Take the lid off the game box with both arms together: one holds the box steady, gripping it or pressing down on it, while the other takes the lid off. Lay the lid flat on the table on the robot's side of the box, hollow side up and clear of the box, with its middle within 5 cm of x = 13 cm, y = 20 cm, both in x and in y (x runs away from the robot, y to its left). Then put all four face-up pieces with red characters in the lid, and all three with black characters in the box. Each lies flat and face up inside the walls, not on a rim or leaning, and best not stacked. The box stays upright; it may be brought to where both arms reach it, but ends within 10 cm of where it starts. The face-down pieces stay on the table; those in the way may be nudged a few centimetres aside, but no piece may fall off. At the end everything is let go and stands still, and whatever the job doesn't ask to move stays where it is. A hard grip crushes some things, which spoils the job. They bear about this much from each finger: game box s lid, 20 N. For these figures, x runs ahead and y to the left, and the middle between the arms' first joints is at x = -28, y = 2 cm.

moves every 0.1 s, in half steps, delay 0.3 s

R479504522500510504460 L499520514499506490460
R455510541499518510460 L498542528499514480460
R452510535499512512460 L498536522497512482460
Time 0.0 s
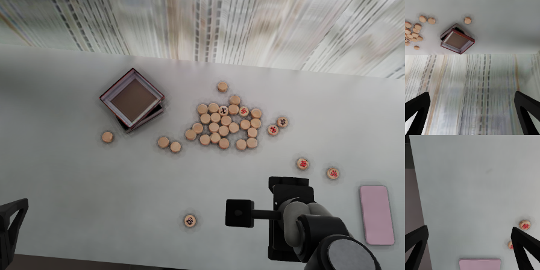C574 R539652252498600498505502600089e593565197 L435603256505582557400500509089e388599174

R450516524497512512460 L498522522501510484472
R450516536497520512462e477540548 L498528526501514482488
R439516548499522514478e470548556 L496538528499514480500
R456508529499512510500 L497516518501508488500
R454504533501512510500 L499516520501508488500
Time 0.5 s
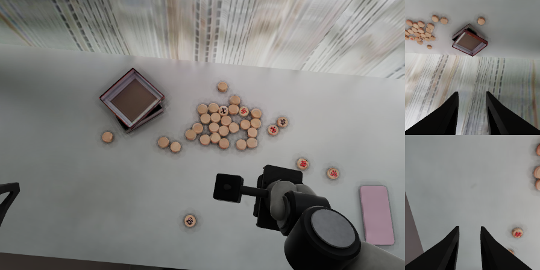C574 R532653261491600500518501598012e590573206 L435612262523581554403515518027e389603175

R450514536497518512500 L502528526501514482500
R437518545497520514500 L500538530498514478500e510528521
R451512522497512510500 L500512522503508486500e503508510
R453512521497512512500 L500514522501508488500
R448514536497518512500e462544529 L506530526497514482500
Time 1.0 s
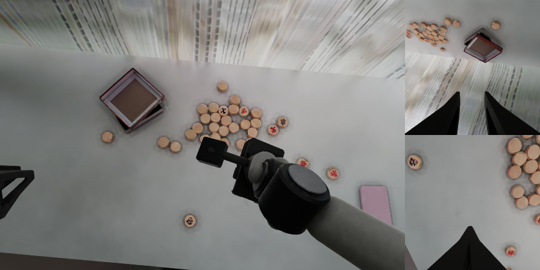C574 R522654273483598505534501594000e584584215 L435622269540578549409530527026e391611180

R437514547497520514500e450550536 L502534532498514478500
R449508522497512512500 L502510524503508486500e511516517
R454508525497512512500 L506506524499502488500e484478501
R450516534495518512500 L501524520494502494500
R437516545497522514500 L506536524489502491500
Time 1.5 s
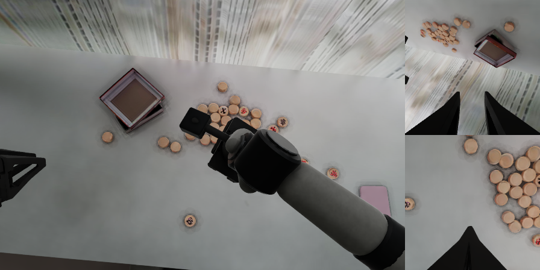C574 R511656284476597509547504588000e575595223 L435629275555571544417544534026e395619186

R449510522499512512500 L501518516496502494500e478466506
R451512522497512510500e463518517 L499506516494494502500e472452504
R453514537499518512500e451520520 L497514514485486509500
R437512549499520516500 L501524516481484509500
R448500530501510512500 L499514510488490507500
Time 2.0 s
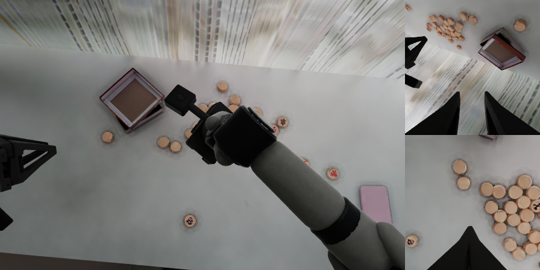C574 R501659293469594513559509580000e565605227 L436633281561568541421551533026e392614188

R449512522499510510500 L497508512490490507500
R451518538499516512500 L499516518484484507500
R439520544499520516500 L501522518483484509500e482444523
R435520543499512512500 L501518520483484511500
R435526541499504508500e442472530 L499518520481482511500
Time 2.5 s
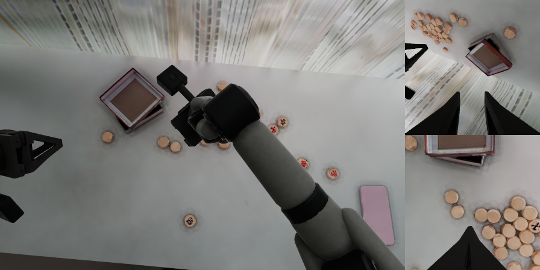C574 R492661303464592518569513571000e554610231 L437638285553576539415551516026e388605191

R443524540498502506500e446460532 L499514518483484509500
R452526535 L502512524483482511500
R454540527 L504514530479478514500
R471536512 L500498526489486509500
R480512499 L507488538492484507500
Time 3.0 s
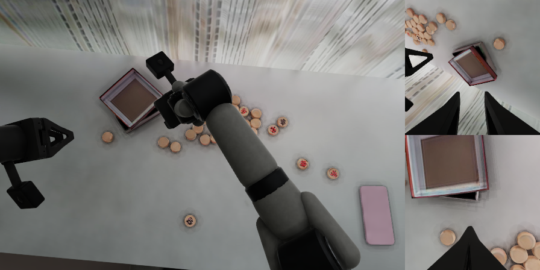C574 R481670315461590522575517564000e540608236 L439644289542585532412547493026e385592198

R484494499 L511508535481476509500
R486492501 L520518531474474508500
R488494501 L521510537478476508500
R488494499 L519506539478476508500
R488494499 L523512534476474508500
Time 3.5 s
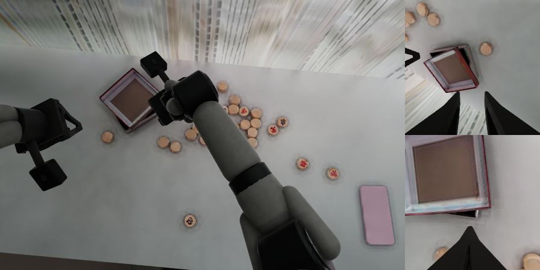C574 R478676317461590521575518564000e533606238 L439650295528594522411534468026e389592208

R490496499 L520516531474474508500
R494498498 L522518530474476508500
L520520531476476508500
L522520528477476510500e546490553
L520530531482482507500e546484553
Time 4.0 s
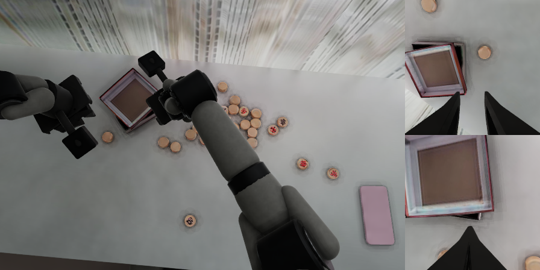C574 R477675317460589521575518564000e533606239 L443655303516599505421516441026e398598220

L517530535490490505500
L514524531494494502500
L515526515
L509524507e515484517
L502520506e509476513
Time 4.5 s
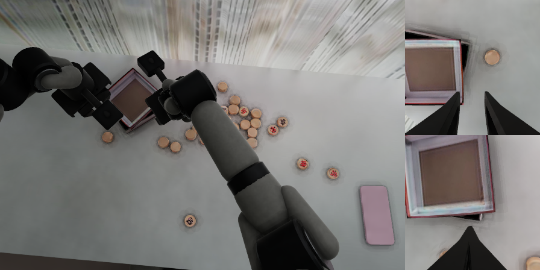C574 R476675317460589521574518564000e533606239 L447664310511599491432501427026e409599231

L501512508
L499506510
L505506508
L505506508e507488508
L503506508e507484510
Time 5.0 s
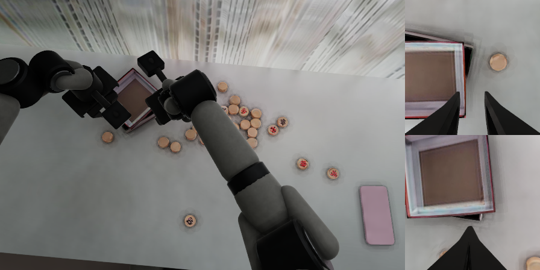C574 R476675317460589521574518564000e533606239 L448670311510599489432498426026e414598234

L502504506
L506504506
L504504504
hold
hold
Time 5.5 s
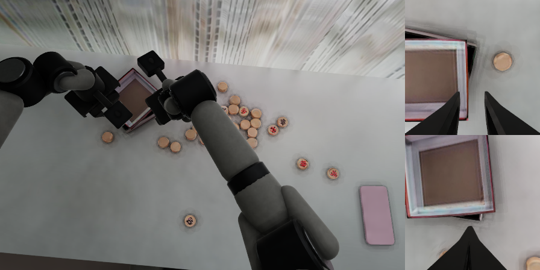C574 R476675317460589521574518564000e533606239 L448672312509599490432499426026e415597236

hold
hold
R494514504 L500512506
R490528507502498498500 L499524510
R494532500 L503528508
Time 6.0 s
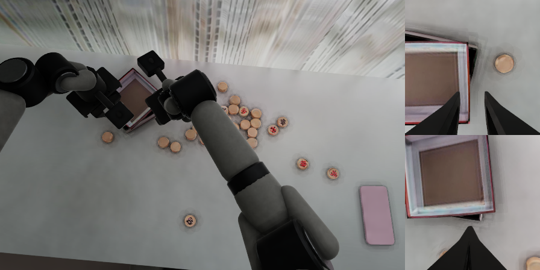C574 R476675317460589521574518564000e532606239 L448673312510599490432499427026e416597236

R496522500 L506524504
R498516500 L506516500
R502516498 L502512500
R500514498 L500512502
R500514500 L500514500
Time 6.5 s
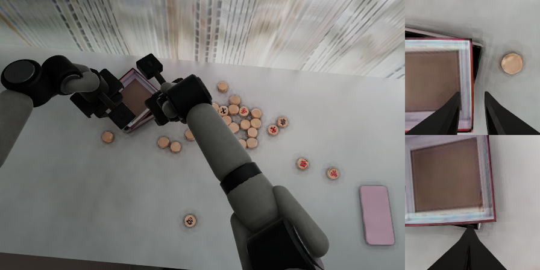C574 R475680319460589522574517565000e529605239 L448678314510599490432499427026e420599238

R500516498 L502514498
R500512496 L500508500
R500510496
R500512496
R502516494
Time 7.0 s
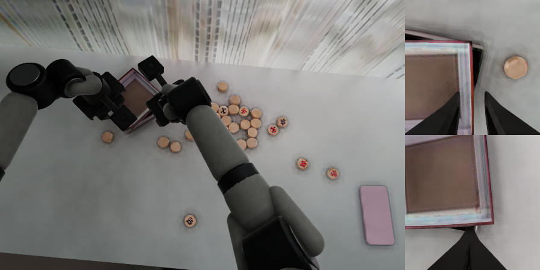C574 R476682319460589522574517565000e528604239 L448681314510599490432499427026e421600238

R502514494
R502512494
R501512492 Le498492500
R503512492 Le498490502
R503512492
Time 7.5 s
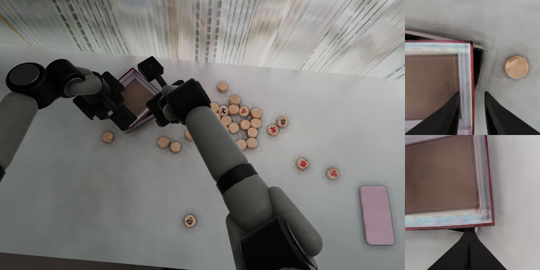C574 R475683319460589523574517565000e527604239 L448681314510599490432500427026e422600239

R503510492 L504494502
R502510494
R500506494
R504508494
R502508494
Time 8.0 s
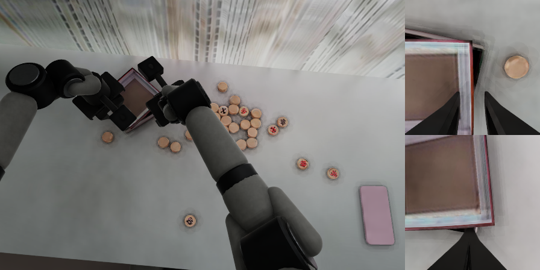C574 R475683319459588523574517565000e527605239 L448682314510599490432500427026e422600239

R500506494
R500506494
R500504496
R500504496
R500506496
R502506496
R504506496
R502506496 L498500498500500500479
R500504496 L496500496500500500479
R502506496 L494502496500498502492
R504506496
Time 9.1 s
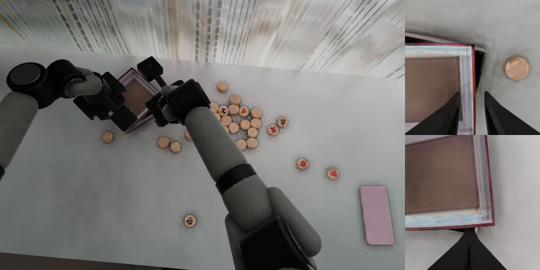C574 R475683319460588523574517565000e527605239 L449682314510599490432500427020e422599239

R504506496
R502506496
R502504496 L494482500
R504506496 L488462501
R502504496 L463464487500502502500
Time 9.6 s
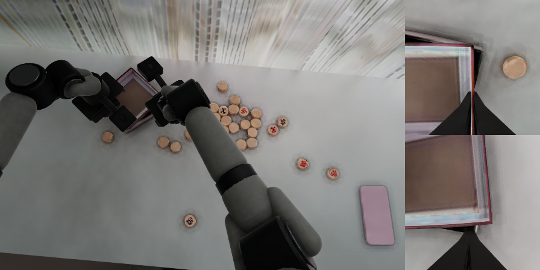C574 R475683319460588523574517565000e527605239 L448681313510599490432499427002e420599238

R500504496 L444474474
R500504496 L440494448498504504500
R502504496 L449504433
R504506496 L468510448
R502504496 L484508449498502502500
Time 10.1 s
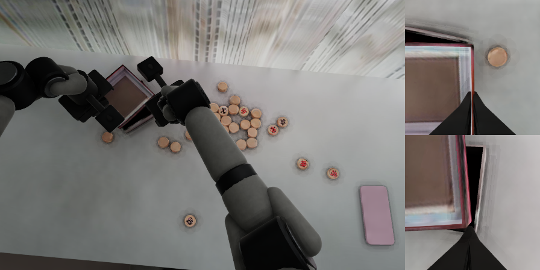C574 R475683319460588523574517565000e527605239 L442674310511599492431501428002e413595235

R500504496 L504504438
R500504496 L510504437500506500500
R500504496 L502508438e467492462
R502504496 L508506437500502500500e469492462
R502504496 L514508439
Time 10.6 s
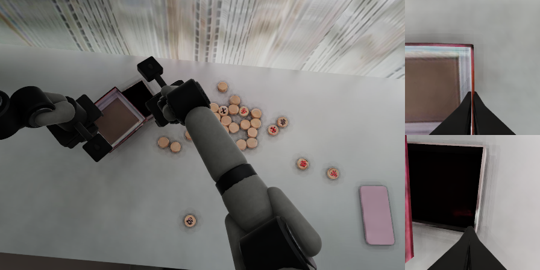C574 R475683319460588523574517565000e527605239 L440675296510599491428501431002e401590225

R513484491 L512508439498504502500
R527462486500496500500 L511508433
R538460495 L512508441500504502500
R554456502508498495500 L505516456
R558450494508496497500 L502522468
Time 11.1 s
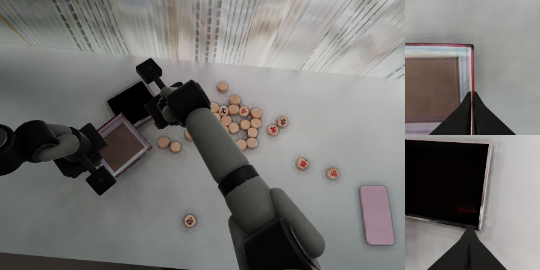C574 R475683318459589522573518566000e529606239 L443676282510599490426501432002e395587218

R566446491508496497500 L507528463498502500500e493516484
R552468496504500496500 L506520472e495516488
R552470494504498496500 L499524490
R553460488506496498500 L492528507
R565452487508496497500 L496536506
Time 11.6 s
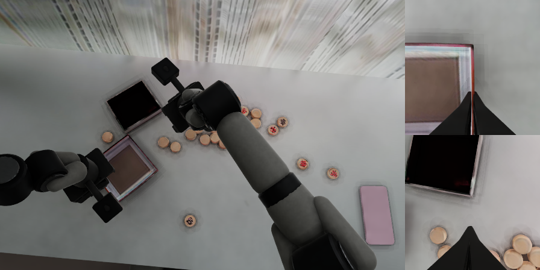C574 R487673313459588523571515569000e547609234 L447681268510599489425500434002e392586213

R552472494 L502526502
R552482492504498498500 L502508504
R557484486506494500500 L501500508
R573486483506494500500 L500500506
R553492488 L500500506
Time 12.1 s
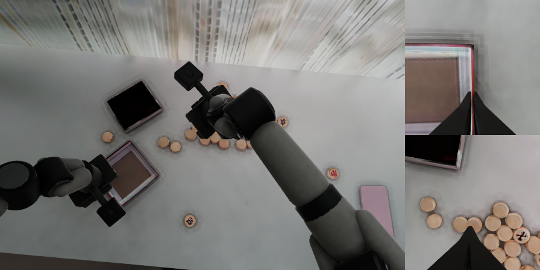C574 R499668309460589524569512571000e560607229 L446687267509599488425499434002e393590213

R547496487504498498500 L500500506
R547492485506494500500 L500500506
R567496481506494500500
R555498490
R549498486504496498500
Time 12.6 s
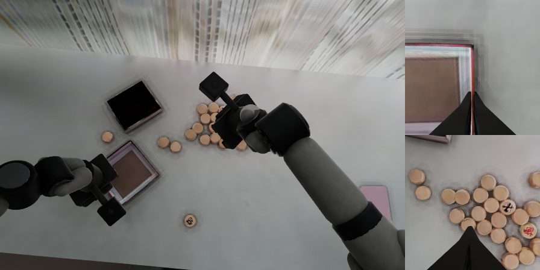C574 R512668304460588525566509574000e571605223 L447687268509599489425500434002e393591213

R547492487508492501500
R569498483508494497500
R557502490
R551498490504496498500
R547490489508492501500
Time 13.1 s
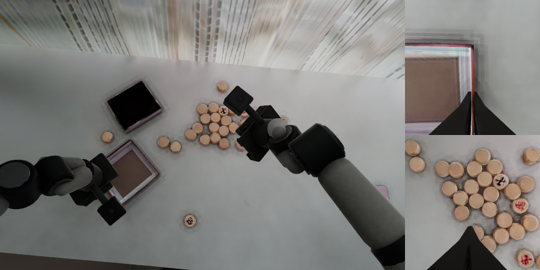C574 R523669299458587526563508577000e580601216 L447687268509599489425500434002e393591213

R573496483508494497500
R555500490504498496500
R551498490504498496500
R552492492508494499500
R573498485508494497500
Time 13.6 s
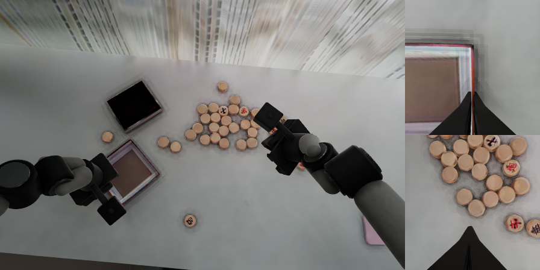C574 R538672293458587526560505580000e588596207 L447687268509599489425500434002e393591213

R556498492506498496500
R550500492506498496500
R548500495508494497500
R555502490506496498500
R552502494
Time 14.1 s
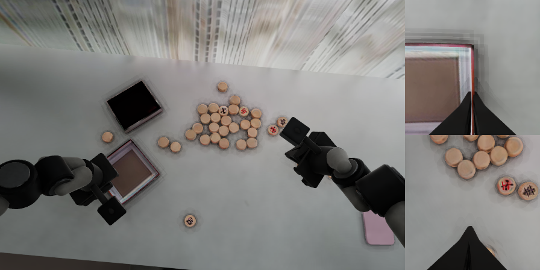C574 R552676288459587527558502581000e593591200 L447687268509599489425500434002e393591213

R532502500
R520504505
R514506505
R513502507
R509496509
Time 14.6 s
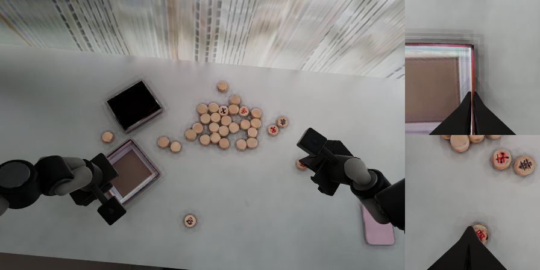C574 R562679285459587528557501582000e595589197 L447687268509599489425500434002e393591213

R507494512
R507494512
R507494512
R505494510
R505492512
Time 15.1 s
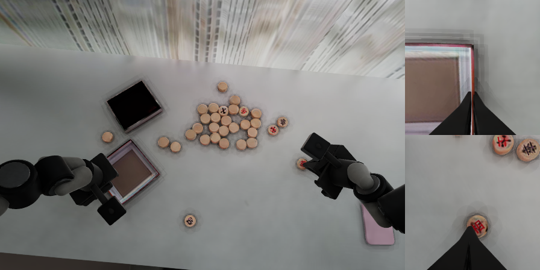C574 R565683283459587528557501582000e595591196 L447687268509599489425500434002e393591213

R503490512
R501486514
R497484514
R497484516
R497484516
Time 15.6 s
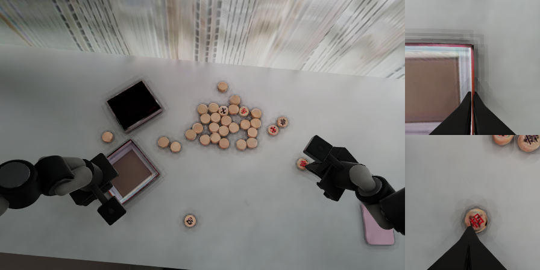C574 R567685282459587528557501582000e595591196 L447687268509599489425500434002e393591213

R497484514
R499488510
R501492508
R500492506
R500494506
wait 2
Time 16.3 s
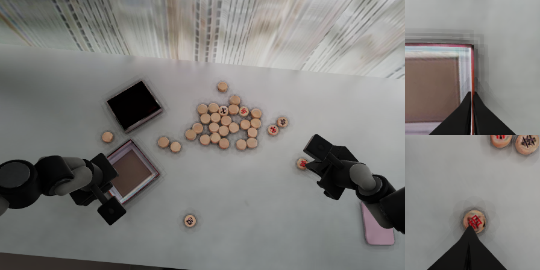C574 R567684283459587528557500582000e595591196 L447687268509599489425500434002e393591213

hold
hold
L500500500500500500524
L500500500500500500524
L500500500500500500514
hold
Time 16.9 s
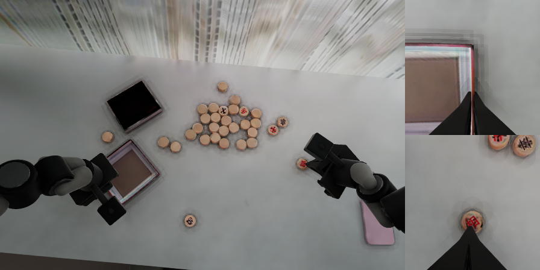C574 R567683284459587528557500582000e595591196 L447687268509599489425500434007e393591213

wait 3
L500470502504498504500
L500442504506498506500
L512440527509498507500
L517460547507496510500
L528474550505496508500
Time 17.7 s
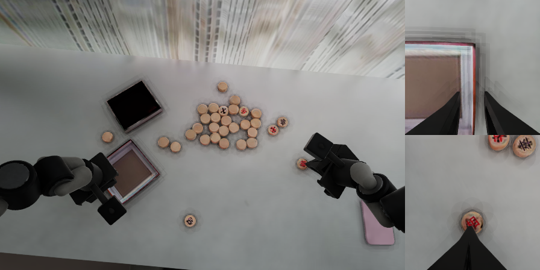C574 R567683284459587528557500582000e595591196 L447684269509599491425501434025e393590213

L532482558506498506500
L529486568509496507500e528544530
L531492564507496508500e532548530
L538500557504498504500
L536508554504498506500
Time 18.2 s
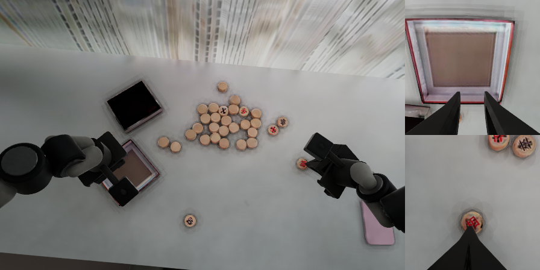C574 R567683284459587528557500582000e595591196 L452675281502600498426500432025e396591218

L534500560506496506500
L537490566508496505500
L535494568509496507500
L534498560506498506500
L534498558504498504500
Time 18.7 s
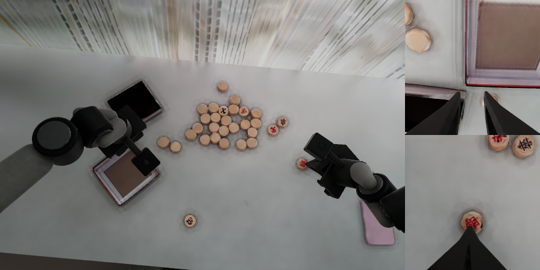C574 R567683284459587528557500582000e595591196 L460676297496600503428500430025e406600226

L530498554504498506500
L529496546504500504500
L527498534504502502500
L516502529
L512506523e527490518
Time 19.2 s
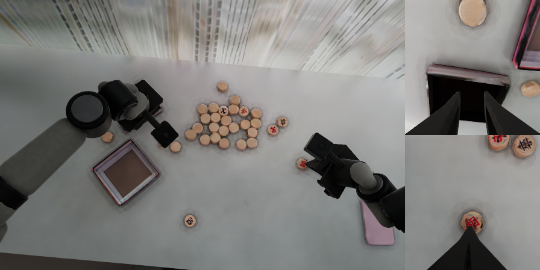C574 R567683284459587528557500582000e595591196 L466677311491599509431500428025e419604234

L514506521e525488516
L513502515
L517504509
L511506509
L507504512
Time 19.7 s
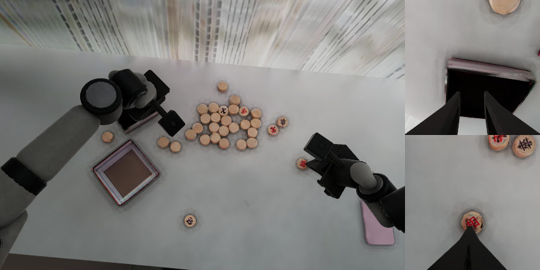C574 R567683284459587528557500582000e595591196 L469678318489599510431500428025e426603239

L507500514
L509500513
L507498510
L504496506
L502494506
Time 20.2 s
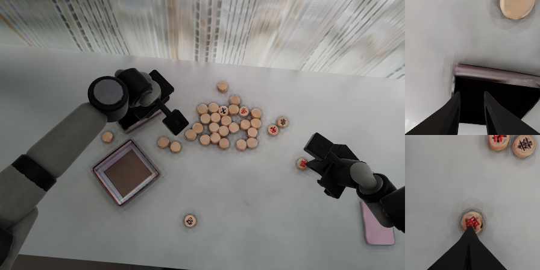C574 R567683284459587528557500582000e595591196 L470681319489599509430499428025e429604240

L502494506
L502496504
hold
hold
hold
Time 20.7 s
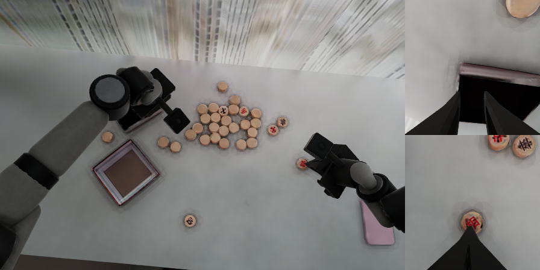C574 R567683284459587528557500582000e595591196 L471680320490599510430500428025e430604240

L500500500500500500475
L500500500500500500475
L500500500500500500488
hold
hold
hold
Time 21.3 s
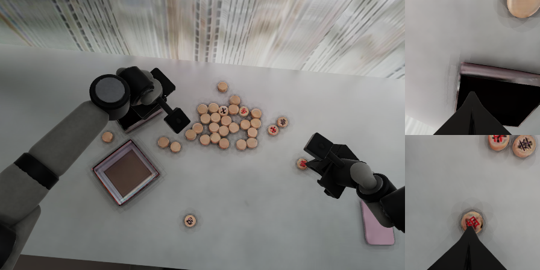C574 R567683284459587528557500582000e595591196 L471680320490599510430500428000e431604240

L502514500
L502528500
L502534498
L502536496
L516524493
L528508492
L542502493
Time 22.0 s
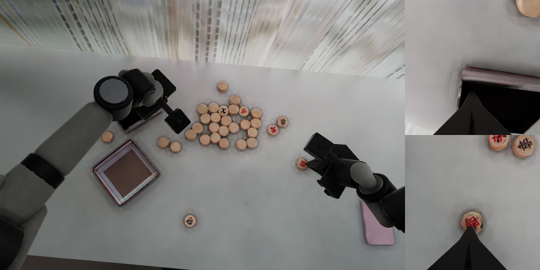C574 R567683284459587528557500582000e595591196 L471684321490599511430501428000e433604241

L548502493
L553504486
L549508484
L547510485
L545510483
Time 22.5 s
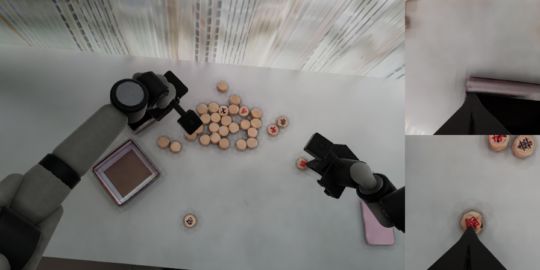C574 R567683284459587528557500582000e595591196 L480685321492599512430503428000e438606242

L533510484
L505484490
L481458493
L478468496
L484488499
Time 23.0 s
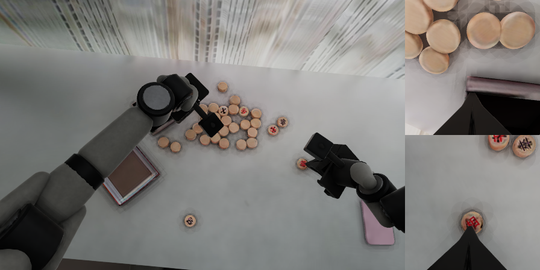C574 R567683284459587528557500582000e595591196 L490685320492599512430503429000e444606243

L493506490
L495510488494498502500
L495508488
L497506492
L500504496
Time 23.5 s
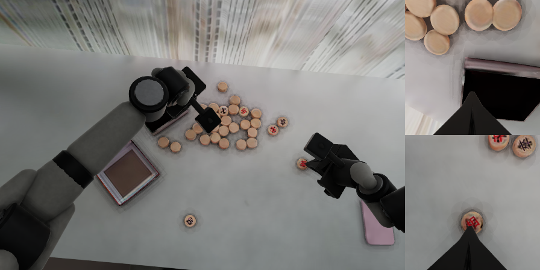C574 R567683284459587528557500582000e595591196 L488679321491599512430502429000e441605243

L500502496
hold
hold
hold
hold
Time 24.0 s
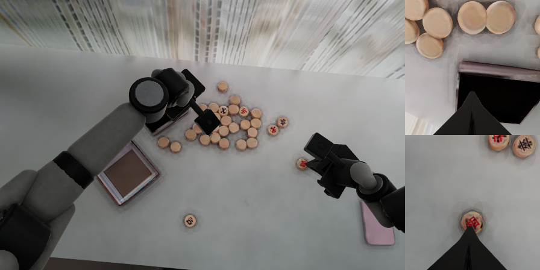C574 R567683284459587528557500582000e595591196 L488680319490599510430500428000e440605242

R496504504500498500540
R493508509500498500540
R491512509500500500537 L498470500498498496500
R493514509500500500516 L498440500496494494500
R498512504500500500505 L494446506500494496500
R500514500 L471454508502494494500
R502518498 L446456498497492492500e441468494
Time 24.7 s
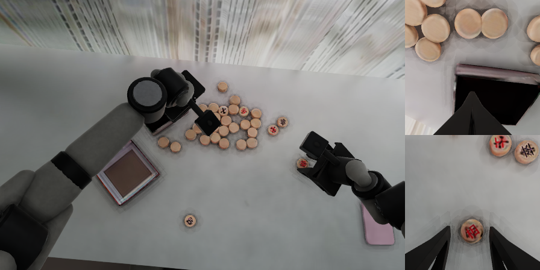C574 R565685286459587528556499583043e594593197 L488678318491599507431499427000e439605242

R500520498 L428458497496490494500e435460493
R500514494 L420466500498490496500
R500510494 L427478495500492494500
R500506494 L425484493499492492500
R502506496 L448492500500494496500
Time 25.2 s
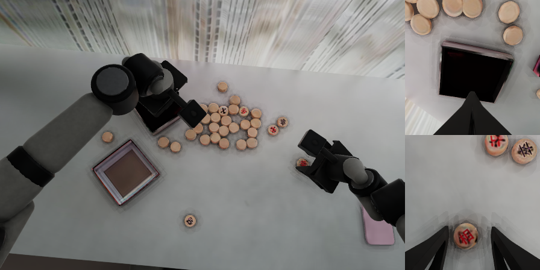C574 R565687287459587529556498583045e593595198 L480668316497600503435500424000e429599241

R500506496 L450494500500494496500
R500506496 L449492494499496490500e463474485
R500504496 L425490495499492490500e454470479
R500502496 L438494502500494498500
R502502498 L452492501500496496500
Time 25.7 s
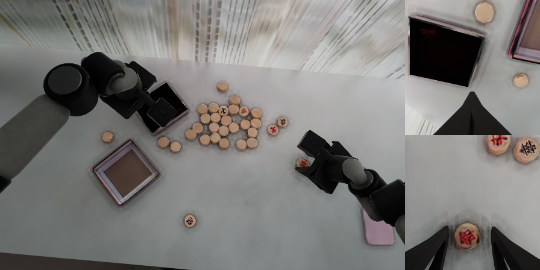C574 R565687287459587529556499583045e593596198 L465665313502600499440500420000e417596236

L452488497499494490500
L427490495499492490500
L444494500502494496500
L450496498502494496500
L448494496499494490500
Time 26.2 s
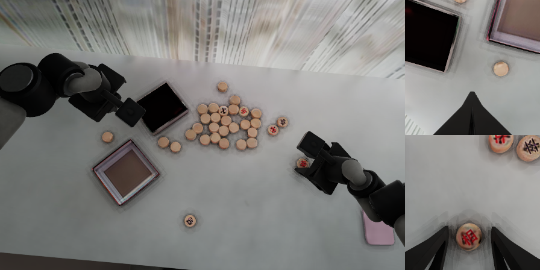C574 R565688286459587529556499583045e593596198 L451664310508600495444500417000e409592232

L425490495499492490500
L446492502502492496500
L450494498500494496500
L448494496499494490500
L425490495499490492500
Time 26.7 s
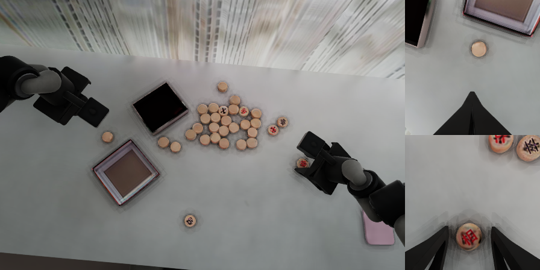C574 R565688286459587529556499583045e593596198 L435663307513599492449500414000e403589227

L440494498500492498500
L452494497500494496500
L452494495499496490500
L439492494497494492500
L441496490498492498500
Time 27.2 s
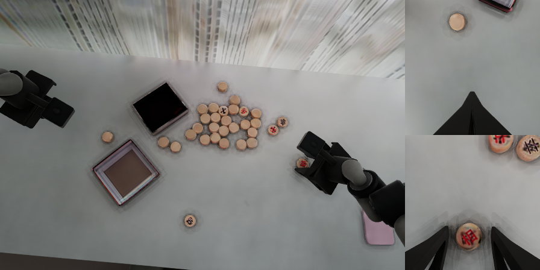C574 R565688286459587529556499583045e593596198 L422663304518598490453500412000e399587224

L464494495500496496500
L470494498
L472494500500496496500
L480496499
L482496501e505490508
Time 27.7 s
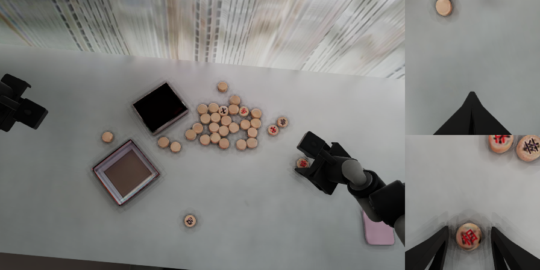C574 R565688286459587529556499583045e593596198 L411662302523597489457500410000e398587223

L488494503500498498500e505488508
L494490506
L497490510
L492492507
L490492507
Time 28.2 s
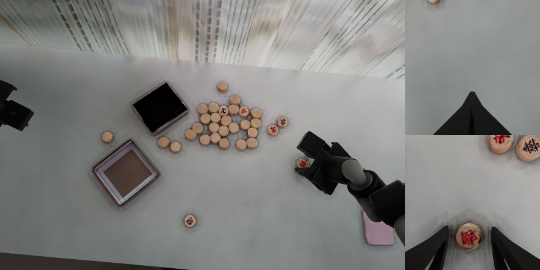C574 R565688286459587529556499583045e593596198 L405663300525596486459498409000e398586223

L492492507502500498500
L494492506
L500494506e504490506
L504494506e502490504
L503492510
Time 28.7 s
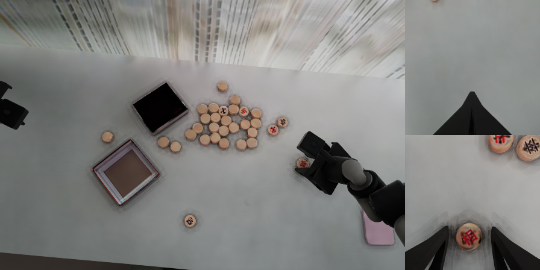C574 R565688286459587529556499583045e593596198 L403663300526596487459498409000e398586224

L505492512506500498500
L503494508
hold
hold
hold
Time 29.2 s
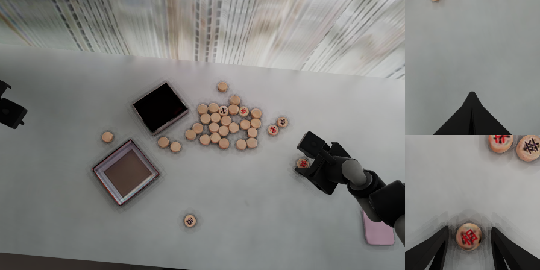C574 R565688286459587529556499583045e593596198 L403662301526596487459499409000e399585225

hold
hold
hold
hold
R500500500500500500469
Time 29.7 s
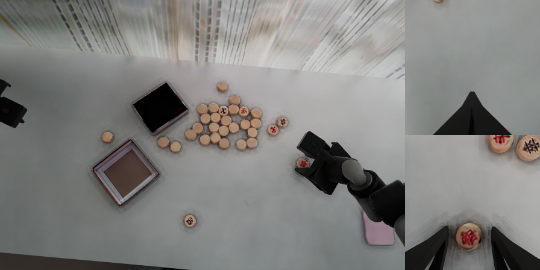C574 R565688286459587529556499583045e593596198 L404662301527596488459500409000e399585225

R500500500500500498469
R500500500500500500482
R500498502500500500492
R500500500500500500492
R500500500500500500492
hold
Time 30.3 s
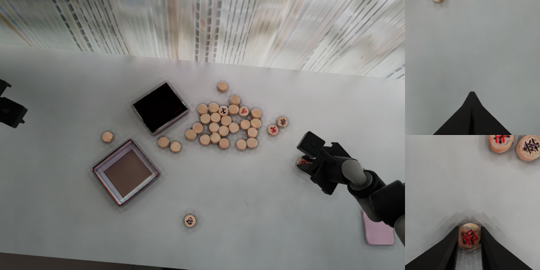C574 R565688286459587529556499583023e593596198 L404662301527596488459500409000e399585225

hold
R492470501
R484440499
R462438503
R448454508
R434470501
R426478499
R424484499
R422482504
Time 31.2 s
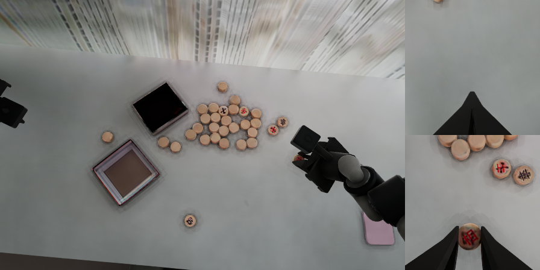C574 R557678286460587529556498583023e594590198 L404662301527596488459500409000e399585225

R420484502
R420488504
R420488502
R420490502
R418490502
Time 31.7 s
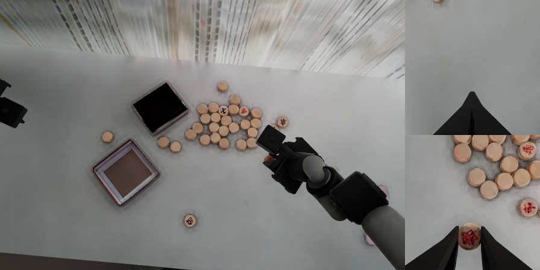C574 R541676285460587528556499583023e592593201 L404662301527596488459500409000e399585225

R418492502
R416490500
R418492500
R420492500
R418494498
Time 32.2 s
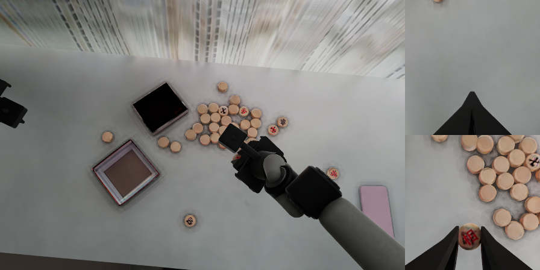C574 R523675285460587529556499583023e586601207 L404662301527596488459500409000e399585225

R420496498
R421498496
R423500495
R421502494
R423504493
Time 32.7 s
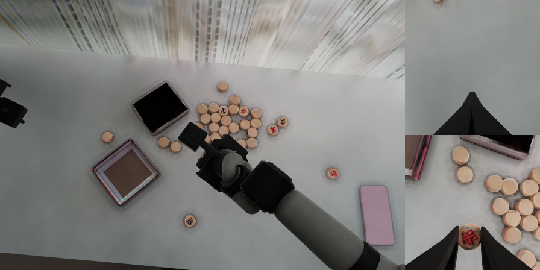C574 R502673286460587530556498583023e576610214 L404662301527596488459500409000e399585225

R423502495
R423504495
R428502497
R426504497
R426506497
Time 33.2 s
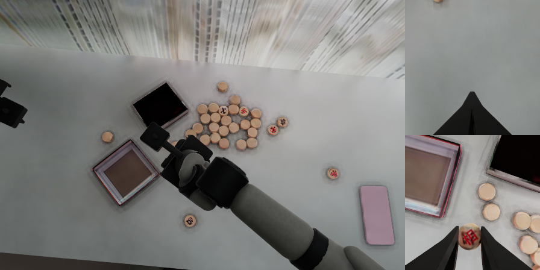C574 R483674285459586529556499583023e563617219 L404662301527596488459500409000e399585225

R429508495
R433512495
R440516498
R446514496
R458506497
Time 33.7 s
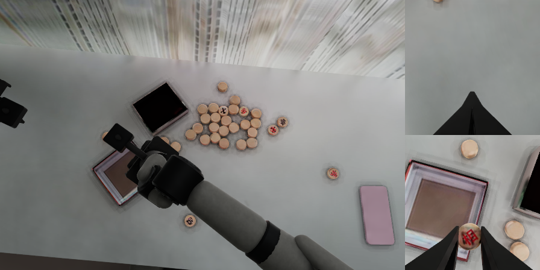C574 R466676284459586529556499583023e549622223 L404662301527596488459500409000e399585225

R476512502e473514494
R488522501e481516489
R491528493
R494520498
R492512501
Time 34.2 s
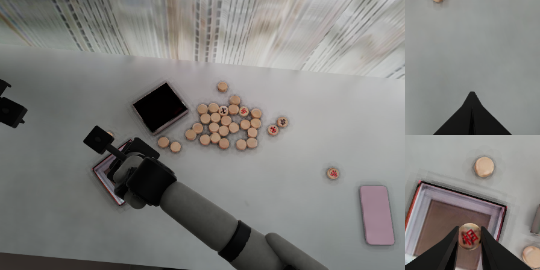C574 R457680284459587529556498583023e540625223 L404662301527596488459500409000e399585225

R492508501
R494510498
R494510498
R492510497
R492508497
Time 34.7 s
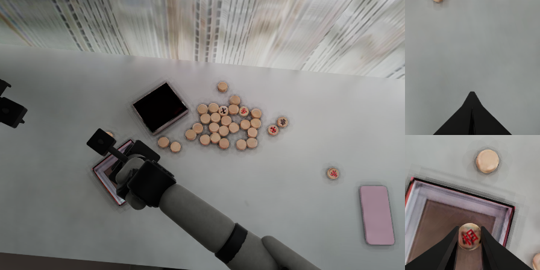C574 R457685284460587529556499583023e539626222 L404662301527596488459500409000e399585225

R494504496
R494502498
R496500498
R496500498
R496498498
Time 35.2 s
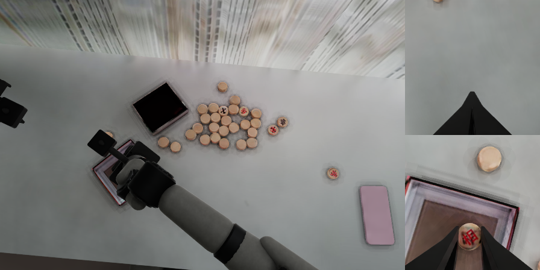C574 R457687284460587529556499583023e538626222 L404662301527596488459500409000e399585225

R496498498
R496500498
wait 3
R498498500500500500515
R498500500500500500515
R500500500500500498511
hold
hold
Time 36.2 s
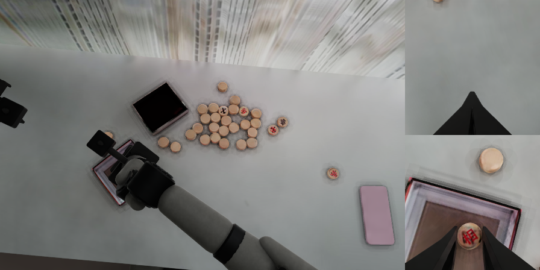C574 R456687284459587529556499583026e538626222 L404662301527596488459500409000e399585225

hold
R514472493
R523442484
R544430465
R573442449
R582476444
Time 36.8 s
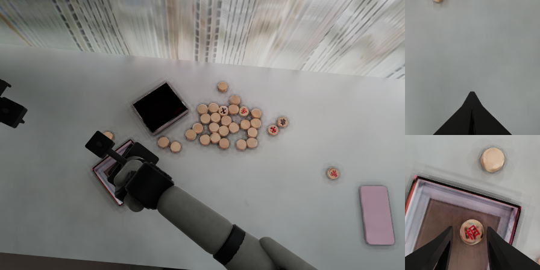C574 R456683282459587528555499583036e540627221 L404662301527596488459500409000e399585225

R570502445
R567508449
R544504467e533512462
R542506469e533508462
R549508460
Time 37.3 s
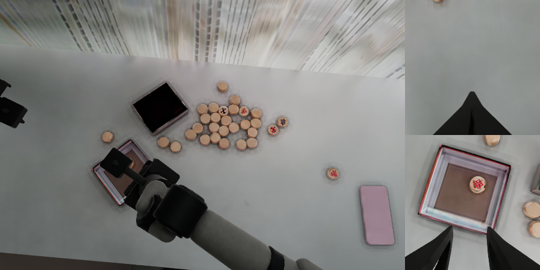C574 R470672271459586529555498583036e554628213 L404662301527596488459500409000e399585225

R563512451
R544514467
R538514465
R540510465
R549516460
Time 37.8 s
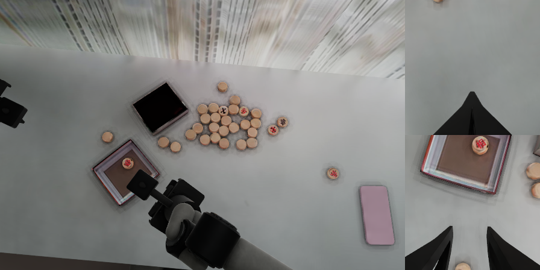C574 R483674262460587529556498583036e566628203 L404662301527596488459500409000e399585225

R542516469
R527516480
R517520487
R513520489
R511516491
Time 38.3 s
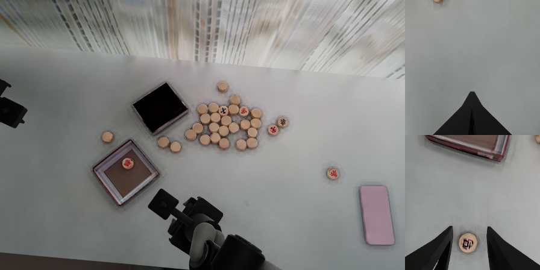C574 R492677254460587529556498583036e575625195 L404662301527596488459500409000e399585225

R509514491
R507514491
R508512493
R508512493
R505510492
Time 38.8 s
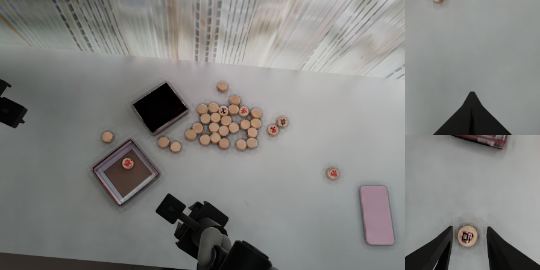C574 R494680252459587529556498583036e578623193 L404662301527596488459500409000e399585225

R505512492
R504508494
R504504498
hold
hold
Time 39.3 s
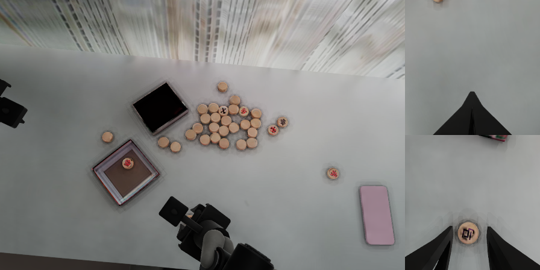C574 R495682251459587529556498583036e579622192 L404662301527596488459500409000e399585225

R502510498498500502510
R502516496498500502510
R504520496500500500506
R502514498
R500512496
R500512498
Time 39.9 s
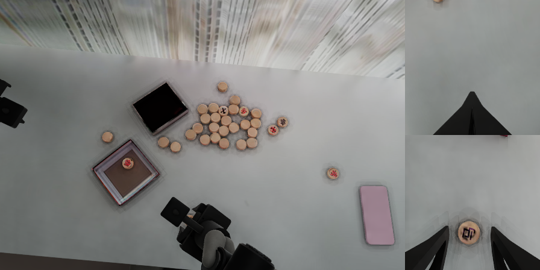C574 R496684251459586529556499583045e579622191 L404662301527596488459500409000e399585225

R500512498
R498510498
R498508498
R498506496
hold
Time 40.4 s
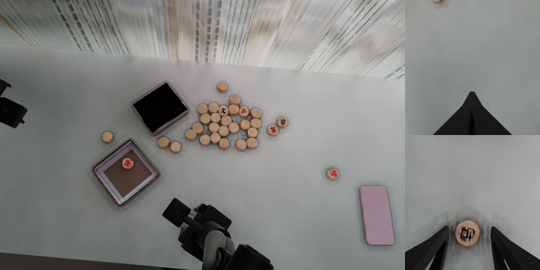C574 R496687251459587529556499583045e579623191 L404662301527596488459500409000e399585225

hold
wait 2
R500500500500500500469
R500500500498500500469
R500500500500500500482
R500500500500500500492
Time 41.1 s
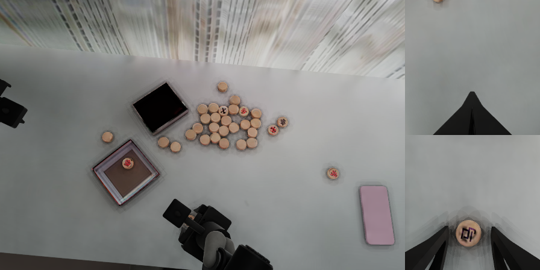C574 R496688250459587529556499583039e579623191 L404662301527596488459500409000e399585225

R502500500500502500492
R500500500500502500492
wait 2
R498468506
R495436514
R485434541
R479452566
R477462574
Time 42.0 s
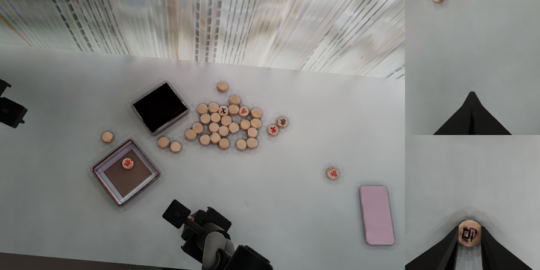C574 R496686250459587527556500583023e578623191 L404662301527596488459500409000e399585225

R481472545
R479480550
R476488558
R473484574
R480478554e479486548
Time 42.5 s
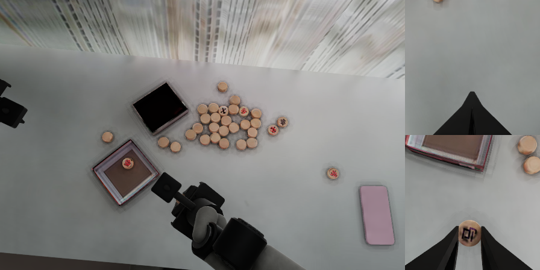C574 R491676262459586529557499582023e573624200 L404662301527596488459500409000e399585225

R482484553e479482546
R480492564
R469490574
R474482554
R476484554
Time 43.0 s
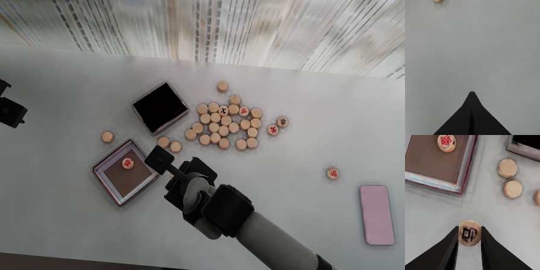C574 R488676275460588528557500582023e567623211 L404662301527596488459500409000e399585225

R476490564
R474490580
R476480556
R476484554
R474496562
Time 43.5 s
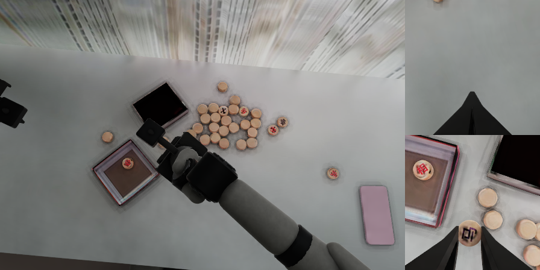C574 R482677289460588527557501582023e558620220 L404662301527596488459500409000e399585225

R473496574
R467494575
R469498568
R474504556
R479498542
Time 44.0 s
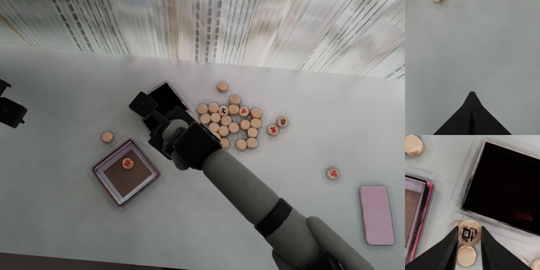C574 R477679303460587527557500582023e548615229 L404662301527596488459500409000e399585225

R484502525
R491510515
R497516508
R499512508
R494510506
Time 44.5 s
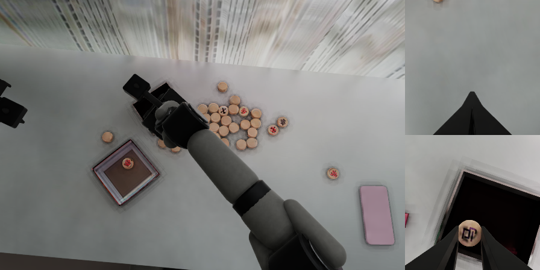C574 R473682313459587528557500582023e538611234 L404662301527596488459500409000e399585225

R492508505
R494506504
R494504504
R496504504
R496504504
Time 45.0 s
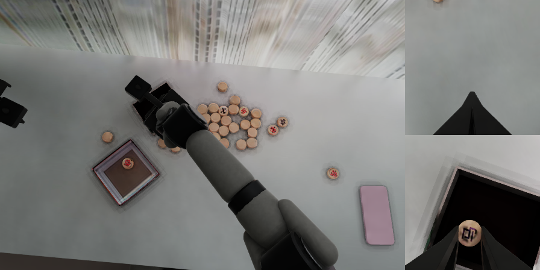C574 R473686315460587529557499582023e536611235 L404662301527596488459500409000e399585225

R496502504
R496498502
hold
hold
hold
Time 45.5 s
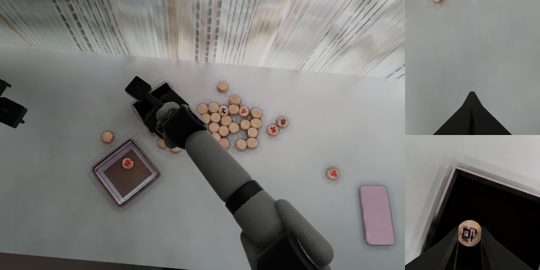C574 R473687315460587529557499582023e534611235 L404662301527596488459500409000e399585225

hold
R498498502500498500515
R500500500500500500515
R498498502500500500511
hold
R500496502
R500496504
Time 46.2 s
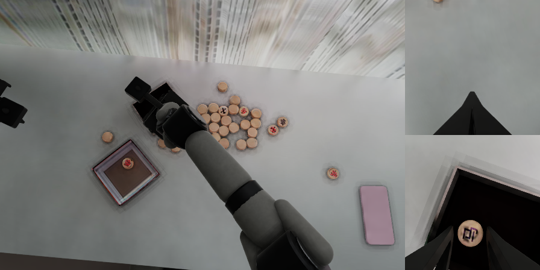C574 R472688315459587528556499583036e535611235 L404662301527596488459500409000e399585225

R512470499
R520440495500498500500
R553426490502496500500
R587436482500496498500
R610450474498496494500
R612454470498496494500
R594468471
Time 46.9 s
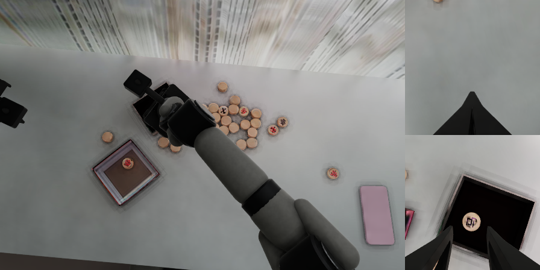C574 R476675313456585528554500584036e544610234 L404662301527596488459500409000e399585225

R583486476
R576498474498498500500
R549500484
R549504484498498500500
R552506476
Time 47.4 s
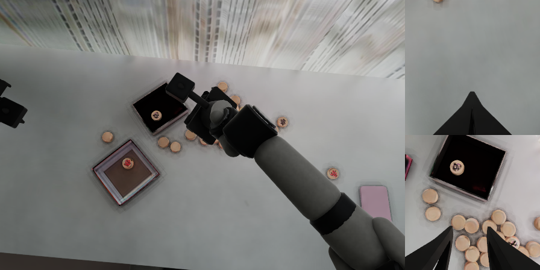C574 R499666307458587527551498586036e566604227 L404662301527596488459500409000e399585225

R570508473498496500500
R553512480
R551510480
R551506478
R568510475498496500500
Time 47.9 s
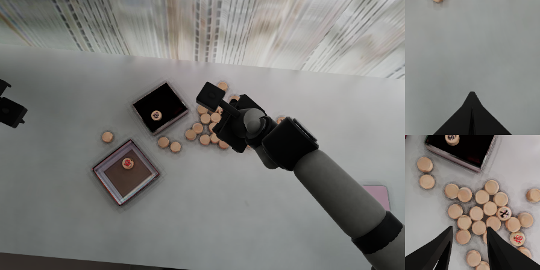C574 R514667303458587526550498587036e576599220 L404662301527596488459500409000e399585225

R555514482
R551512480
R552508476498496502500
R572512475
R555512482
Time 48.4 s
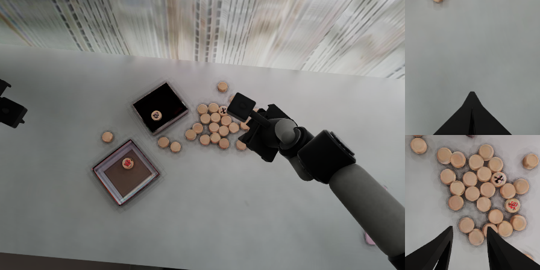C574 R527668299458587525548498588036e584595214 L404662301527596488459500409000e399585225

R549510480498498500500
R555510478
R576512474
R555512480
R549512478498498500500
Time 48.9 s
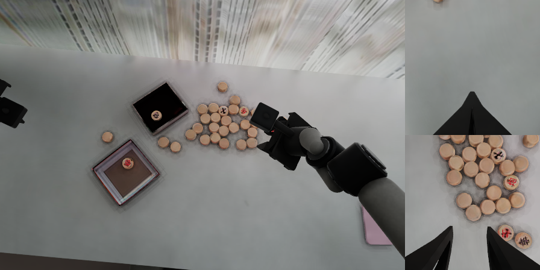C574 R538669295456587524545499589036e589592208 L404662301527596488459500409000e399585225

R553510478
R574512473498498500500
R557512480
R549512480
R553510480498496502500
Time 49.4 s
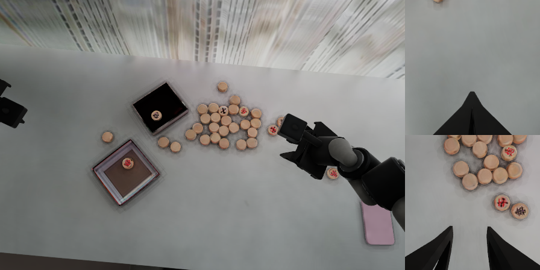C574 R552671290455586523543498590036e593588202 L404662301527596488459500409000e399585225

R572514473
R557512480
R545514481498498498500
R543514481
R555520478
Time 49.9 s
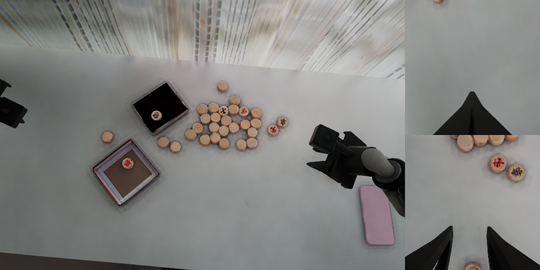C574 R568673286455587522543499590036e595585198 L404662301527596488459500409000e399585225

R551518478
R531518486
R521520490
R515522491
R509520491
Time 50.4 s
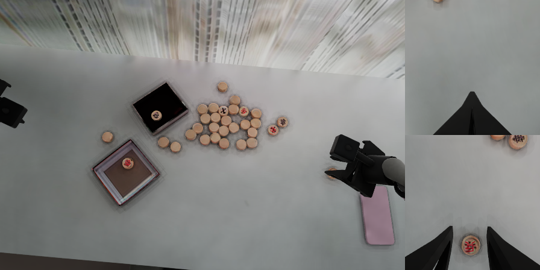C574 R578676283455587522541499591036e596585196 L404662301527596488459500409000e399585225

R504514496
R506512496
R506512494
R504512494
R504510496
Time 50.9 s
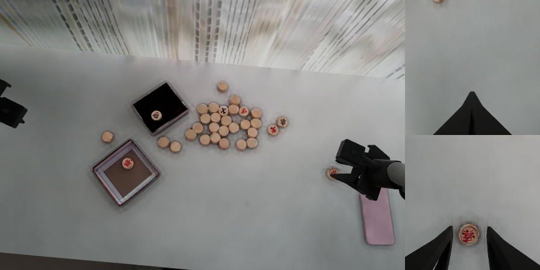C574 R582680281456587521542499591036e596587196 L404662301527596488459500409000e399585225

R504510496
R502506498
R500504498
R498502498
R500502498
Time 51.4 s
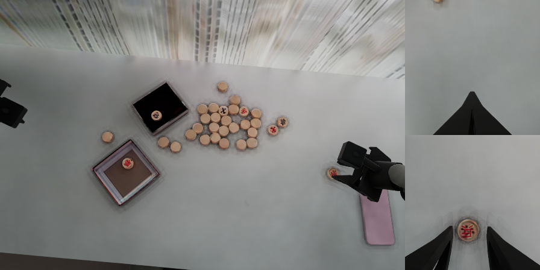C574 R583682281456587521542499591036e596588196 L404662301527596488459500409000e399585225

R500504496
R500504496
hold
hold
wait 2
R500508500500498500510
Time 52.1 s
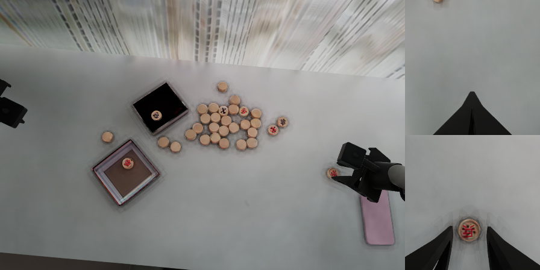C574 R583683280455587521541499591036e596589196 L404662301527596488459500409000e399585225

R498516500500498500510
R498518498500500502506
R496514498
R500510498
R500508502
R500510502
R500510500
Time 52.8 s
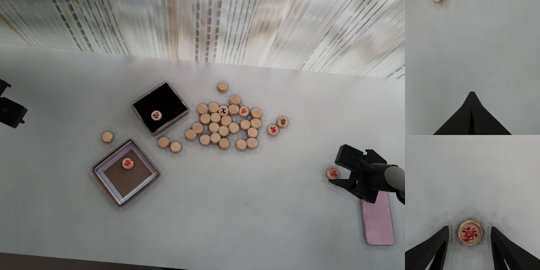C574 R583686280455587521541500591045e595591197 L404662301527596488459500409000e399585225

R498510500
R500506500
hold
hold
hold
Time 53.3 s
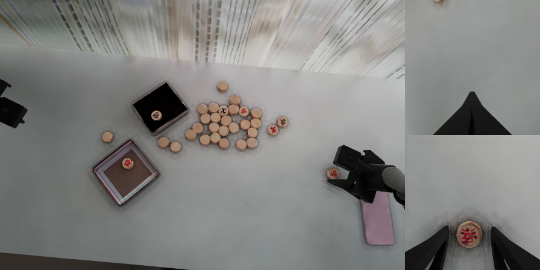C574 R583688280455587521541499591045e594593197 L404662301527596488459500409000e399585225

R500498500500500500469
R500498500500500500469
R500498500500500500482
R500498500500500500492
R500500500500500500492
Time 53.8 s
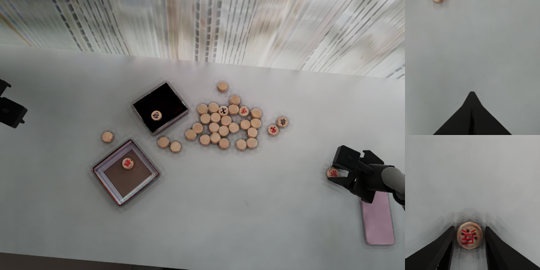C574 R583688280455587521541499591028e594593197 L404662301527596488459500409000e399585225

R500500500500500500492
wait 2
R488468499
R478438500
R462440503
R454456505
R436472499
R458486497
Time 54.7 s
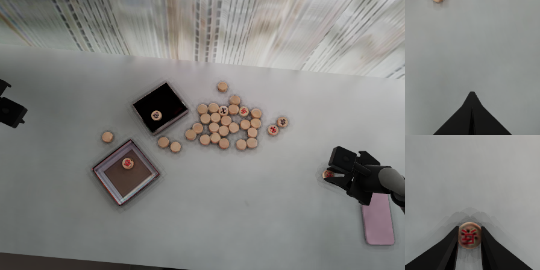C574 R578682279453586519539501592023e596589196 L404662301527596488459500409000e399585225

R458490497
R448488502
R424482501
R448488504
R450492502
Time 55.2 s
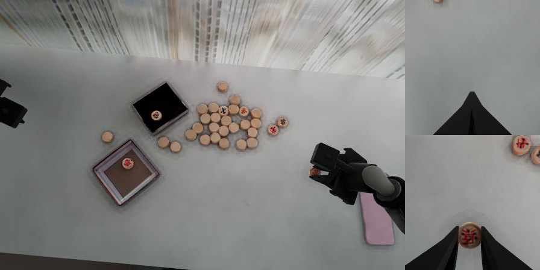C574 R566677278455587520540500592023e596584195 L404662301527596488459500409000e399585225

R442494500
R422492498
R442490502
R448492502
R440496500
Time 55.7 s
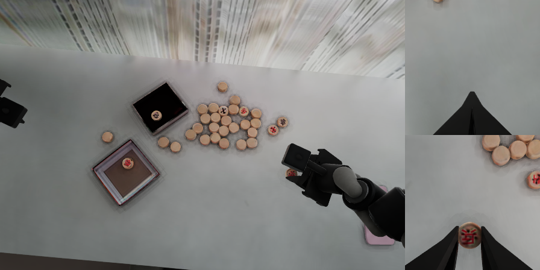C574 R554676277456587520541500591023e596584196 L404662301527596488459500409000e399585225

R422494498
R440492500
R448494502
R440496500
R421498496
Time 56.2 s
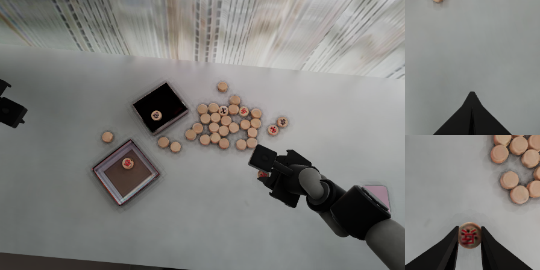C574 R537675276455587520541500591023e594588199 L404662301527596488459500409000e399585225

R436492499
R448494502
R444498500
R421498496
R442494498
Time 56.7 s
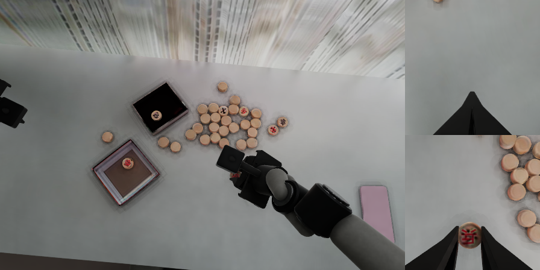C574 R521675276454586520540500592023e590595204 L404662301527596488459500409000e399585225

R446496498
R442500496
R419500494
R446498498
R452504495
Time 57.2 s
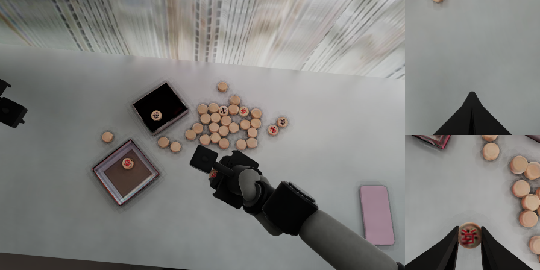C574 R508674275455587521541499591023e584601208 L404662301527596488459500409000e399585225

R446508496
R421506492
R445500492
R452502497
R448508498
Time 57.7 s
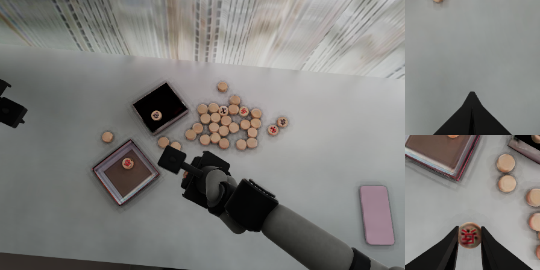C574 R492675275455587521541499591023e576609214 L404662301527596488459500409000e399585225

R423506491
R417502492
R426508497
R429510495
R427512493
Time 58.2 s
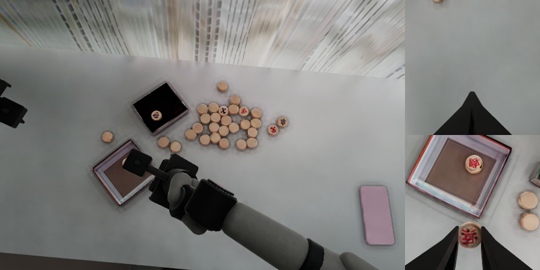C574 R476675273454586521541500591023e564617218 L404662301527596488459500409000e399585225

R433514495
R443514494
R460512495
R480518497
R490524499
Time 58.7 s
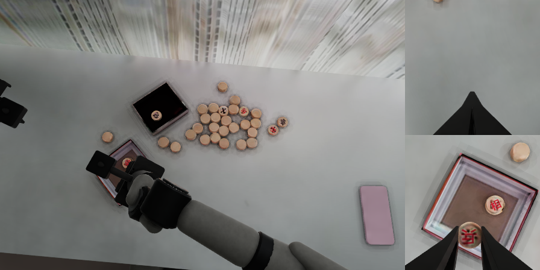C574 R460678272454586521541500591023e551622221 L404662301527596488459500409000e399585225

R494526500
R494522498
R492514499
R494512498
R496512498
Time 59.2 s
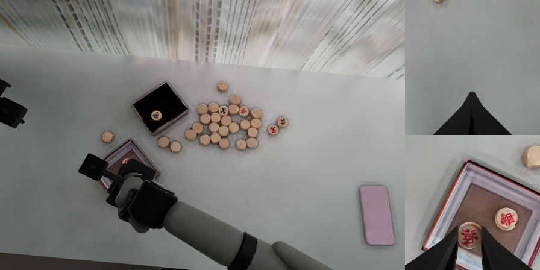C574 R455683272455587521541500591023e545624221 L404662301527596488459500409000e399585225

R496512498
R496512498
R494512496
R496506496
R496502496
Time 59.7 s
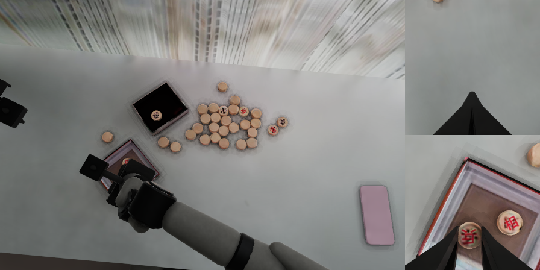C574 R455686272455587521541499591023e544625221 L404662301527596488459500409000e399585225

R496500498
hold
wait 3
R500502498500500500515
R500502498500500500515
R500500500500500500511
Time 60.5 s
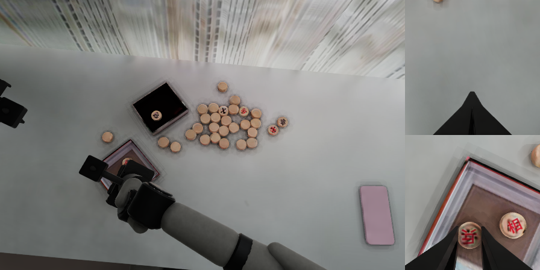C574 R454687272455587521541499591023e543625221 L404662301527596488459500409000e399585225

hold
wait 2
R507472508502504500500
R513442513502508502500
R540428533502512506500
R564436548502512506500
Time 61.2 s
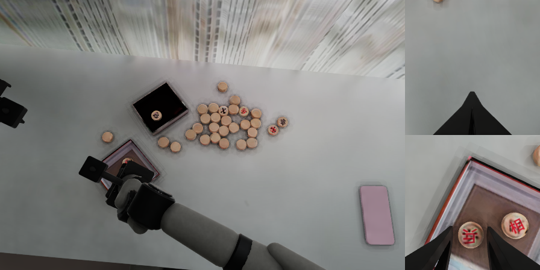C574 R454687272455587521541499591036e543626221 L404662301527596488459500409000e399585225

R588454556502514500500
R584452556502514502500
R570466549502510504500
R567488543502510502500
R563500540502508502500
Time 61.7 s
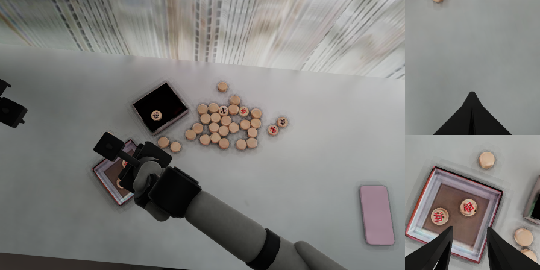C574 R465671282453583529550499586036e552623221 L404662301527596488459500409000e399585225

R561504542500508502500
R561506544500508502500
R561508546502510502500
R561512544502510502500
R561514544502510504500
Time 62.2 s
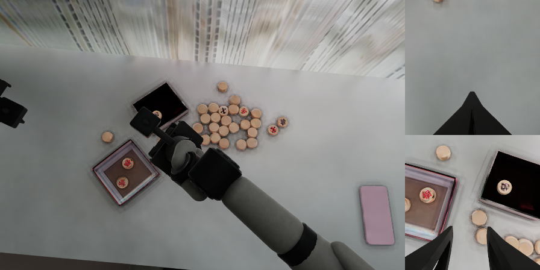C574 R480668293453581534557499582036e561619220 L404662301527596488459500409000e399585225

R563514544502510504500
R563514544502510502500
R561516542502508502500
R559514542502508502500
R559516542502508502500
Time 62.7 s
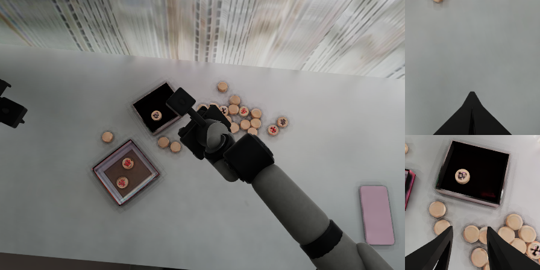C574 R495671305453579540563499577036e565617219 L404662301527596488459500409000e399585225

R553516540502508502500
R547514535502506500500
R534508528
R524508520
R513508517
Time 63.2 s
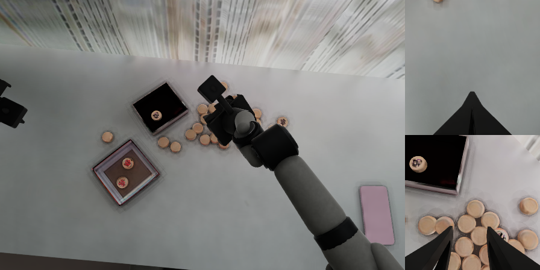C574 R507676313453577543568500573036e567616219 L404662301527596488459500409000e399585225

R509510513
R509508511
R509504511
R507502512
R505502510
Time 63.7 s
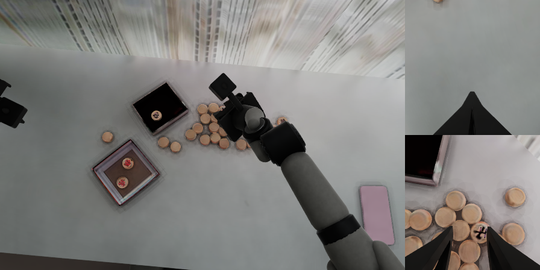C574 R513681317454578544569500572036e566616220 L404662301527596488459500409000e399585225

R505500510
R507500510
R507500510
R505496508
R500492506
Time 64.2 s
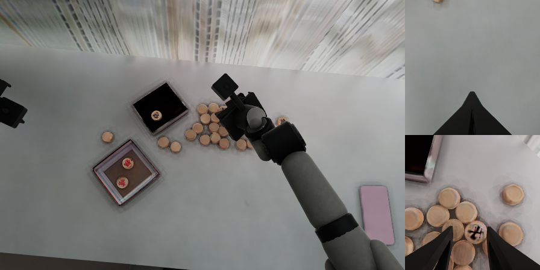C574 R515684318454578544569500572036e565616220 L404662301527596488459500409000e399585225

R500492506
R500492506
R501492508
R500494506
R500496504
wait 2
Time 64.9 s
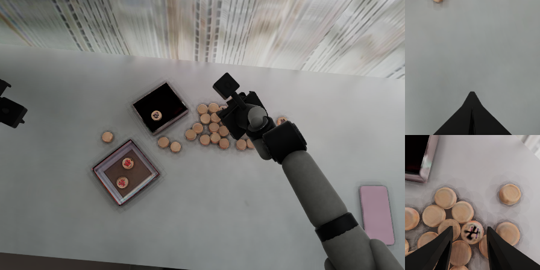C574 R515684319454577544569499572036e565616221 L404662301527596488459500409000e399585225

R502508500500502500471
R502518500500502500471
R500524500500502500484
R500526498
R497520510500500502505
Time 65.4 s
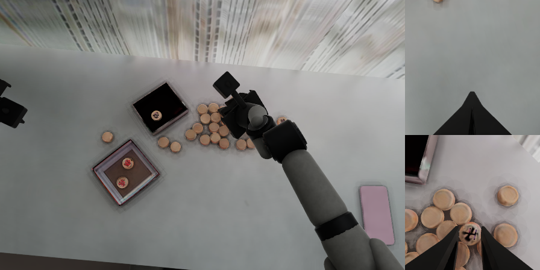C574 R515684320455577545569499572014e564616221 L404662301527596488459500409000e399585225

R498514524
R500514526
R500512526
R498514526
R498514526
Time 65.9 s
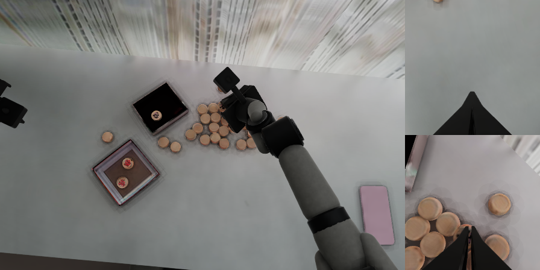C574 R515686325454575547569498572003e560616224 L404662301527596488459500409000e399585225

R513514513
R528512502
R542514499
R548514499
R538514495
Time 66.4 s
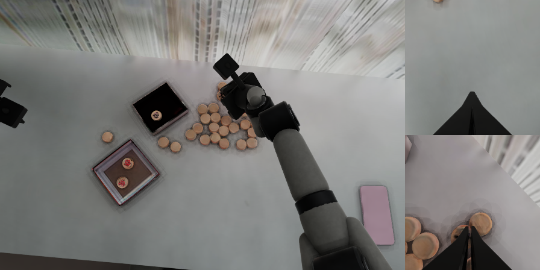C574 R515686332453575546569498572003e553613230 L404662301527596488459500409000e399585225

R522514492
R513514491
R513500491
R511488491
R505482488
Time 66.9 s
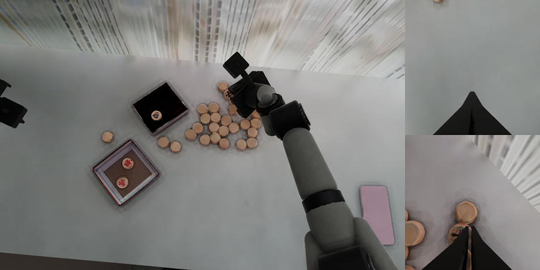C574 R520686334453575546569499572003e554612230 L404662301527596488459500409000e399585225

R491478485
R493488490
R503504492
R504510494
R502508494
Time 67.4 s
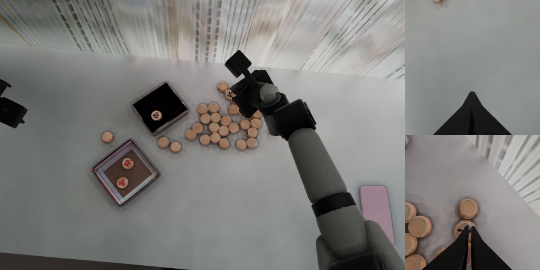C574 R521681332454576546569498573003e558612229 L404662301527596488459500409000e399585225

R500506494
R498506496
R500506496
hold
hold
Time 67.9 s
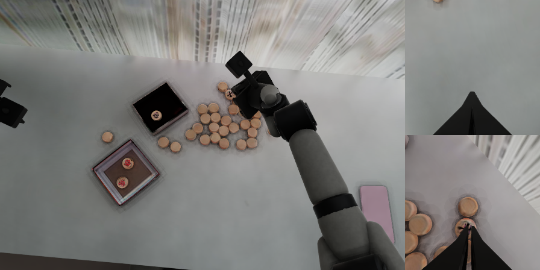C574 R522682331454576546569498572003e559612228 L404662301527596488459500409000e399585225

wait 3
R494504502500500500540
R490510505500500500540
R490514505500500500529
R488508507502498500509
R492506507
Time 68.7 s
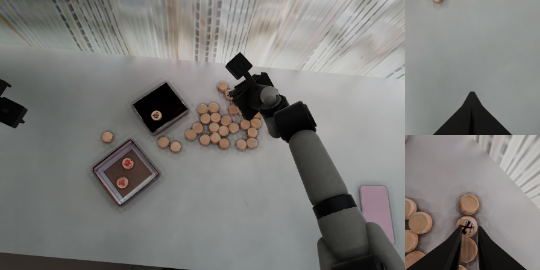C574 R522683331454576545570499572017e559612228 L404662301527596488459500409000e399585225

R498506504
R498506504
R498508504
R500508504
R498506502
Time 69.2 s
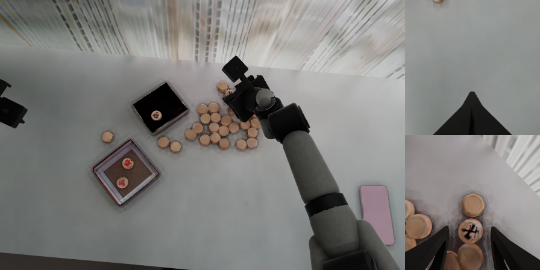C574 R520687331455577545570500572045e556613229 L404662301527596488459500409000e399585225

hold
hold
hold
hold
R500500500500500500470
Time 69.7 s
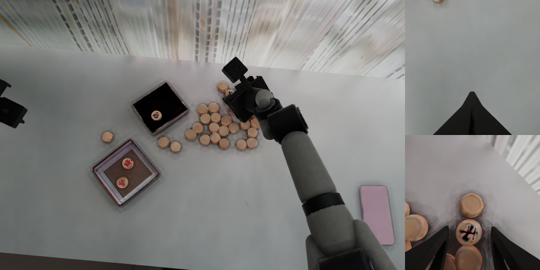C574 R520688331455577545570499571045e555613230 L404662301527596488459500409000e399585225

R500500500500500500470
R500500500500500500482
R500500500500500500492
R500500500500500500492
R500500500500500500492
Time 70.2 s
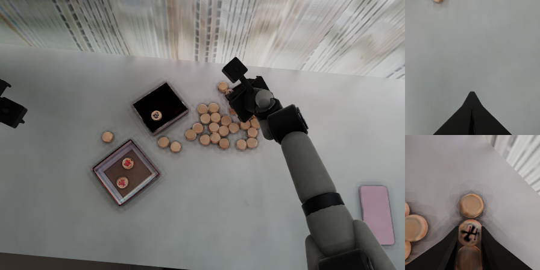C574 R520688331454577545570499572023e555613229 L404662301527596488459500409000e399585225

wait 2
R494468500500508500490
R490434501500514500490
R466430500502516500490
R456450497502516498490
R439464492500514500490
R453484491500508502490
R445490492500508502490
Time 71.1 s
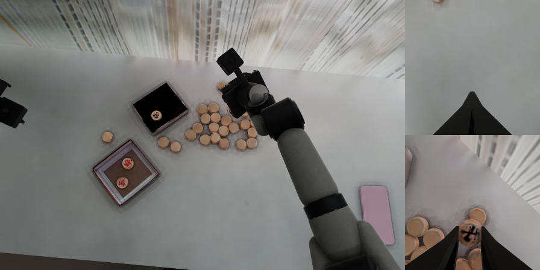C574 R516678331460577550576498565023e557614228 L404662301527596488459500409000e399585225

R437494490500514500490
R421494488498514502490
R437488492500508506490
R443492494500508504490
R441500492500514500490
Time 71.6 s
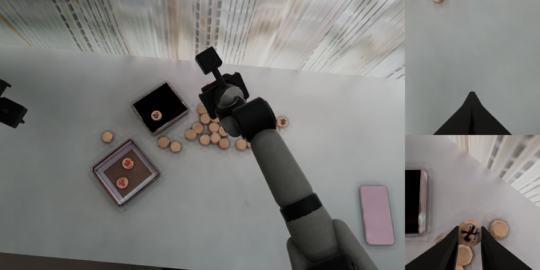C574 R504675329467577554583497555023e551618227 L404662301527596488459500409000e399585225

R423506487498516500490
R443500492500508502490
R451508493500504502490
R458520495502506498490
R449524492e445514492
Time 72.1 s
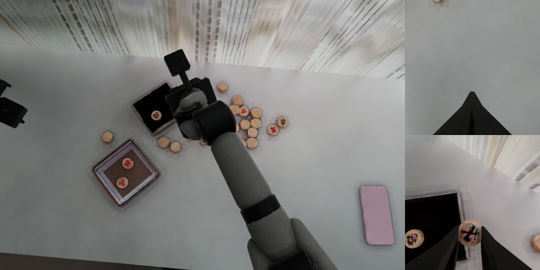C574 R487674327470576557588499547023e538623227 L404662301527596488459500409000e399585225

R454508495500502502490e453512491
R472514498
R492522501
R498520502
R500518502
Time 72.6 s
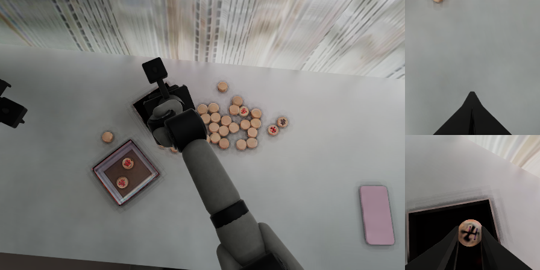C574 R478679325472577558590499544023e529625226 L404662301527596488459500409000e399585225

R498514502
R496508502e486506495
R496504504e485508493
R494508500
R494506500
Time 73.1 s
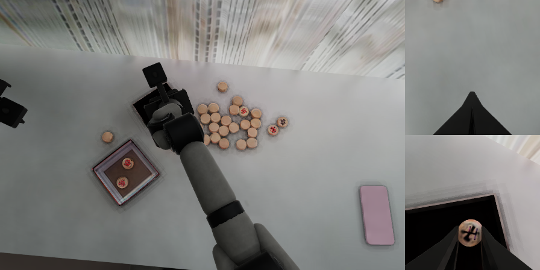C574 R477685325473577558590499544023e527625226 L404662301527596488459500409000e399585225

R498506502
R500504502
hold
R498496504
R498496504
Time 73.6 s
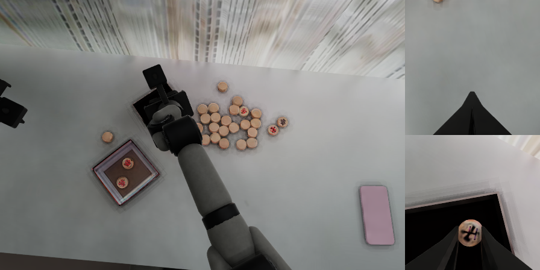C574 R477687325473577558590499544023e525626226 L404662301527596488459500409000e399585225

R498496504
R500496504
R500496502
hold
R500500502502500500515
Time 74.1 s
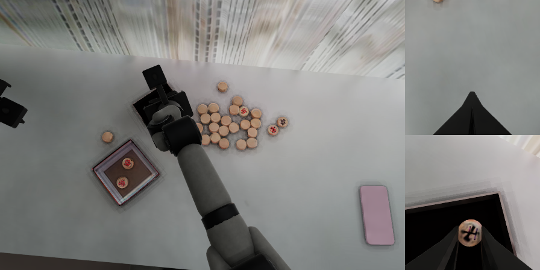C574 R476687325473577558590499544023e524626226 L404662301527596488459500409000e399585225

R500500502500500500515
R502498500500500500511
hold
hold
hold
R510470497496500498500
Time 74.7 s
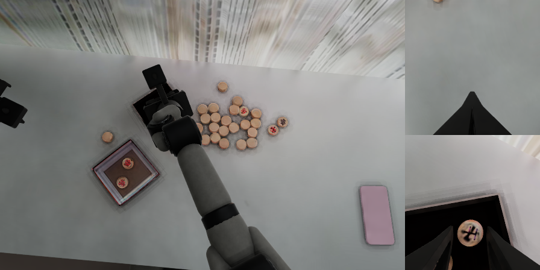C574 R476687326472576558590499544036e524626226 L404662301527596488459500409000e399585225

R522440496494500496500
R558428498496500496500
R590432498496500494500
R598468493493502492500
R588494492494502494500
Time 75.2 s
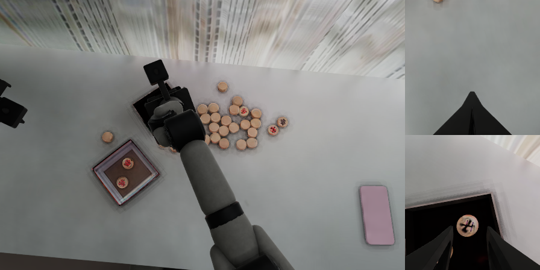C574 R478682324473579555590500544036e526626225 L404662301527596488459500409000e399585225

R575500489492500499500
R552500494
R556502498498500496500
R560504494496498498500
R574504493494500496500
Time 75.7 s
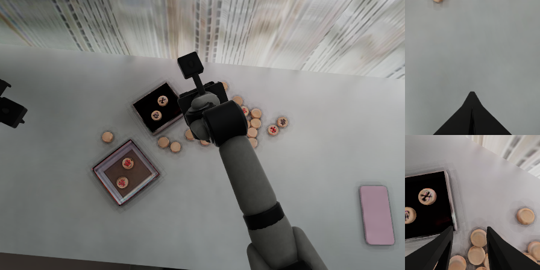C574 R499673322476583551590499543036e540626224 L404662301527596488459500409000e399585225

R558506496
R552506496498500498500
R552510496496498500500
R560512498496500496500
R554508500
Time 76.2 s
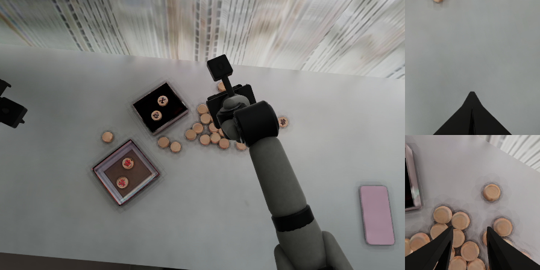C574 R514675321478585548590499543036e549625222 L404662301527596488459500409000e399585225

R532514500
R522518500
R516520499
R516518499
R514514499
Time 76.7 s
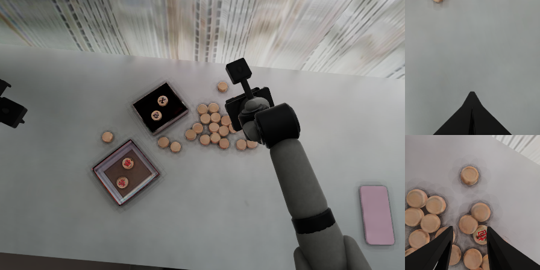C574 R524678320479586546590498544036e555623221 L404662301527596488459500409000e399585225

R512512497
R510514497
R510514497
R510514497
R512512497
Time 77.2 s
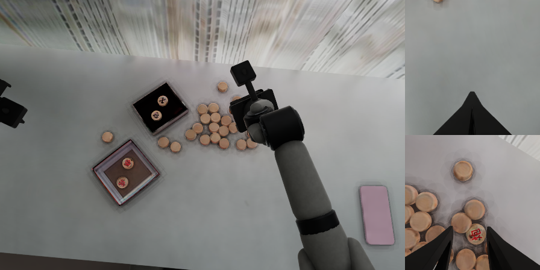C574 R526680320479586546590499544036e557623221 L404662301527596488459500409000e399585225

R510510499
R508508499
R506504500
R504502500
R504502500
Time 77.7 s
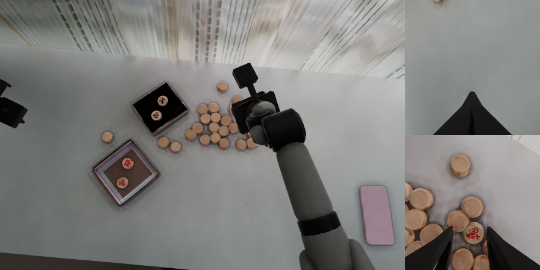C574 R528682320479586546590499544036e557623220 L404662301527596488459500409000e399585225

R504502500
R504502500
hold
hold
hold
hold
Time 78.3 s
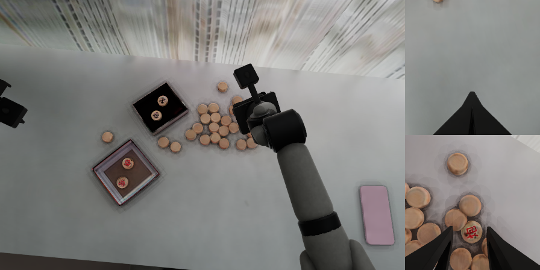C574 R528683320479586546590499544036e557624220 L404662301527596488459500409000e399585225

hold
R502510500500500500471
R502518498500500500471
R502526496498500500484
R498528496
R507516508498500500506
R519512513496500500506
R525510516496500500505
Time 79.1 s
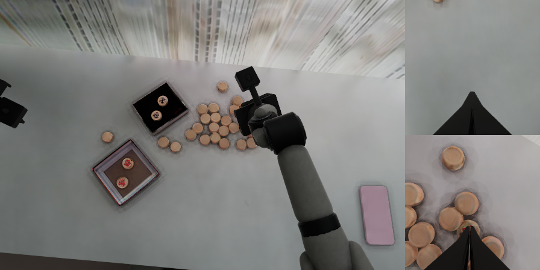C574 R530686320479586546590498544001e557624220 L404662301527596488459500409000e399585225

R531510516498500498505
R533510516
R531510516
R529510516
R527510514
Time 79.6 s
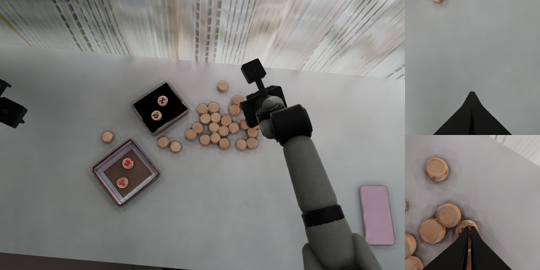C574 R533686326477585547589499545003e556620224 L404662301527596488459500409000e399585225

R518510505
R508498497
R502486494
R503480486
R499480484
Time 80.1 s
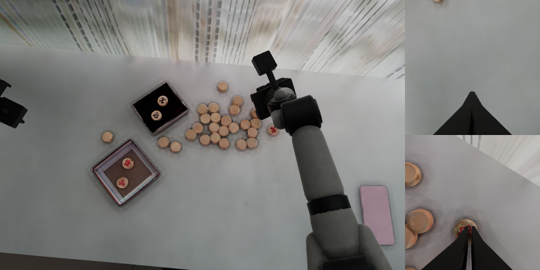C574 R539686330478585547590499545003e556616227 L404662301527596488459500409000e399585225

R497494484
R499506488
R498506494
R496502496
R496500498
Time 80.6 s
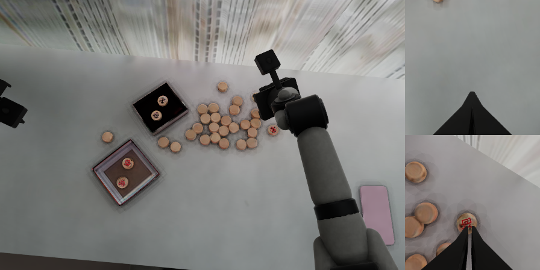C574 R540682328478586547590498544004e559617225 L404662301527596488459500409000e399585225

hold
hold
hold
R494502506500486500540
R489504511500470500540
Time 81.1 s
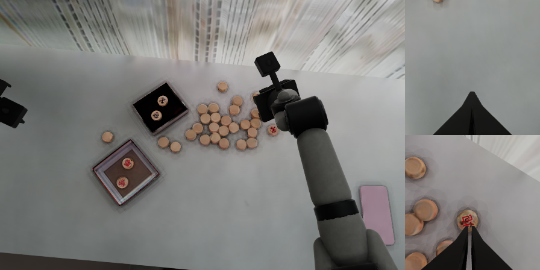C574 R540683328479586546590499544004e559617225 L404662301527596488459500409000e399585225

R495504516500474498528
R507500520502488498509
R501502512502494500500
R488504507
R494506506
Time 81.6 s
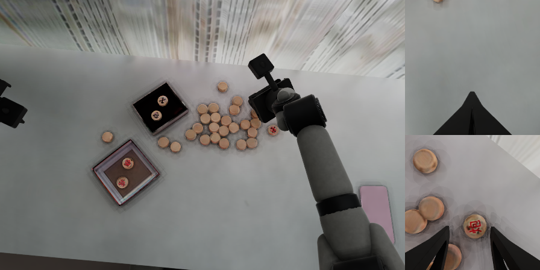C574 R538686328473587541583500556044e558613228 L404662301527596488459500409000e399585225

R498508506
R500506506
R498504504
R498506502
R500504502
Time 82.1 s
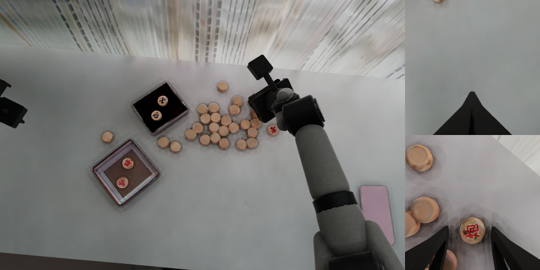C574 R538688329472587540582500558045e557612229 L404662301527596488459500409000e399585225

hold
hold
hold
R500502502502498500469
R500500502500498500469
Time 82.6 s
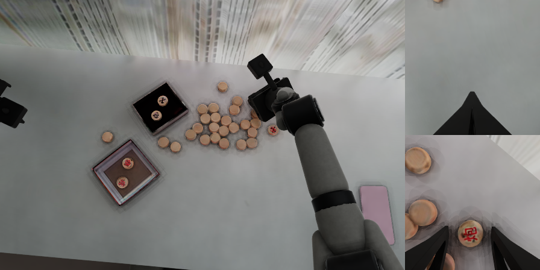C574 R538688329472587541582499558045e556612230 L404662301527596488459500409000e399585225

R500502500500500500481
R500502498500500500492
R500500500500500500492
R500502498500500500492
hold
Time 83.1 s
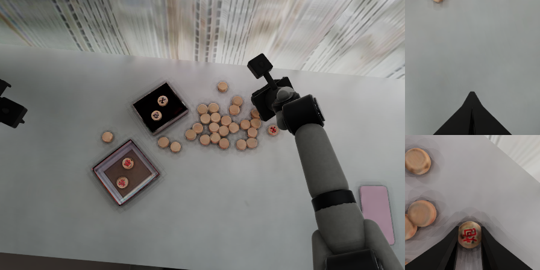C574 R538688330471587541581499559023e556612230 L404662301527596488459500409000e399585225

hold
R494470494500498500490
R487440491500496500490
R473440482
R464456472502496498490
R449470462
R470494468
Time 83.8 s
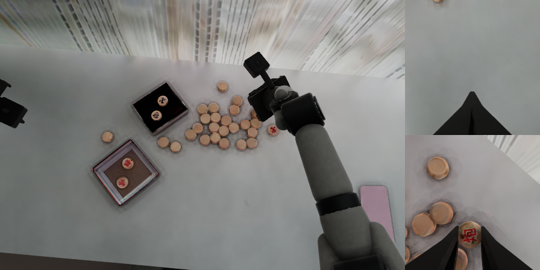C574 R535682328470586540580500560023e559613228 L404662301527596488459500409000e399585225

R472496472498498498490
R459492465500496498490
R439486456
R460494471
R464500471498496500490
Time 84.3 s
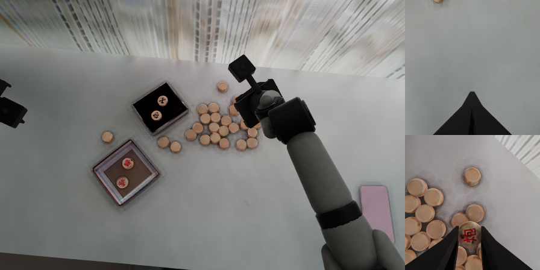C574 R525676321470587540578498562023e563615223 L404662301527596488459500409000e399585225

R453498465
R435494457500494502490
R456498471
R458498471
R454494467500498498490
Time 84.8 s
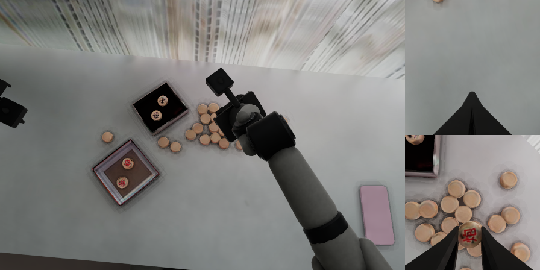C574 R513675312469587539576498564023e562620220 L404662301527596488459500409000e399585225

R433494457500494502490
R452496471
R460498473
R452496467500498498490
R433496457500494502490
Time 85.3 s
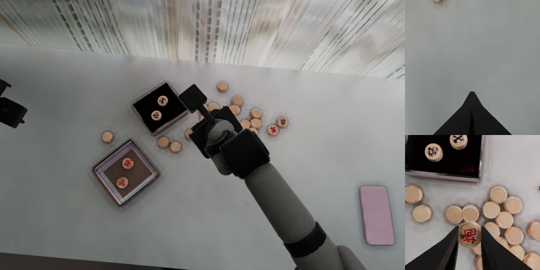C574 R501675303467586538574498567023e558625217 L404662301527596488459500409000e399585225

R431496457500494502490
R441498458500496500490
R439498460
R439500460502496500490e473512494
R441502460500494500490e473512494
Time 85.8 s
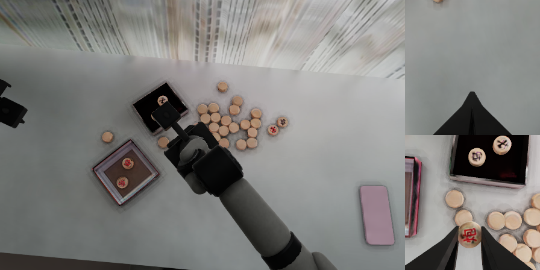C574 R488675294466587536572499569023e552630214 L404662301527596488459500409000e399585225

R443502462
R445510466
R447518466
R458518469
R471510482
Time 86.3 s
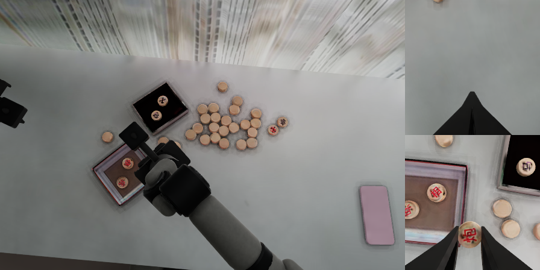C574 R473676284464587535570499572023e545634211 L404662301527596488459500409000e399585225

R483514493
R494520500
R498524500
R496518500e491508487
R498516500e491508487
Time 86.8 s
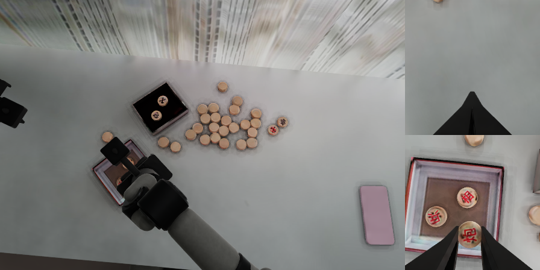C574 R465681278464587534570500572023e538637208 L404662301527596488459500409000e399585225

R494510496
R496508498
R494506500
R496508500
R496508500
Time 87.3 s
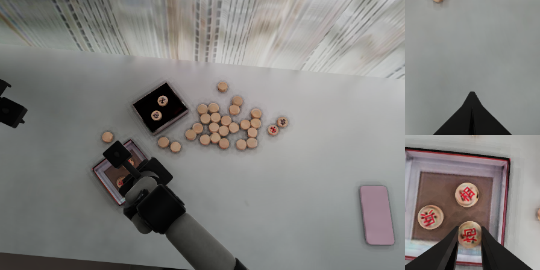C574 R465686277466587535570499572023e537639206 L404662301527596488459500409000e399585225

R496504502
hold
R496498502
R496496502
R498496502
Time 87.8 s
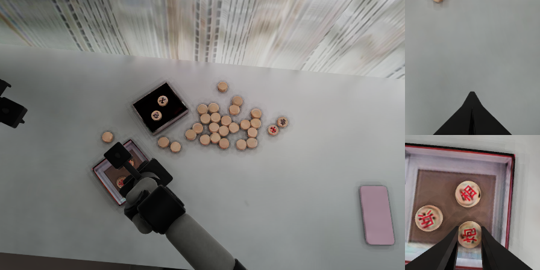C574 R465688277465587535570499571023e537639206 L404662301527596488459500409000e399585225

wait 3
R500498502502500500515 L530504502500494498534
R500500502502500500515 L560506504500488496534
R500500500500500500511 L554504502502492496525
R502478500500498500500 L550500504502492496506
R504458500502494502500 L554502504502486496500
R504444500502492504500 L570506503502486494500
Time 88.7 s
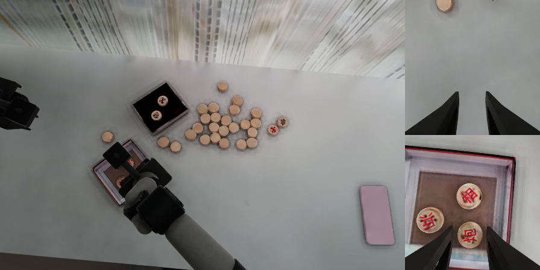C574 R464688277465587535570499572035e537639206 L409663301528595489464499407028e398584223

R506470500 L550504502502492496500
R528476494500496502500 L546502503500492496500
R547468491500494502500 L561502506500488496500
R564458491502492502500 L580506502502488494500e502518498
R544476499 L558504502502494494500e500518498
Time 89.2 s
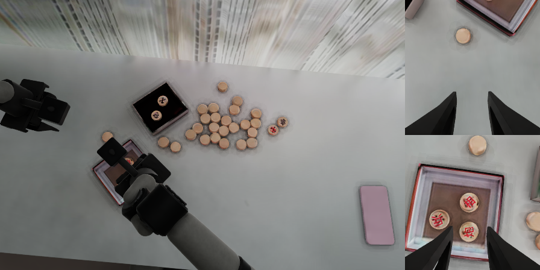C574 R464678277461585536567499574036e540637207 L424664302533594492473501404033e397583222

R548490495500494500500 L550508502502492494500
R561492490500492502500 L556510504500486494500
R580488492502492502500 L578508500500486494500
R554494496 L562506498500494494500
R550496492500496502500 L556506500502494494500
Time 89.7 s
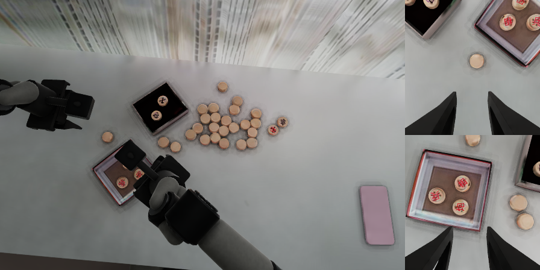C574 R475671275456583534562500579036e553634206 L437664303536593497483503401033e398585222

R557490490502492504500 L561506506502488494500
R582494492502492502500e589442480 L578508500500486494500
R553502490e562454492 L564504497500494494500e513528507
R554496494502496500500 L558504500502494494500e512532505
R558484494504494504500 L558508504500488496500
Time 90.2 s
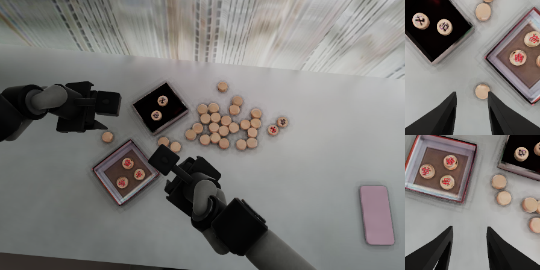C574 R488667274452581534558500582036e568629202 L449666304539592500493503400033e400587224

R582490490502492502500 L576512503500486494500
R553504488e547444485 L560504500502494494500
R549506484498496500500e543438487 L558506496500494494500
R557492488500494504500 L562512500500488496500
R586488496504494500500 L582512498500486494500
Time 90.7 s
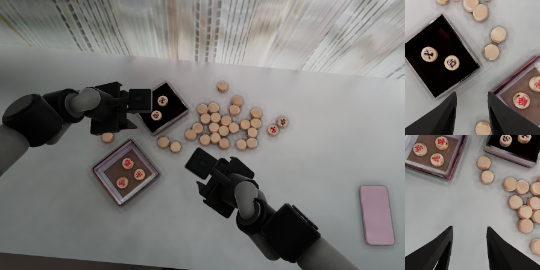C574 R504665274448579534553498585036e584616196 L465667305542591505503504400033e404594227

R554496492 L560510494498494494500
R547504483496494502500e525434488 L556506494500494494500
R555498482498492506500e527416486 L562506500500488494500e532540506
R590494494502494498500 L580510498499486492500e545550509
R562492500 L560504500502494494500
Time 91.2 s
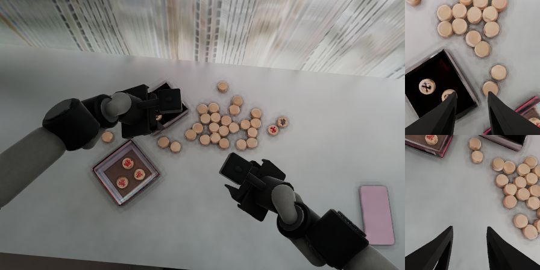C574 R517663271444577532548498588036e595599191 L480668305545589509512504401033e411600230

R546494495500498500500 L552502504502492496500
R548492493500496504500 L559506508502486496500
R568494491500496502500 L581504504501486492500
R546502493 L582508502501486492500
R518504495 L575508505502486494500
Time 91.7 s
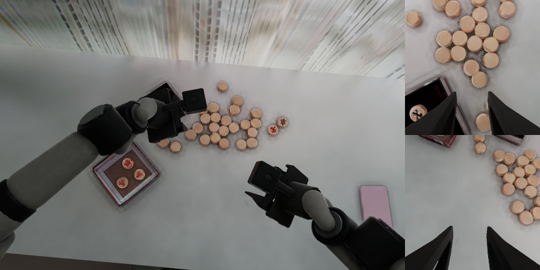C574 R530661269440574529542499591036e599584188 L494670305547587513522503402033e419608232

L573508505500486494500
L575506505500486494500
Re496490506 L575506507502484494500
Re496490506 L573508505502486494500
R503492510 L572510503500488494500
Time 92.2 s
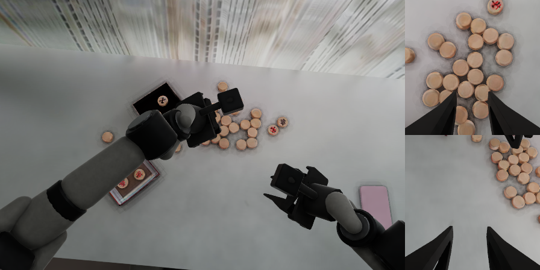C574 R538661268440575528541498591036e600577186 L513672305550585519533502406033e433616234

R501490512 L573510505500490496500
R498506494 L571508505500492496500
R497506492 L571506505
L563508506
L556508504e556498498
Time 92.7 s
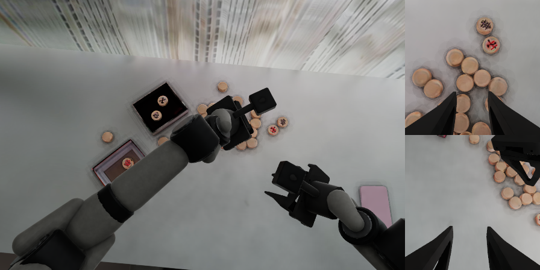C574 R538660268440574528541499591036e599576187 L531675306551583524542500409033e449620235

L544504505
L534510500
L524514498
L516516501
L514512503
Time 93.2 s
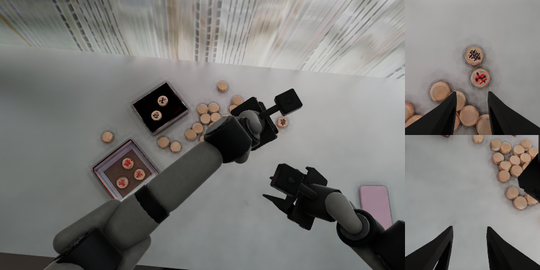C574 R537661268439574528541500591036e599576187 L543678307551583525543501410033e462619235

L514508503
Re496490506 L510506503
Re496490506 L508506503
R503494508 L506508504
R498494506 L508506503
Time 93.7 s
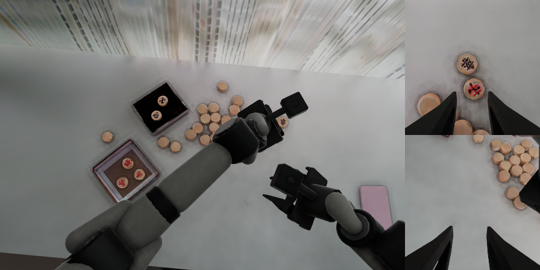C574 R537661267439574527541500591036e599576187 L547681307551583524543500410033e467618235

R495506490 L508504501
R497506490 L506502502
hold
hold
L500500504
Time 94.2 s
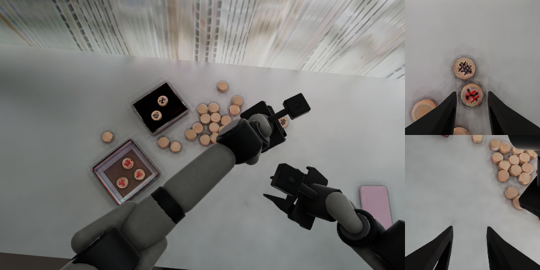C574 R537661268439574528541500591036e599575188 L549683307551583524543500410033e469617235

L500500504
hold
hold
hold
L500508502502500500513
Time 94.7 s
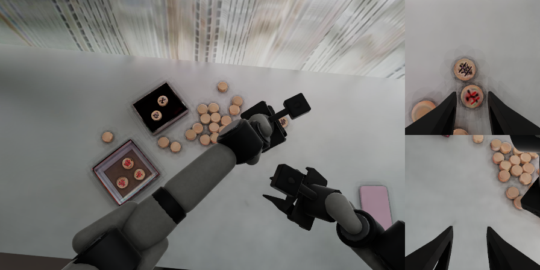C574 R537661268439574528541500591036e599574188 L549683307551582525543500410033e469617235

L500514500502500500513
L500516498500500500507
L500512500
L500508500
L502508500
L500512500
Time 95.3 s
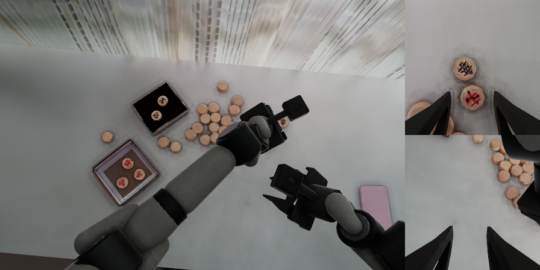C574 R537661268439574528541500591036e599574188 L549686307551582525543501410045e470618235

L500512500
L502506500
hold
hold
hold
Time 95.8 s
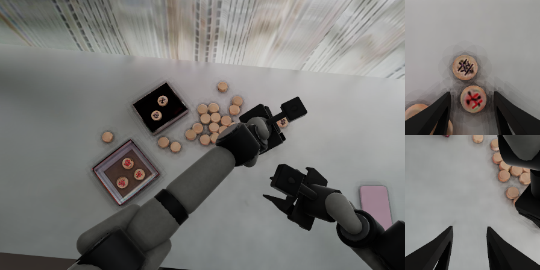C574 R537661268439574528541500591036e599574188 L549688307551582525543501410045e471617235

hold
hold
L500498500500500500469
L500500500500500500469
L500500500500500500482
L500498500500500500492
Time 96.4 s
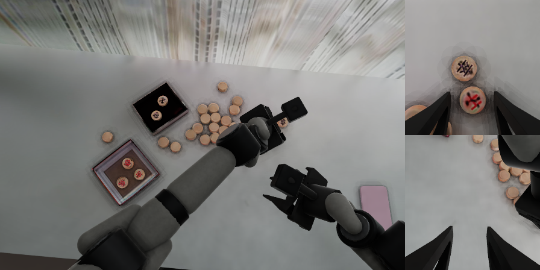C574 R537661268439574528541500591036e599574188 L549688307551582525543501410039e471617235

L500500500500500500492
L498500500500500500492
L500500500
hold
L492470497498496500490
L482440495498492500490
L463444491502494500490
L443468482502494502490
L422492475498492504490
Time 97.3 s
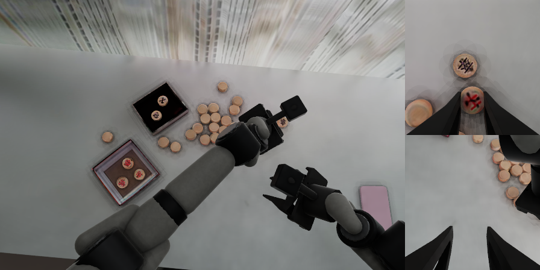C574 R537661268439574528541500591036e599574188 L548684307551582526546499411023e469619234

L446508480496496504490
L453506481498498502490
L448494476500496500490
L430496475500494500490
L449510482496496502490
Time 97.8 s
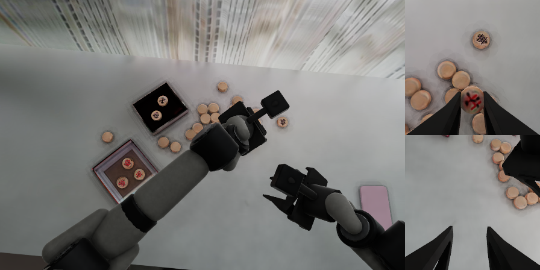C574 R537661268439574528541500591036e599574188 L535676305549582530551501414023e455625231

L449508484496494502490
L441496482498494500490
L426500479500492500490
L445510486498494502490
L451510481496494500490
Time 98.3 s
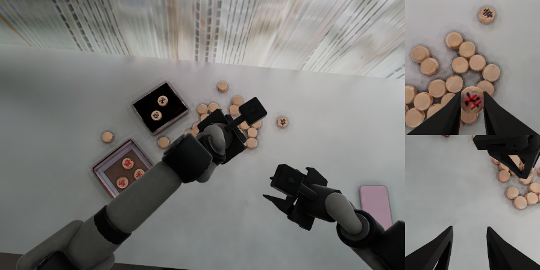C574 R537661268439574528541500591036e599574188 L523674300548582532554501416023e444629226

L444500480498494498490
L424504479500492502490
L449512484498496502490
L455508481496496500490
L444500480498494498490
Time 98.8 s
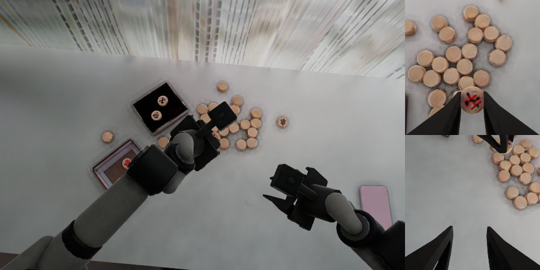C574 R537661268439574528541500591036e599574188 L508673297546581535559501420023e434632219

L426504477498492500490
L452512479
L458510477496498500490
L448502478498496498490
L428506475498494500490
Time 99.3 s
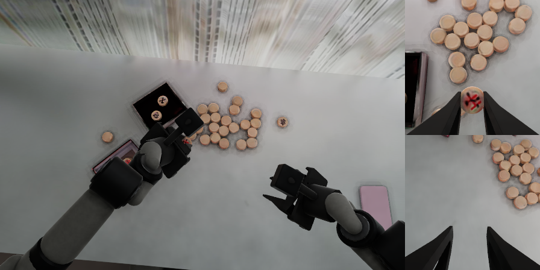C574 R537661268439574528541500591036e599574188 L493674294543582538564502423023e424633210

L432512471496494500490
L438510468496496498490
L438510472498496498490
L438512470498496498490
L440516468
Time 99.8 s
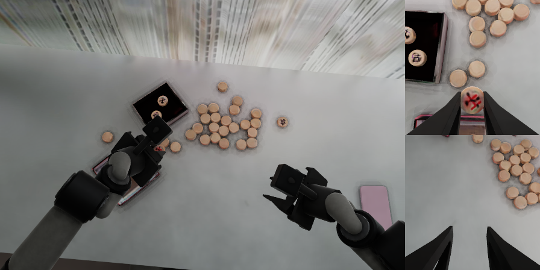C574 R537661268439574528541500591036e599574188 L479674290540582540569502427023e416633202

L444516470496498498490e459478463
L444520472e459474465
L446520478
L452522479
L474518478496504496490
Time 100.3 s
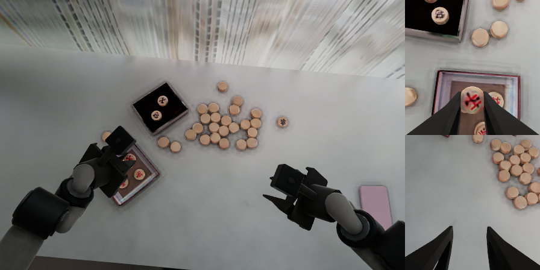C574 R537661268439574528541500591036e599574188 L460676284539582542573501431023e406630190

L489522485
L497526492
L499528492e492492503
L503526490e492490505
L502520494
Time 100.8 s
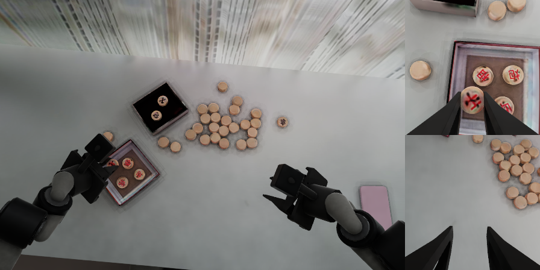C574 R537661268439574528541500591036e599574188 L451680282539581543573502431023e402627184

L502514498
L502514496
L502512498
L502514498
L502512498
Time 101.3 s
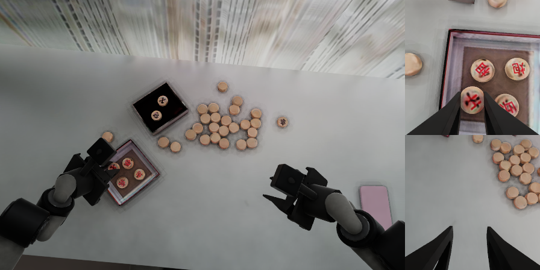C574 R537661268439574528541500591036e599574188 L450685281540582542572500431023e401627184

L502508498e492492507
L504504498e492492507
L504502498
hold
hold
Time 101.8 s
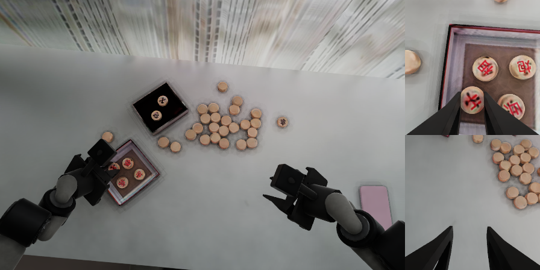C574 R537661268439574528541500591036e599574188 L450687281539582542572500431023e400626184

L504502498
hold
hold
hold
R510508527500502498500 L500500500500500500515
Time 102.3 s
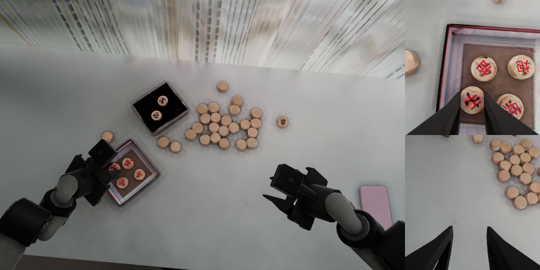C574 R537661268439574528541500591036e599575188 L450687281540582541572500431023e400626185

R518516553498506496500 L500500500500500500515
R521520567496508494500 L498474500500500500511
R517518565498506496500 L496450500
R514516561498506496500 L492438505
R516516557496506496500 L474448506e476472504
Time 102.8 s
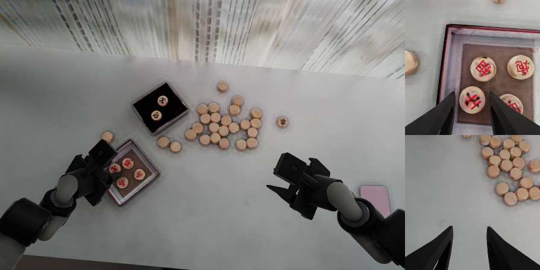C574 R540664274442576529544500590036e598579190 L451687280540582541572499431036e400625185

R514514557498506498500 L456454505e470464500
R516514559498508496500 L441452510
R507510536 L468472500
R505508538498504498500 L466486498
R513514547498504498500 L452486501
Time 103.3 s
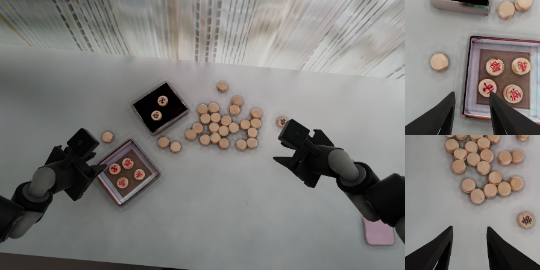C574 R546668290447579531550499587036e595590198 L443673283539582543573501431036e395620185

R518518557498506496500 L431478513
R507510536 L454486505e484474497
R502512534498502500500 L456494501e486474497
R511520541498504500500 L444490506
R513522545 L433484513
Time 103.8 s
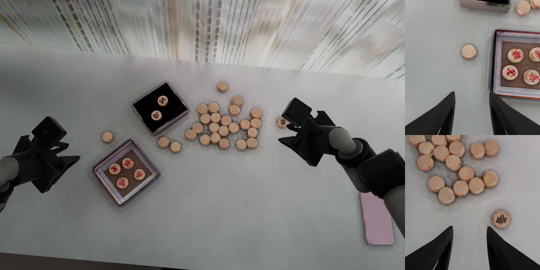C574 R550673301451581532554499584036e590597205 L431666286539581543572501431036e391615184

R500514534500502500500 L454490505
R498514522 L464496503
R499516514 L468494502
R501518508 L470492504
R498516506 L476494504
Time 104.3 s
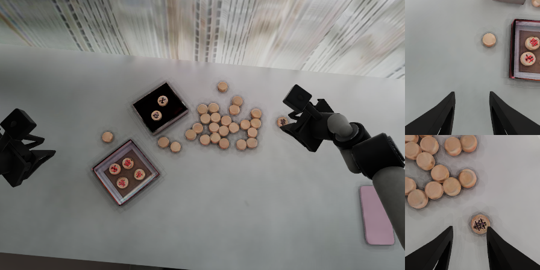C574 R553678309454582533556499583036e584602211 L419664288540582542572500431036e389610183

R498512504 L480496501
R498512502 L484494501
R500510502 L484496501
R498508502 L486498499
R498508502 L486496499
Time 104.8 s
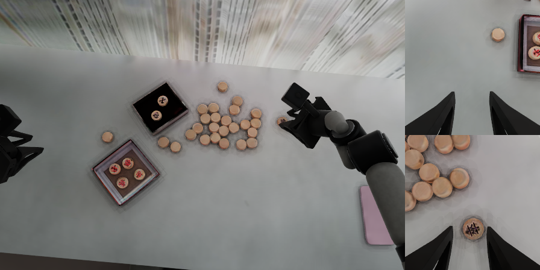C574 R554681312454582533556498583036e581604213 L413662289540582542572500431036e388609183

R498508500 L488496501
R498508500 L488496501
R500504500 L492498499
L496496498
hold
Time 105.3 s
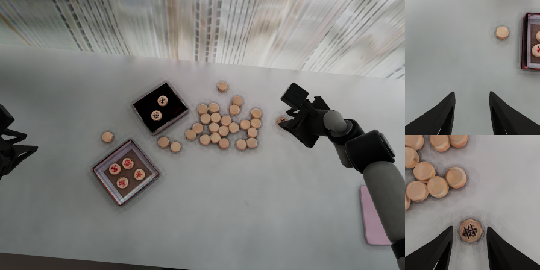C574 R554683313454582533556498583036e580605214 L411662290540582542572500431036e388608183

hold
hold
hold
hold
hold
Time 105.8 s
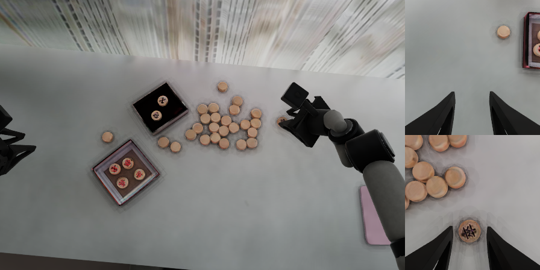C574 R554683313454582533556498583036e580606215 L410662290540582542572500431036e388608183

hold
R500510500500500500510
R500518500500500500510
R498520496498500502506
R496516494
R498512498
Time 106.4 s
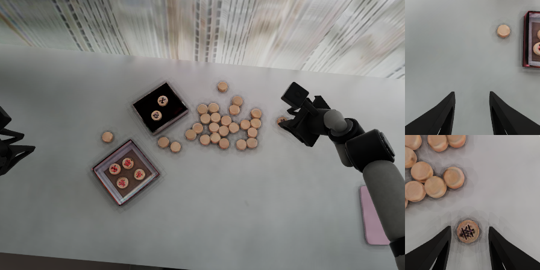C574 R554683313454582533556498583042e579606215 L409662290540582542572500431036e388608183

R498512500
R500514498
R498514496
R500512496
R498508498
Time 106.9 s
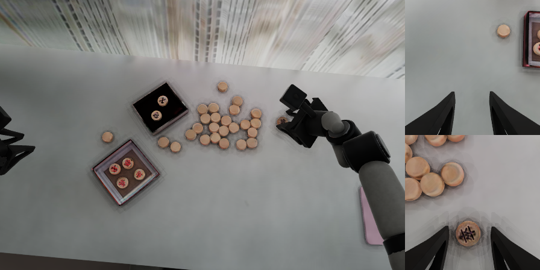C574 R554687313453582533556499583045e578607216 L409662290540582542572500431036e388608183

R500504498
hold
hold
hold
R500502498500500500469
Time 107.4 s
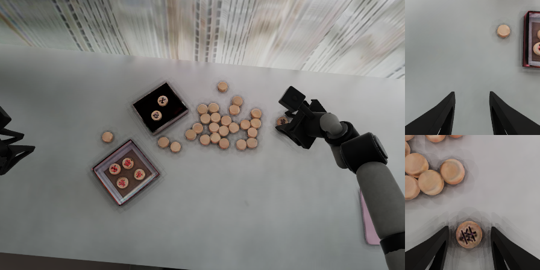C574 R554688313453582533556499583045e577608216 L409662290540582542572500431036e388608183

R500502498500500500469
R500502500500500498482
R500502500500500500492
R502500500500500500492
R500502498500500500492
hold
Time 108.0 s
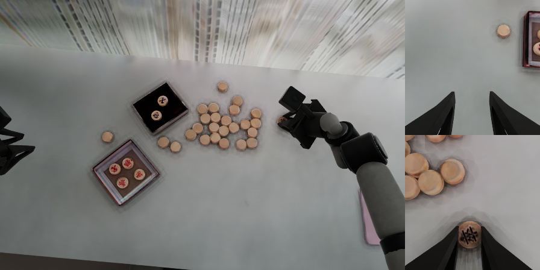C574 R554688313453582533556499583023e577608216 L409662290540582542572500431036e388608183

hold
R492472501
R486440501
R464438507
R455448515
R439460512
R428470509
R423476512
R423478514
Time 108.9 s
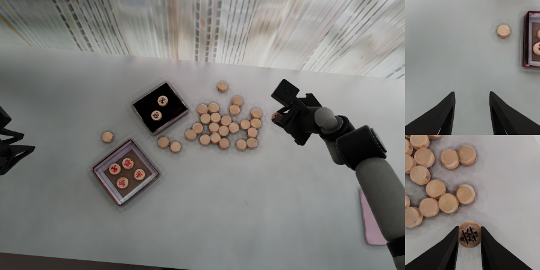C574 R546679313454582532556499583023e579605215 L409662290540582542572500431036e388608183

R421480514
R421482514
R419482514
R421484512
R421486512
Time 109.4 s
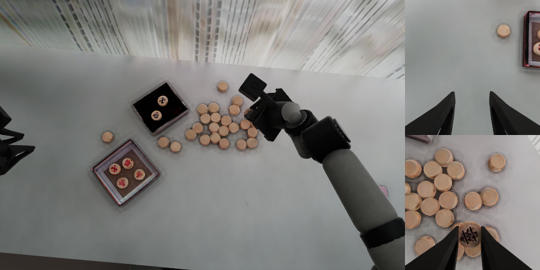C574 R529677314454583532556500583023e574607219 L409662290540582542572500431036e388608183

R423488514
R425490513
R427492513
R427492511
R427492511
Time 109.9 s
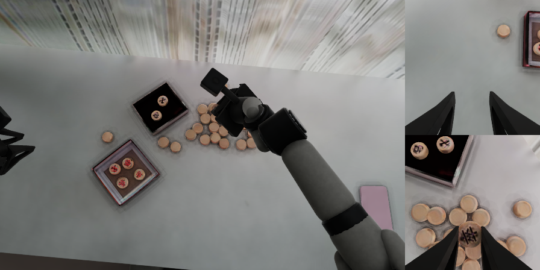C574 R509675316452582532556500583023e565610224 L409662290540582542572500431036e388608183

R427492511
R429492511
R429496511
R427498511
R430498509
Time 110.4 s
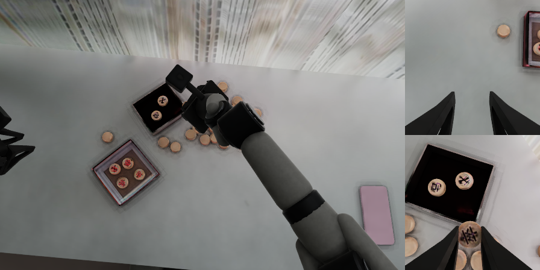C574 R491676318452582532556501583023e553612229 L409662290540582542572500431036e388608183

R430504509
R439510510
R446508508
R456500507
R476508508
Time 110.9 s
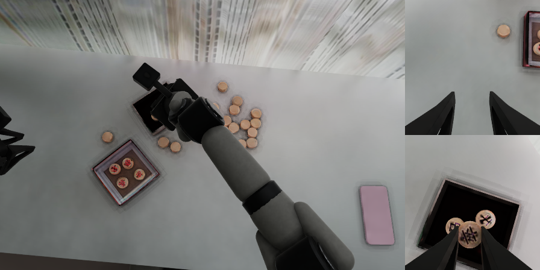C574 R475679319453582532556500583023e540613234 L409662290540582542572500431036e388608183

R492518507
R498522502
R500518502
R494510504
R494506504
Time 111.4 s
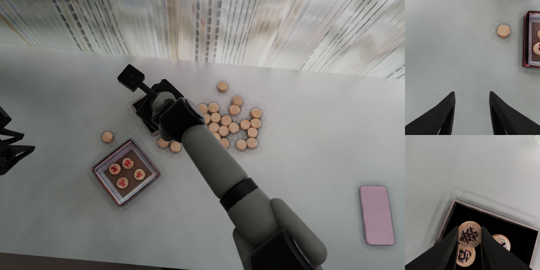C574 R468682320453582532556499583023e532612235 L409662290540582542572500431036e388608183

R494506502
R496508502
R498506504
R496506502
R496502502
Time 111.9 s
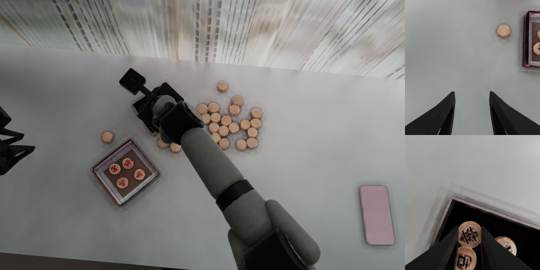C574 R467686320453582532556499583023e530612235 L409662290540582542572500431036e388608183

R498498502
R498496502
R500496504
R500496504
R498494504
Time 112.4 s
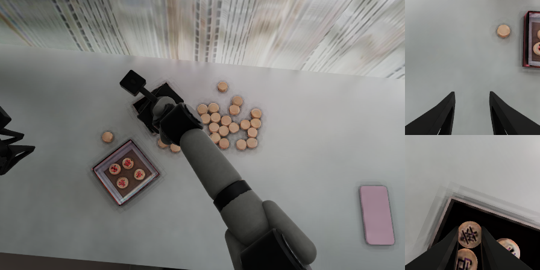C574 R467688320453582533556499583023e529612235 L409662290540582542572500431036e388608183

R500496504
R500496502
hold
hold
R500500500500500500515
R500500500500500498515
R500500500500500498511
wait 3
R504470498
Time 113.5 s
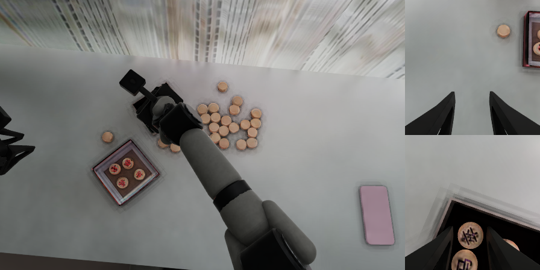C574 R467687320453582533556499583036e529612235 L409662290540582542572500431036e388608183

R506442498
R528416492
R559418480
R584434470
R590444466
R580448466
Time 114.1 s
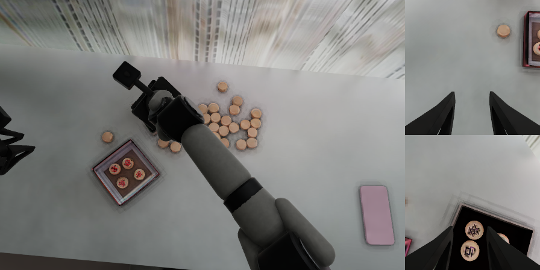C574 R467673318451581533555499583036e537612234 L409662290540582542572500431036e388608183

R566448471
R541472485
R520492499
R504504498
hold
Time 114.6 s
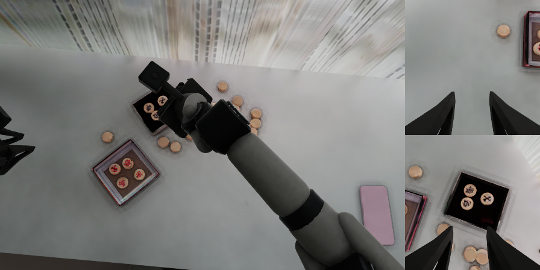C574 R484659310453582533555499583036e556610229 L409662290540582542572500431036e388608183

hold
hold
hold
hold
hold
hold
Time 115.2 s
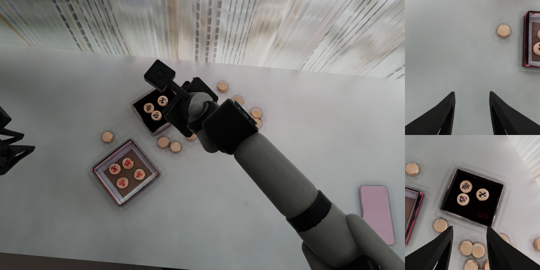C574 R486658311453582533556498583036e558610229 L409662290540582542572500431036e388608183

hold
hold
hold
hold
hold
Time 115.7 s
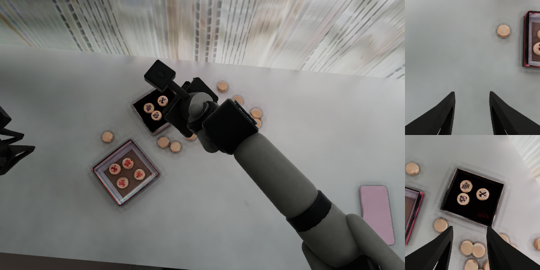C574 R486658311453582533556498583036e558610229 L409662290540582542572500431036e388608183

hold
hold
hold
hold
hold
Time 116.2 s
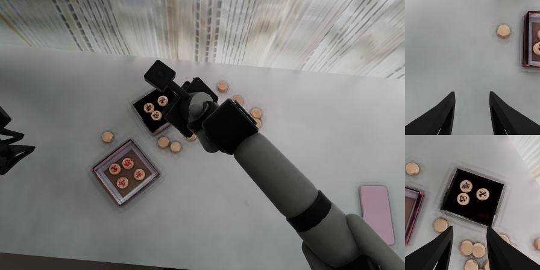C574 R486658310453582533556498583036e558610229 L409662290540582542572500431036e388608183

done
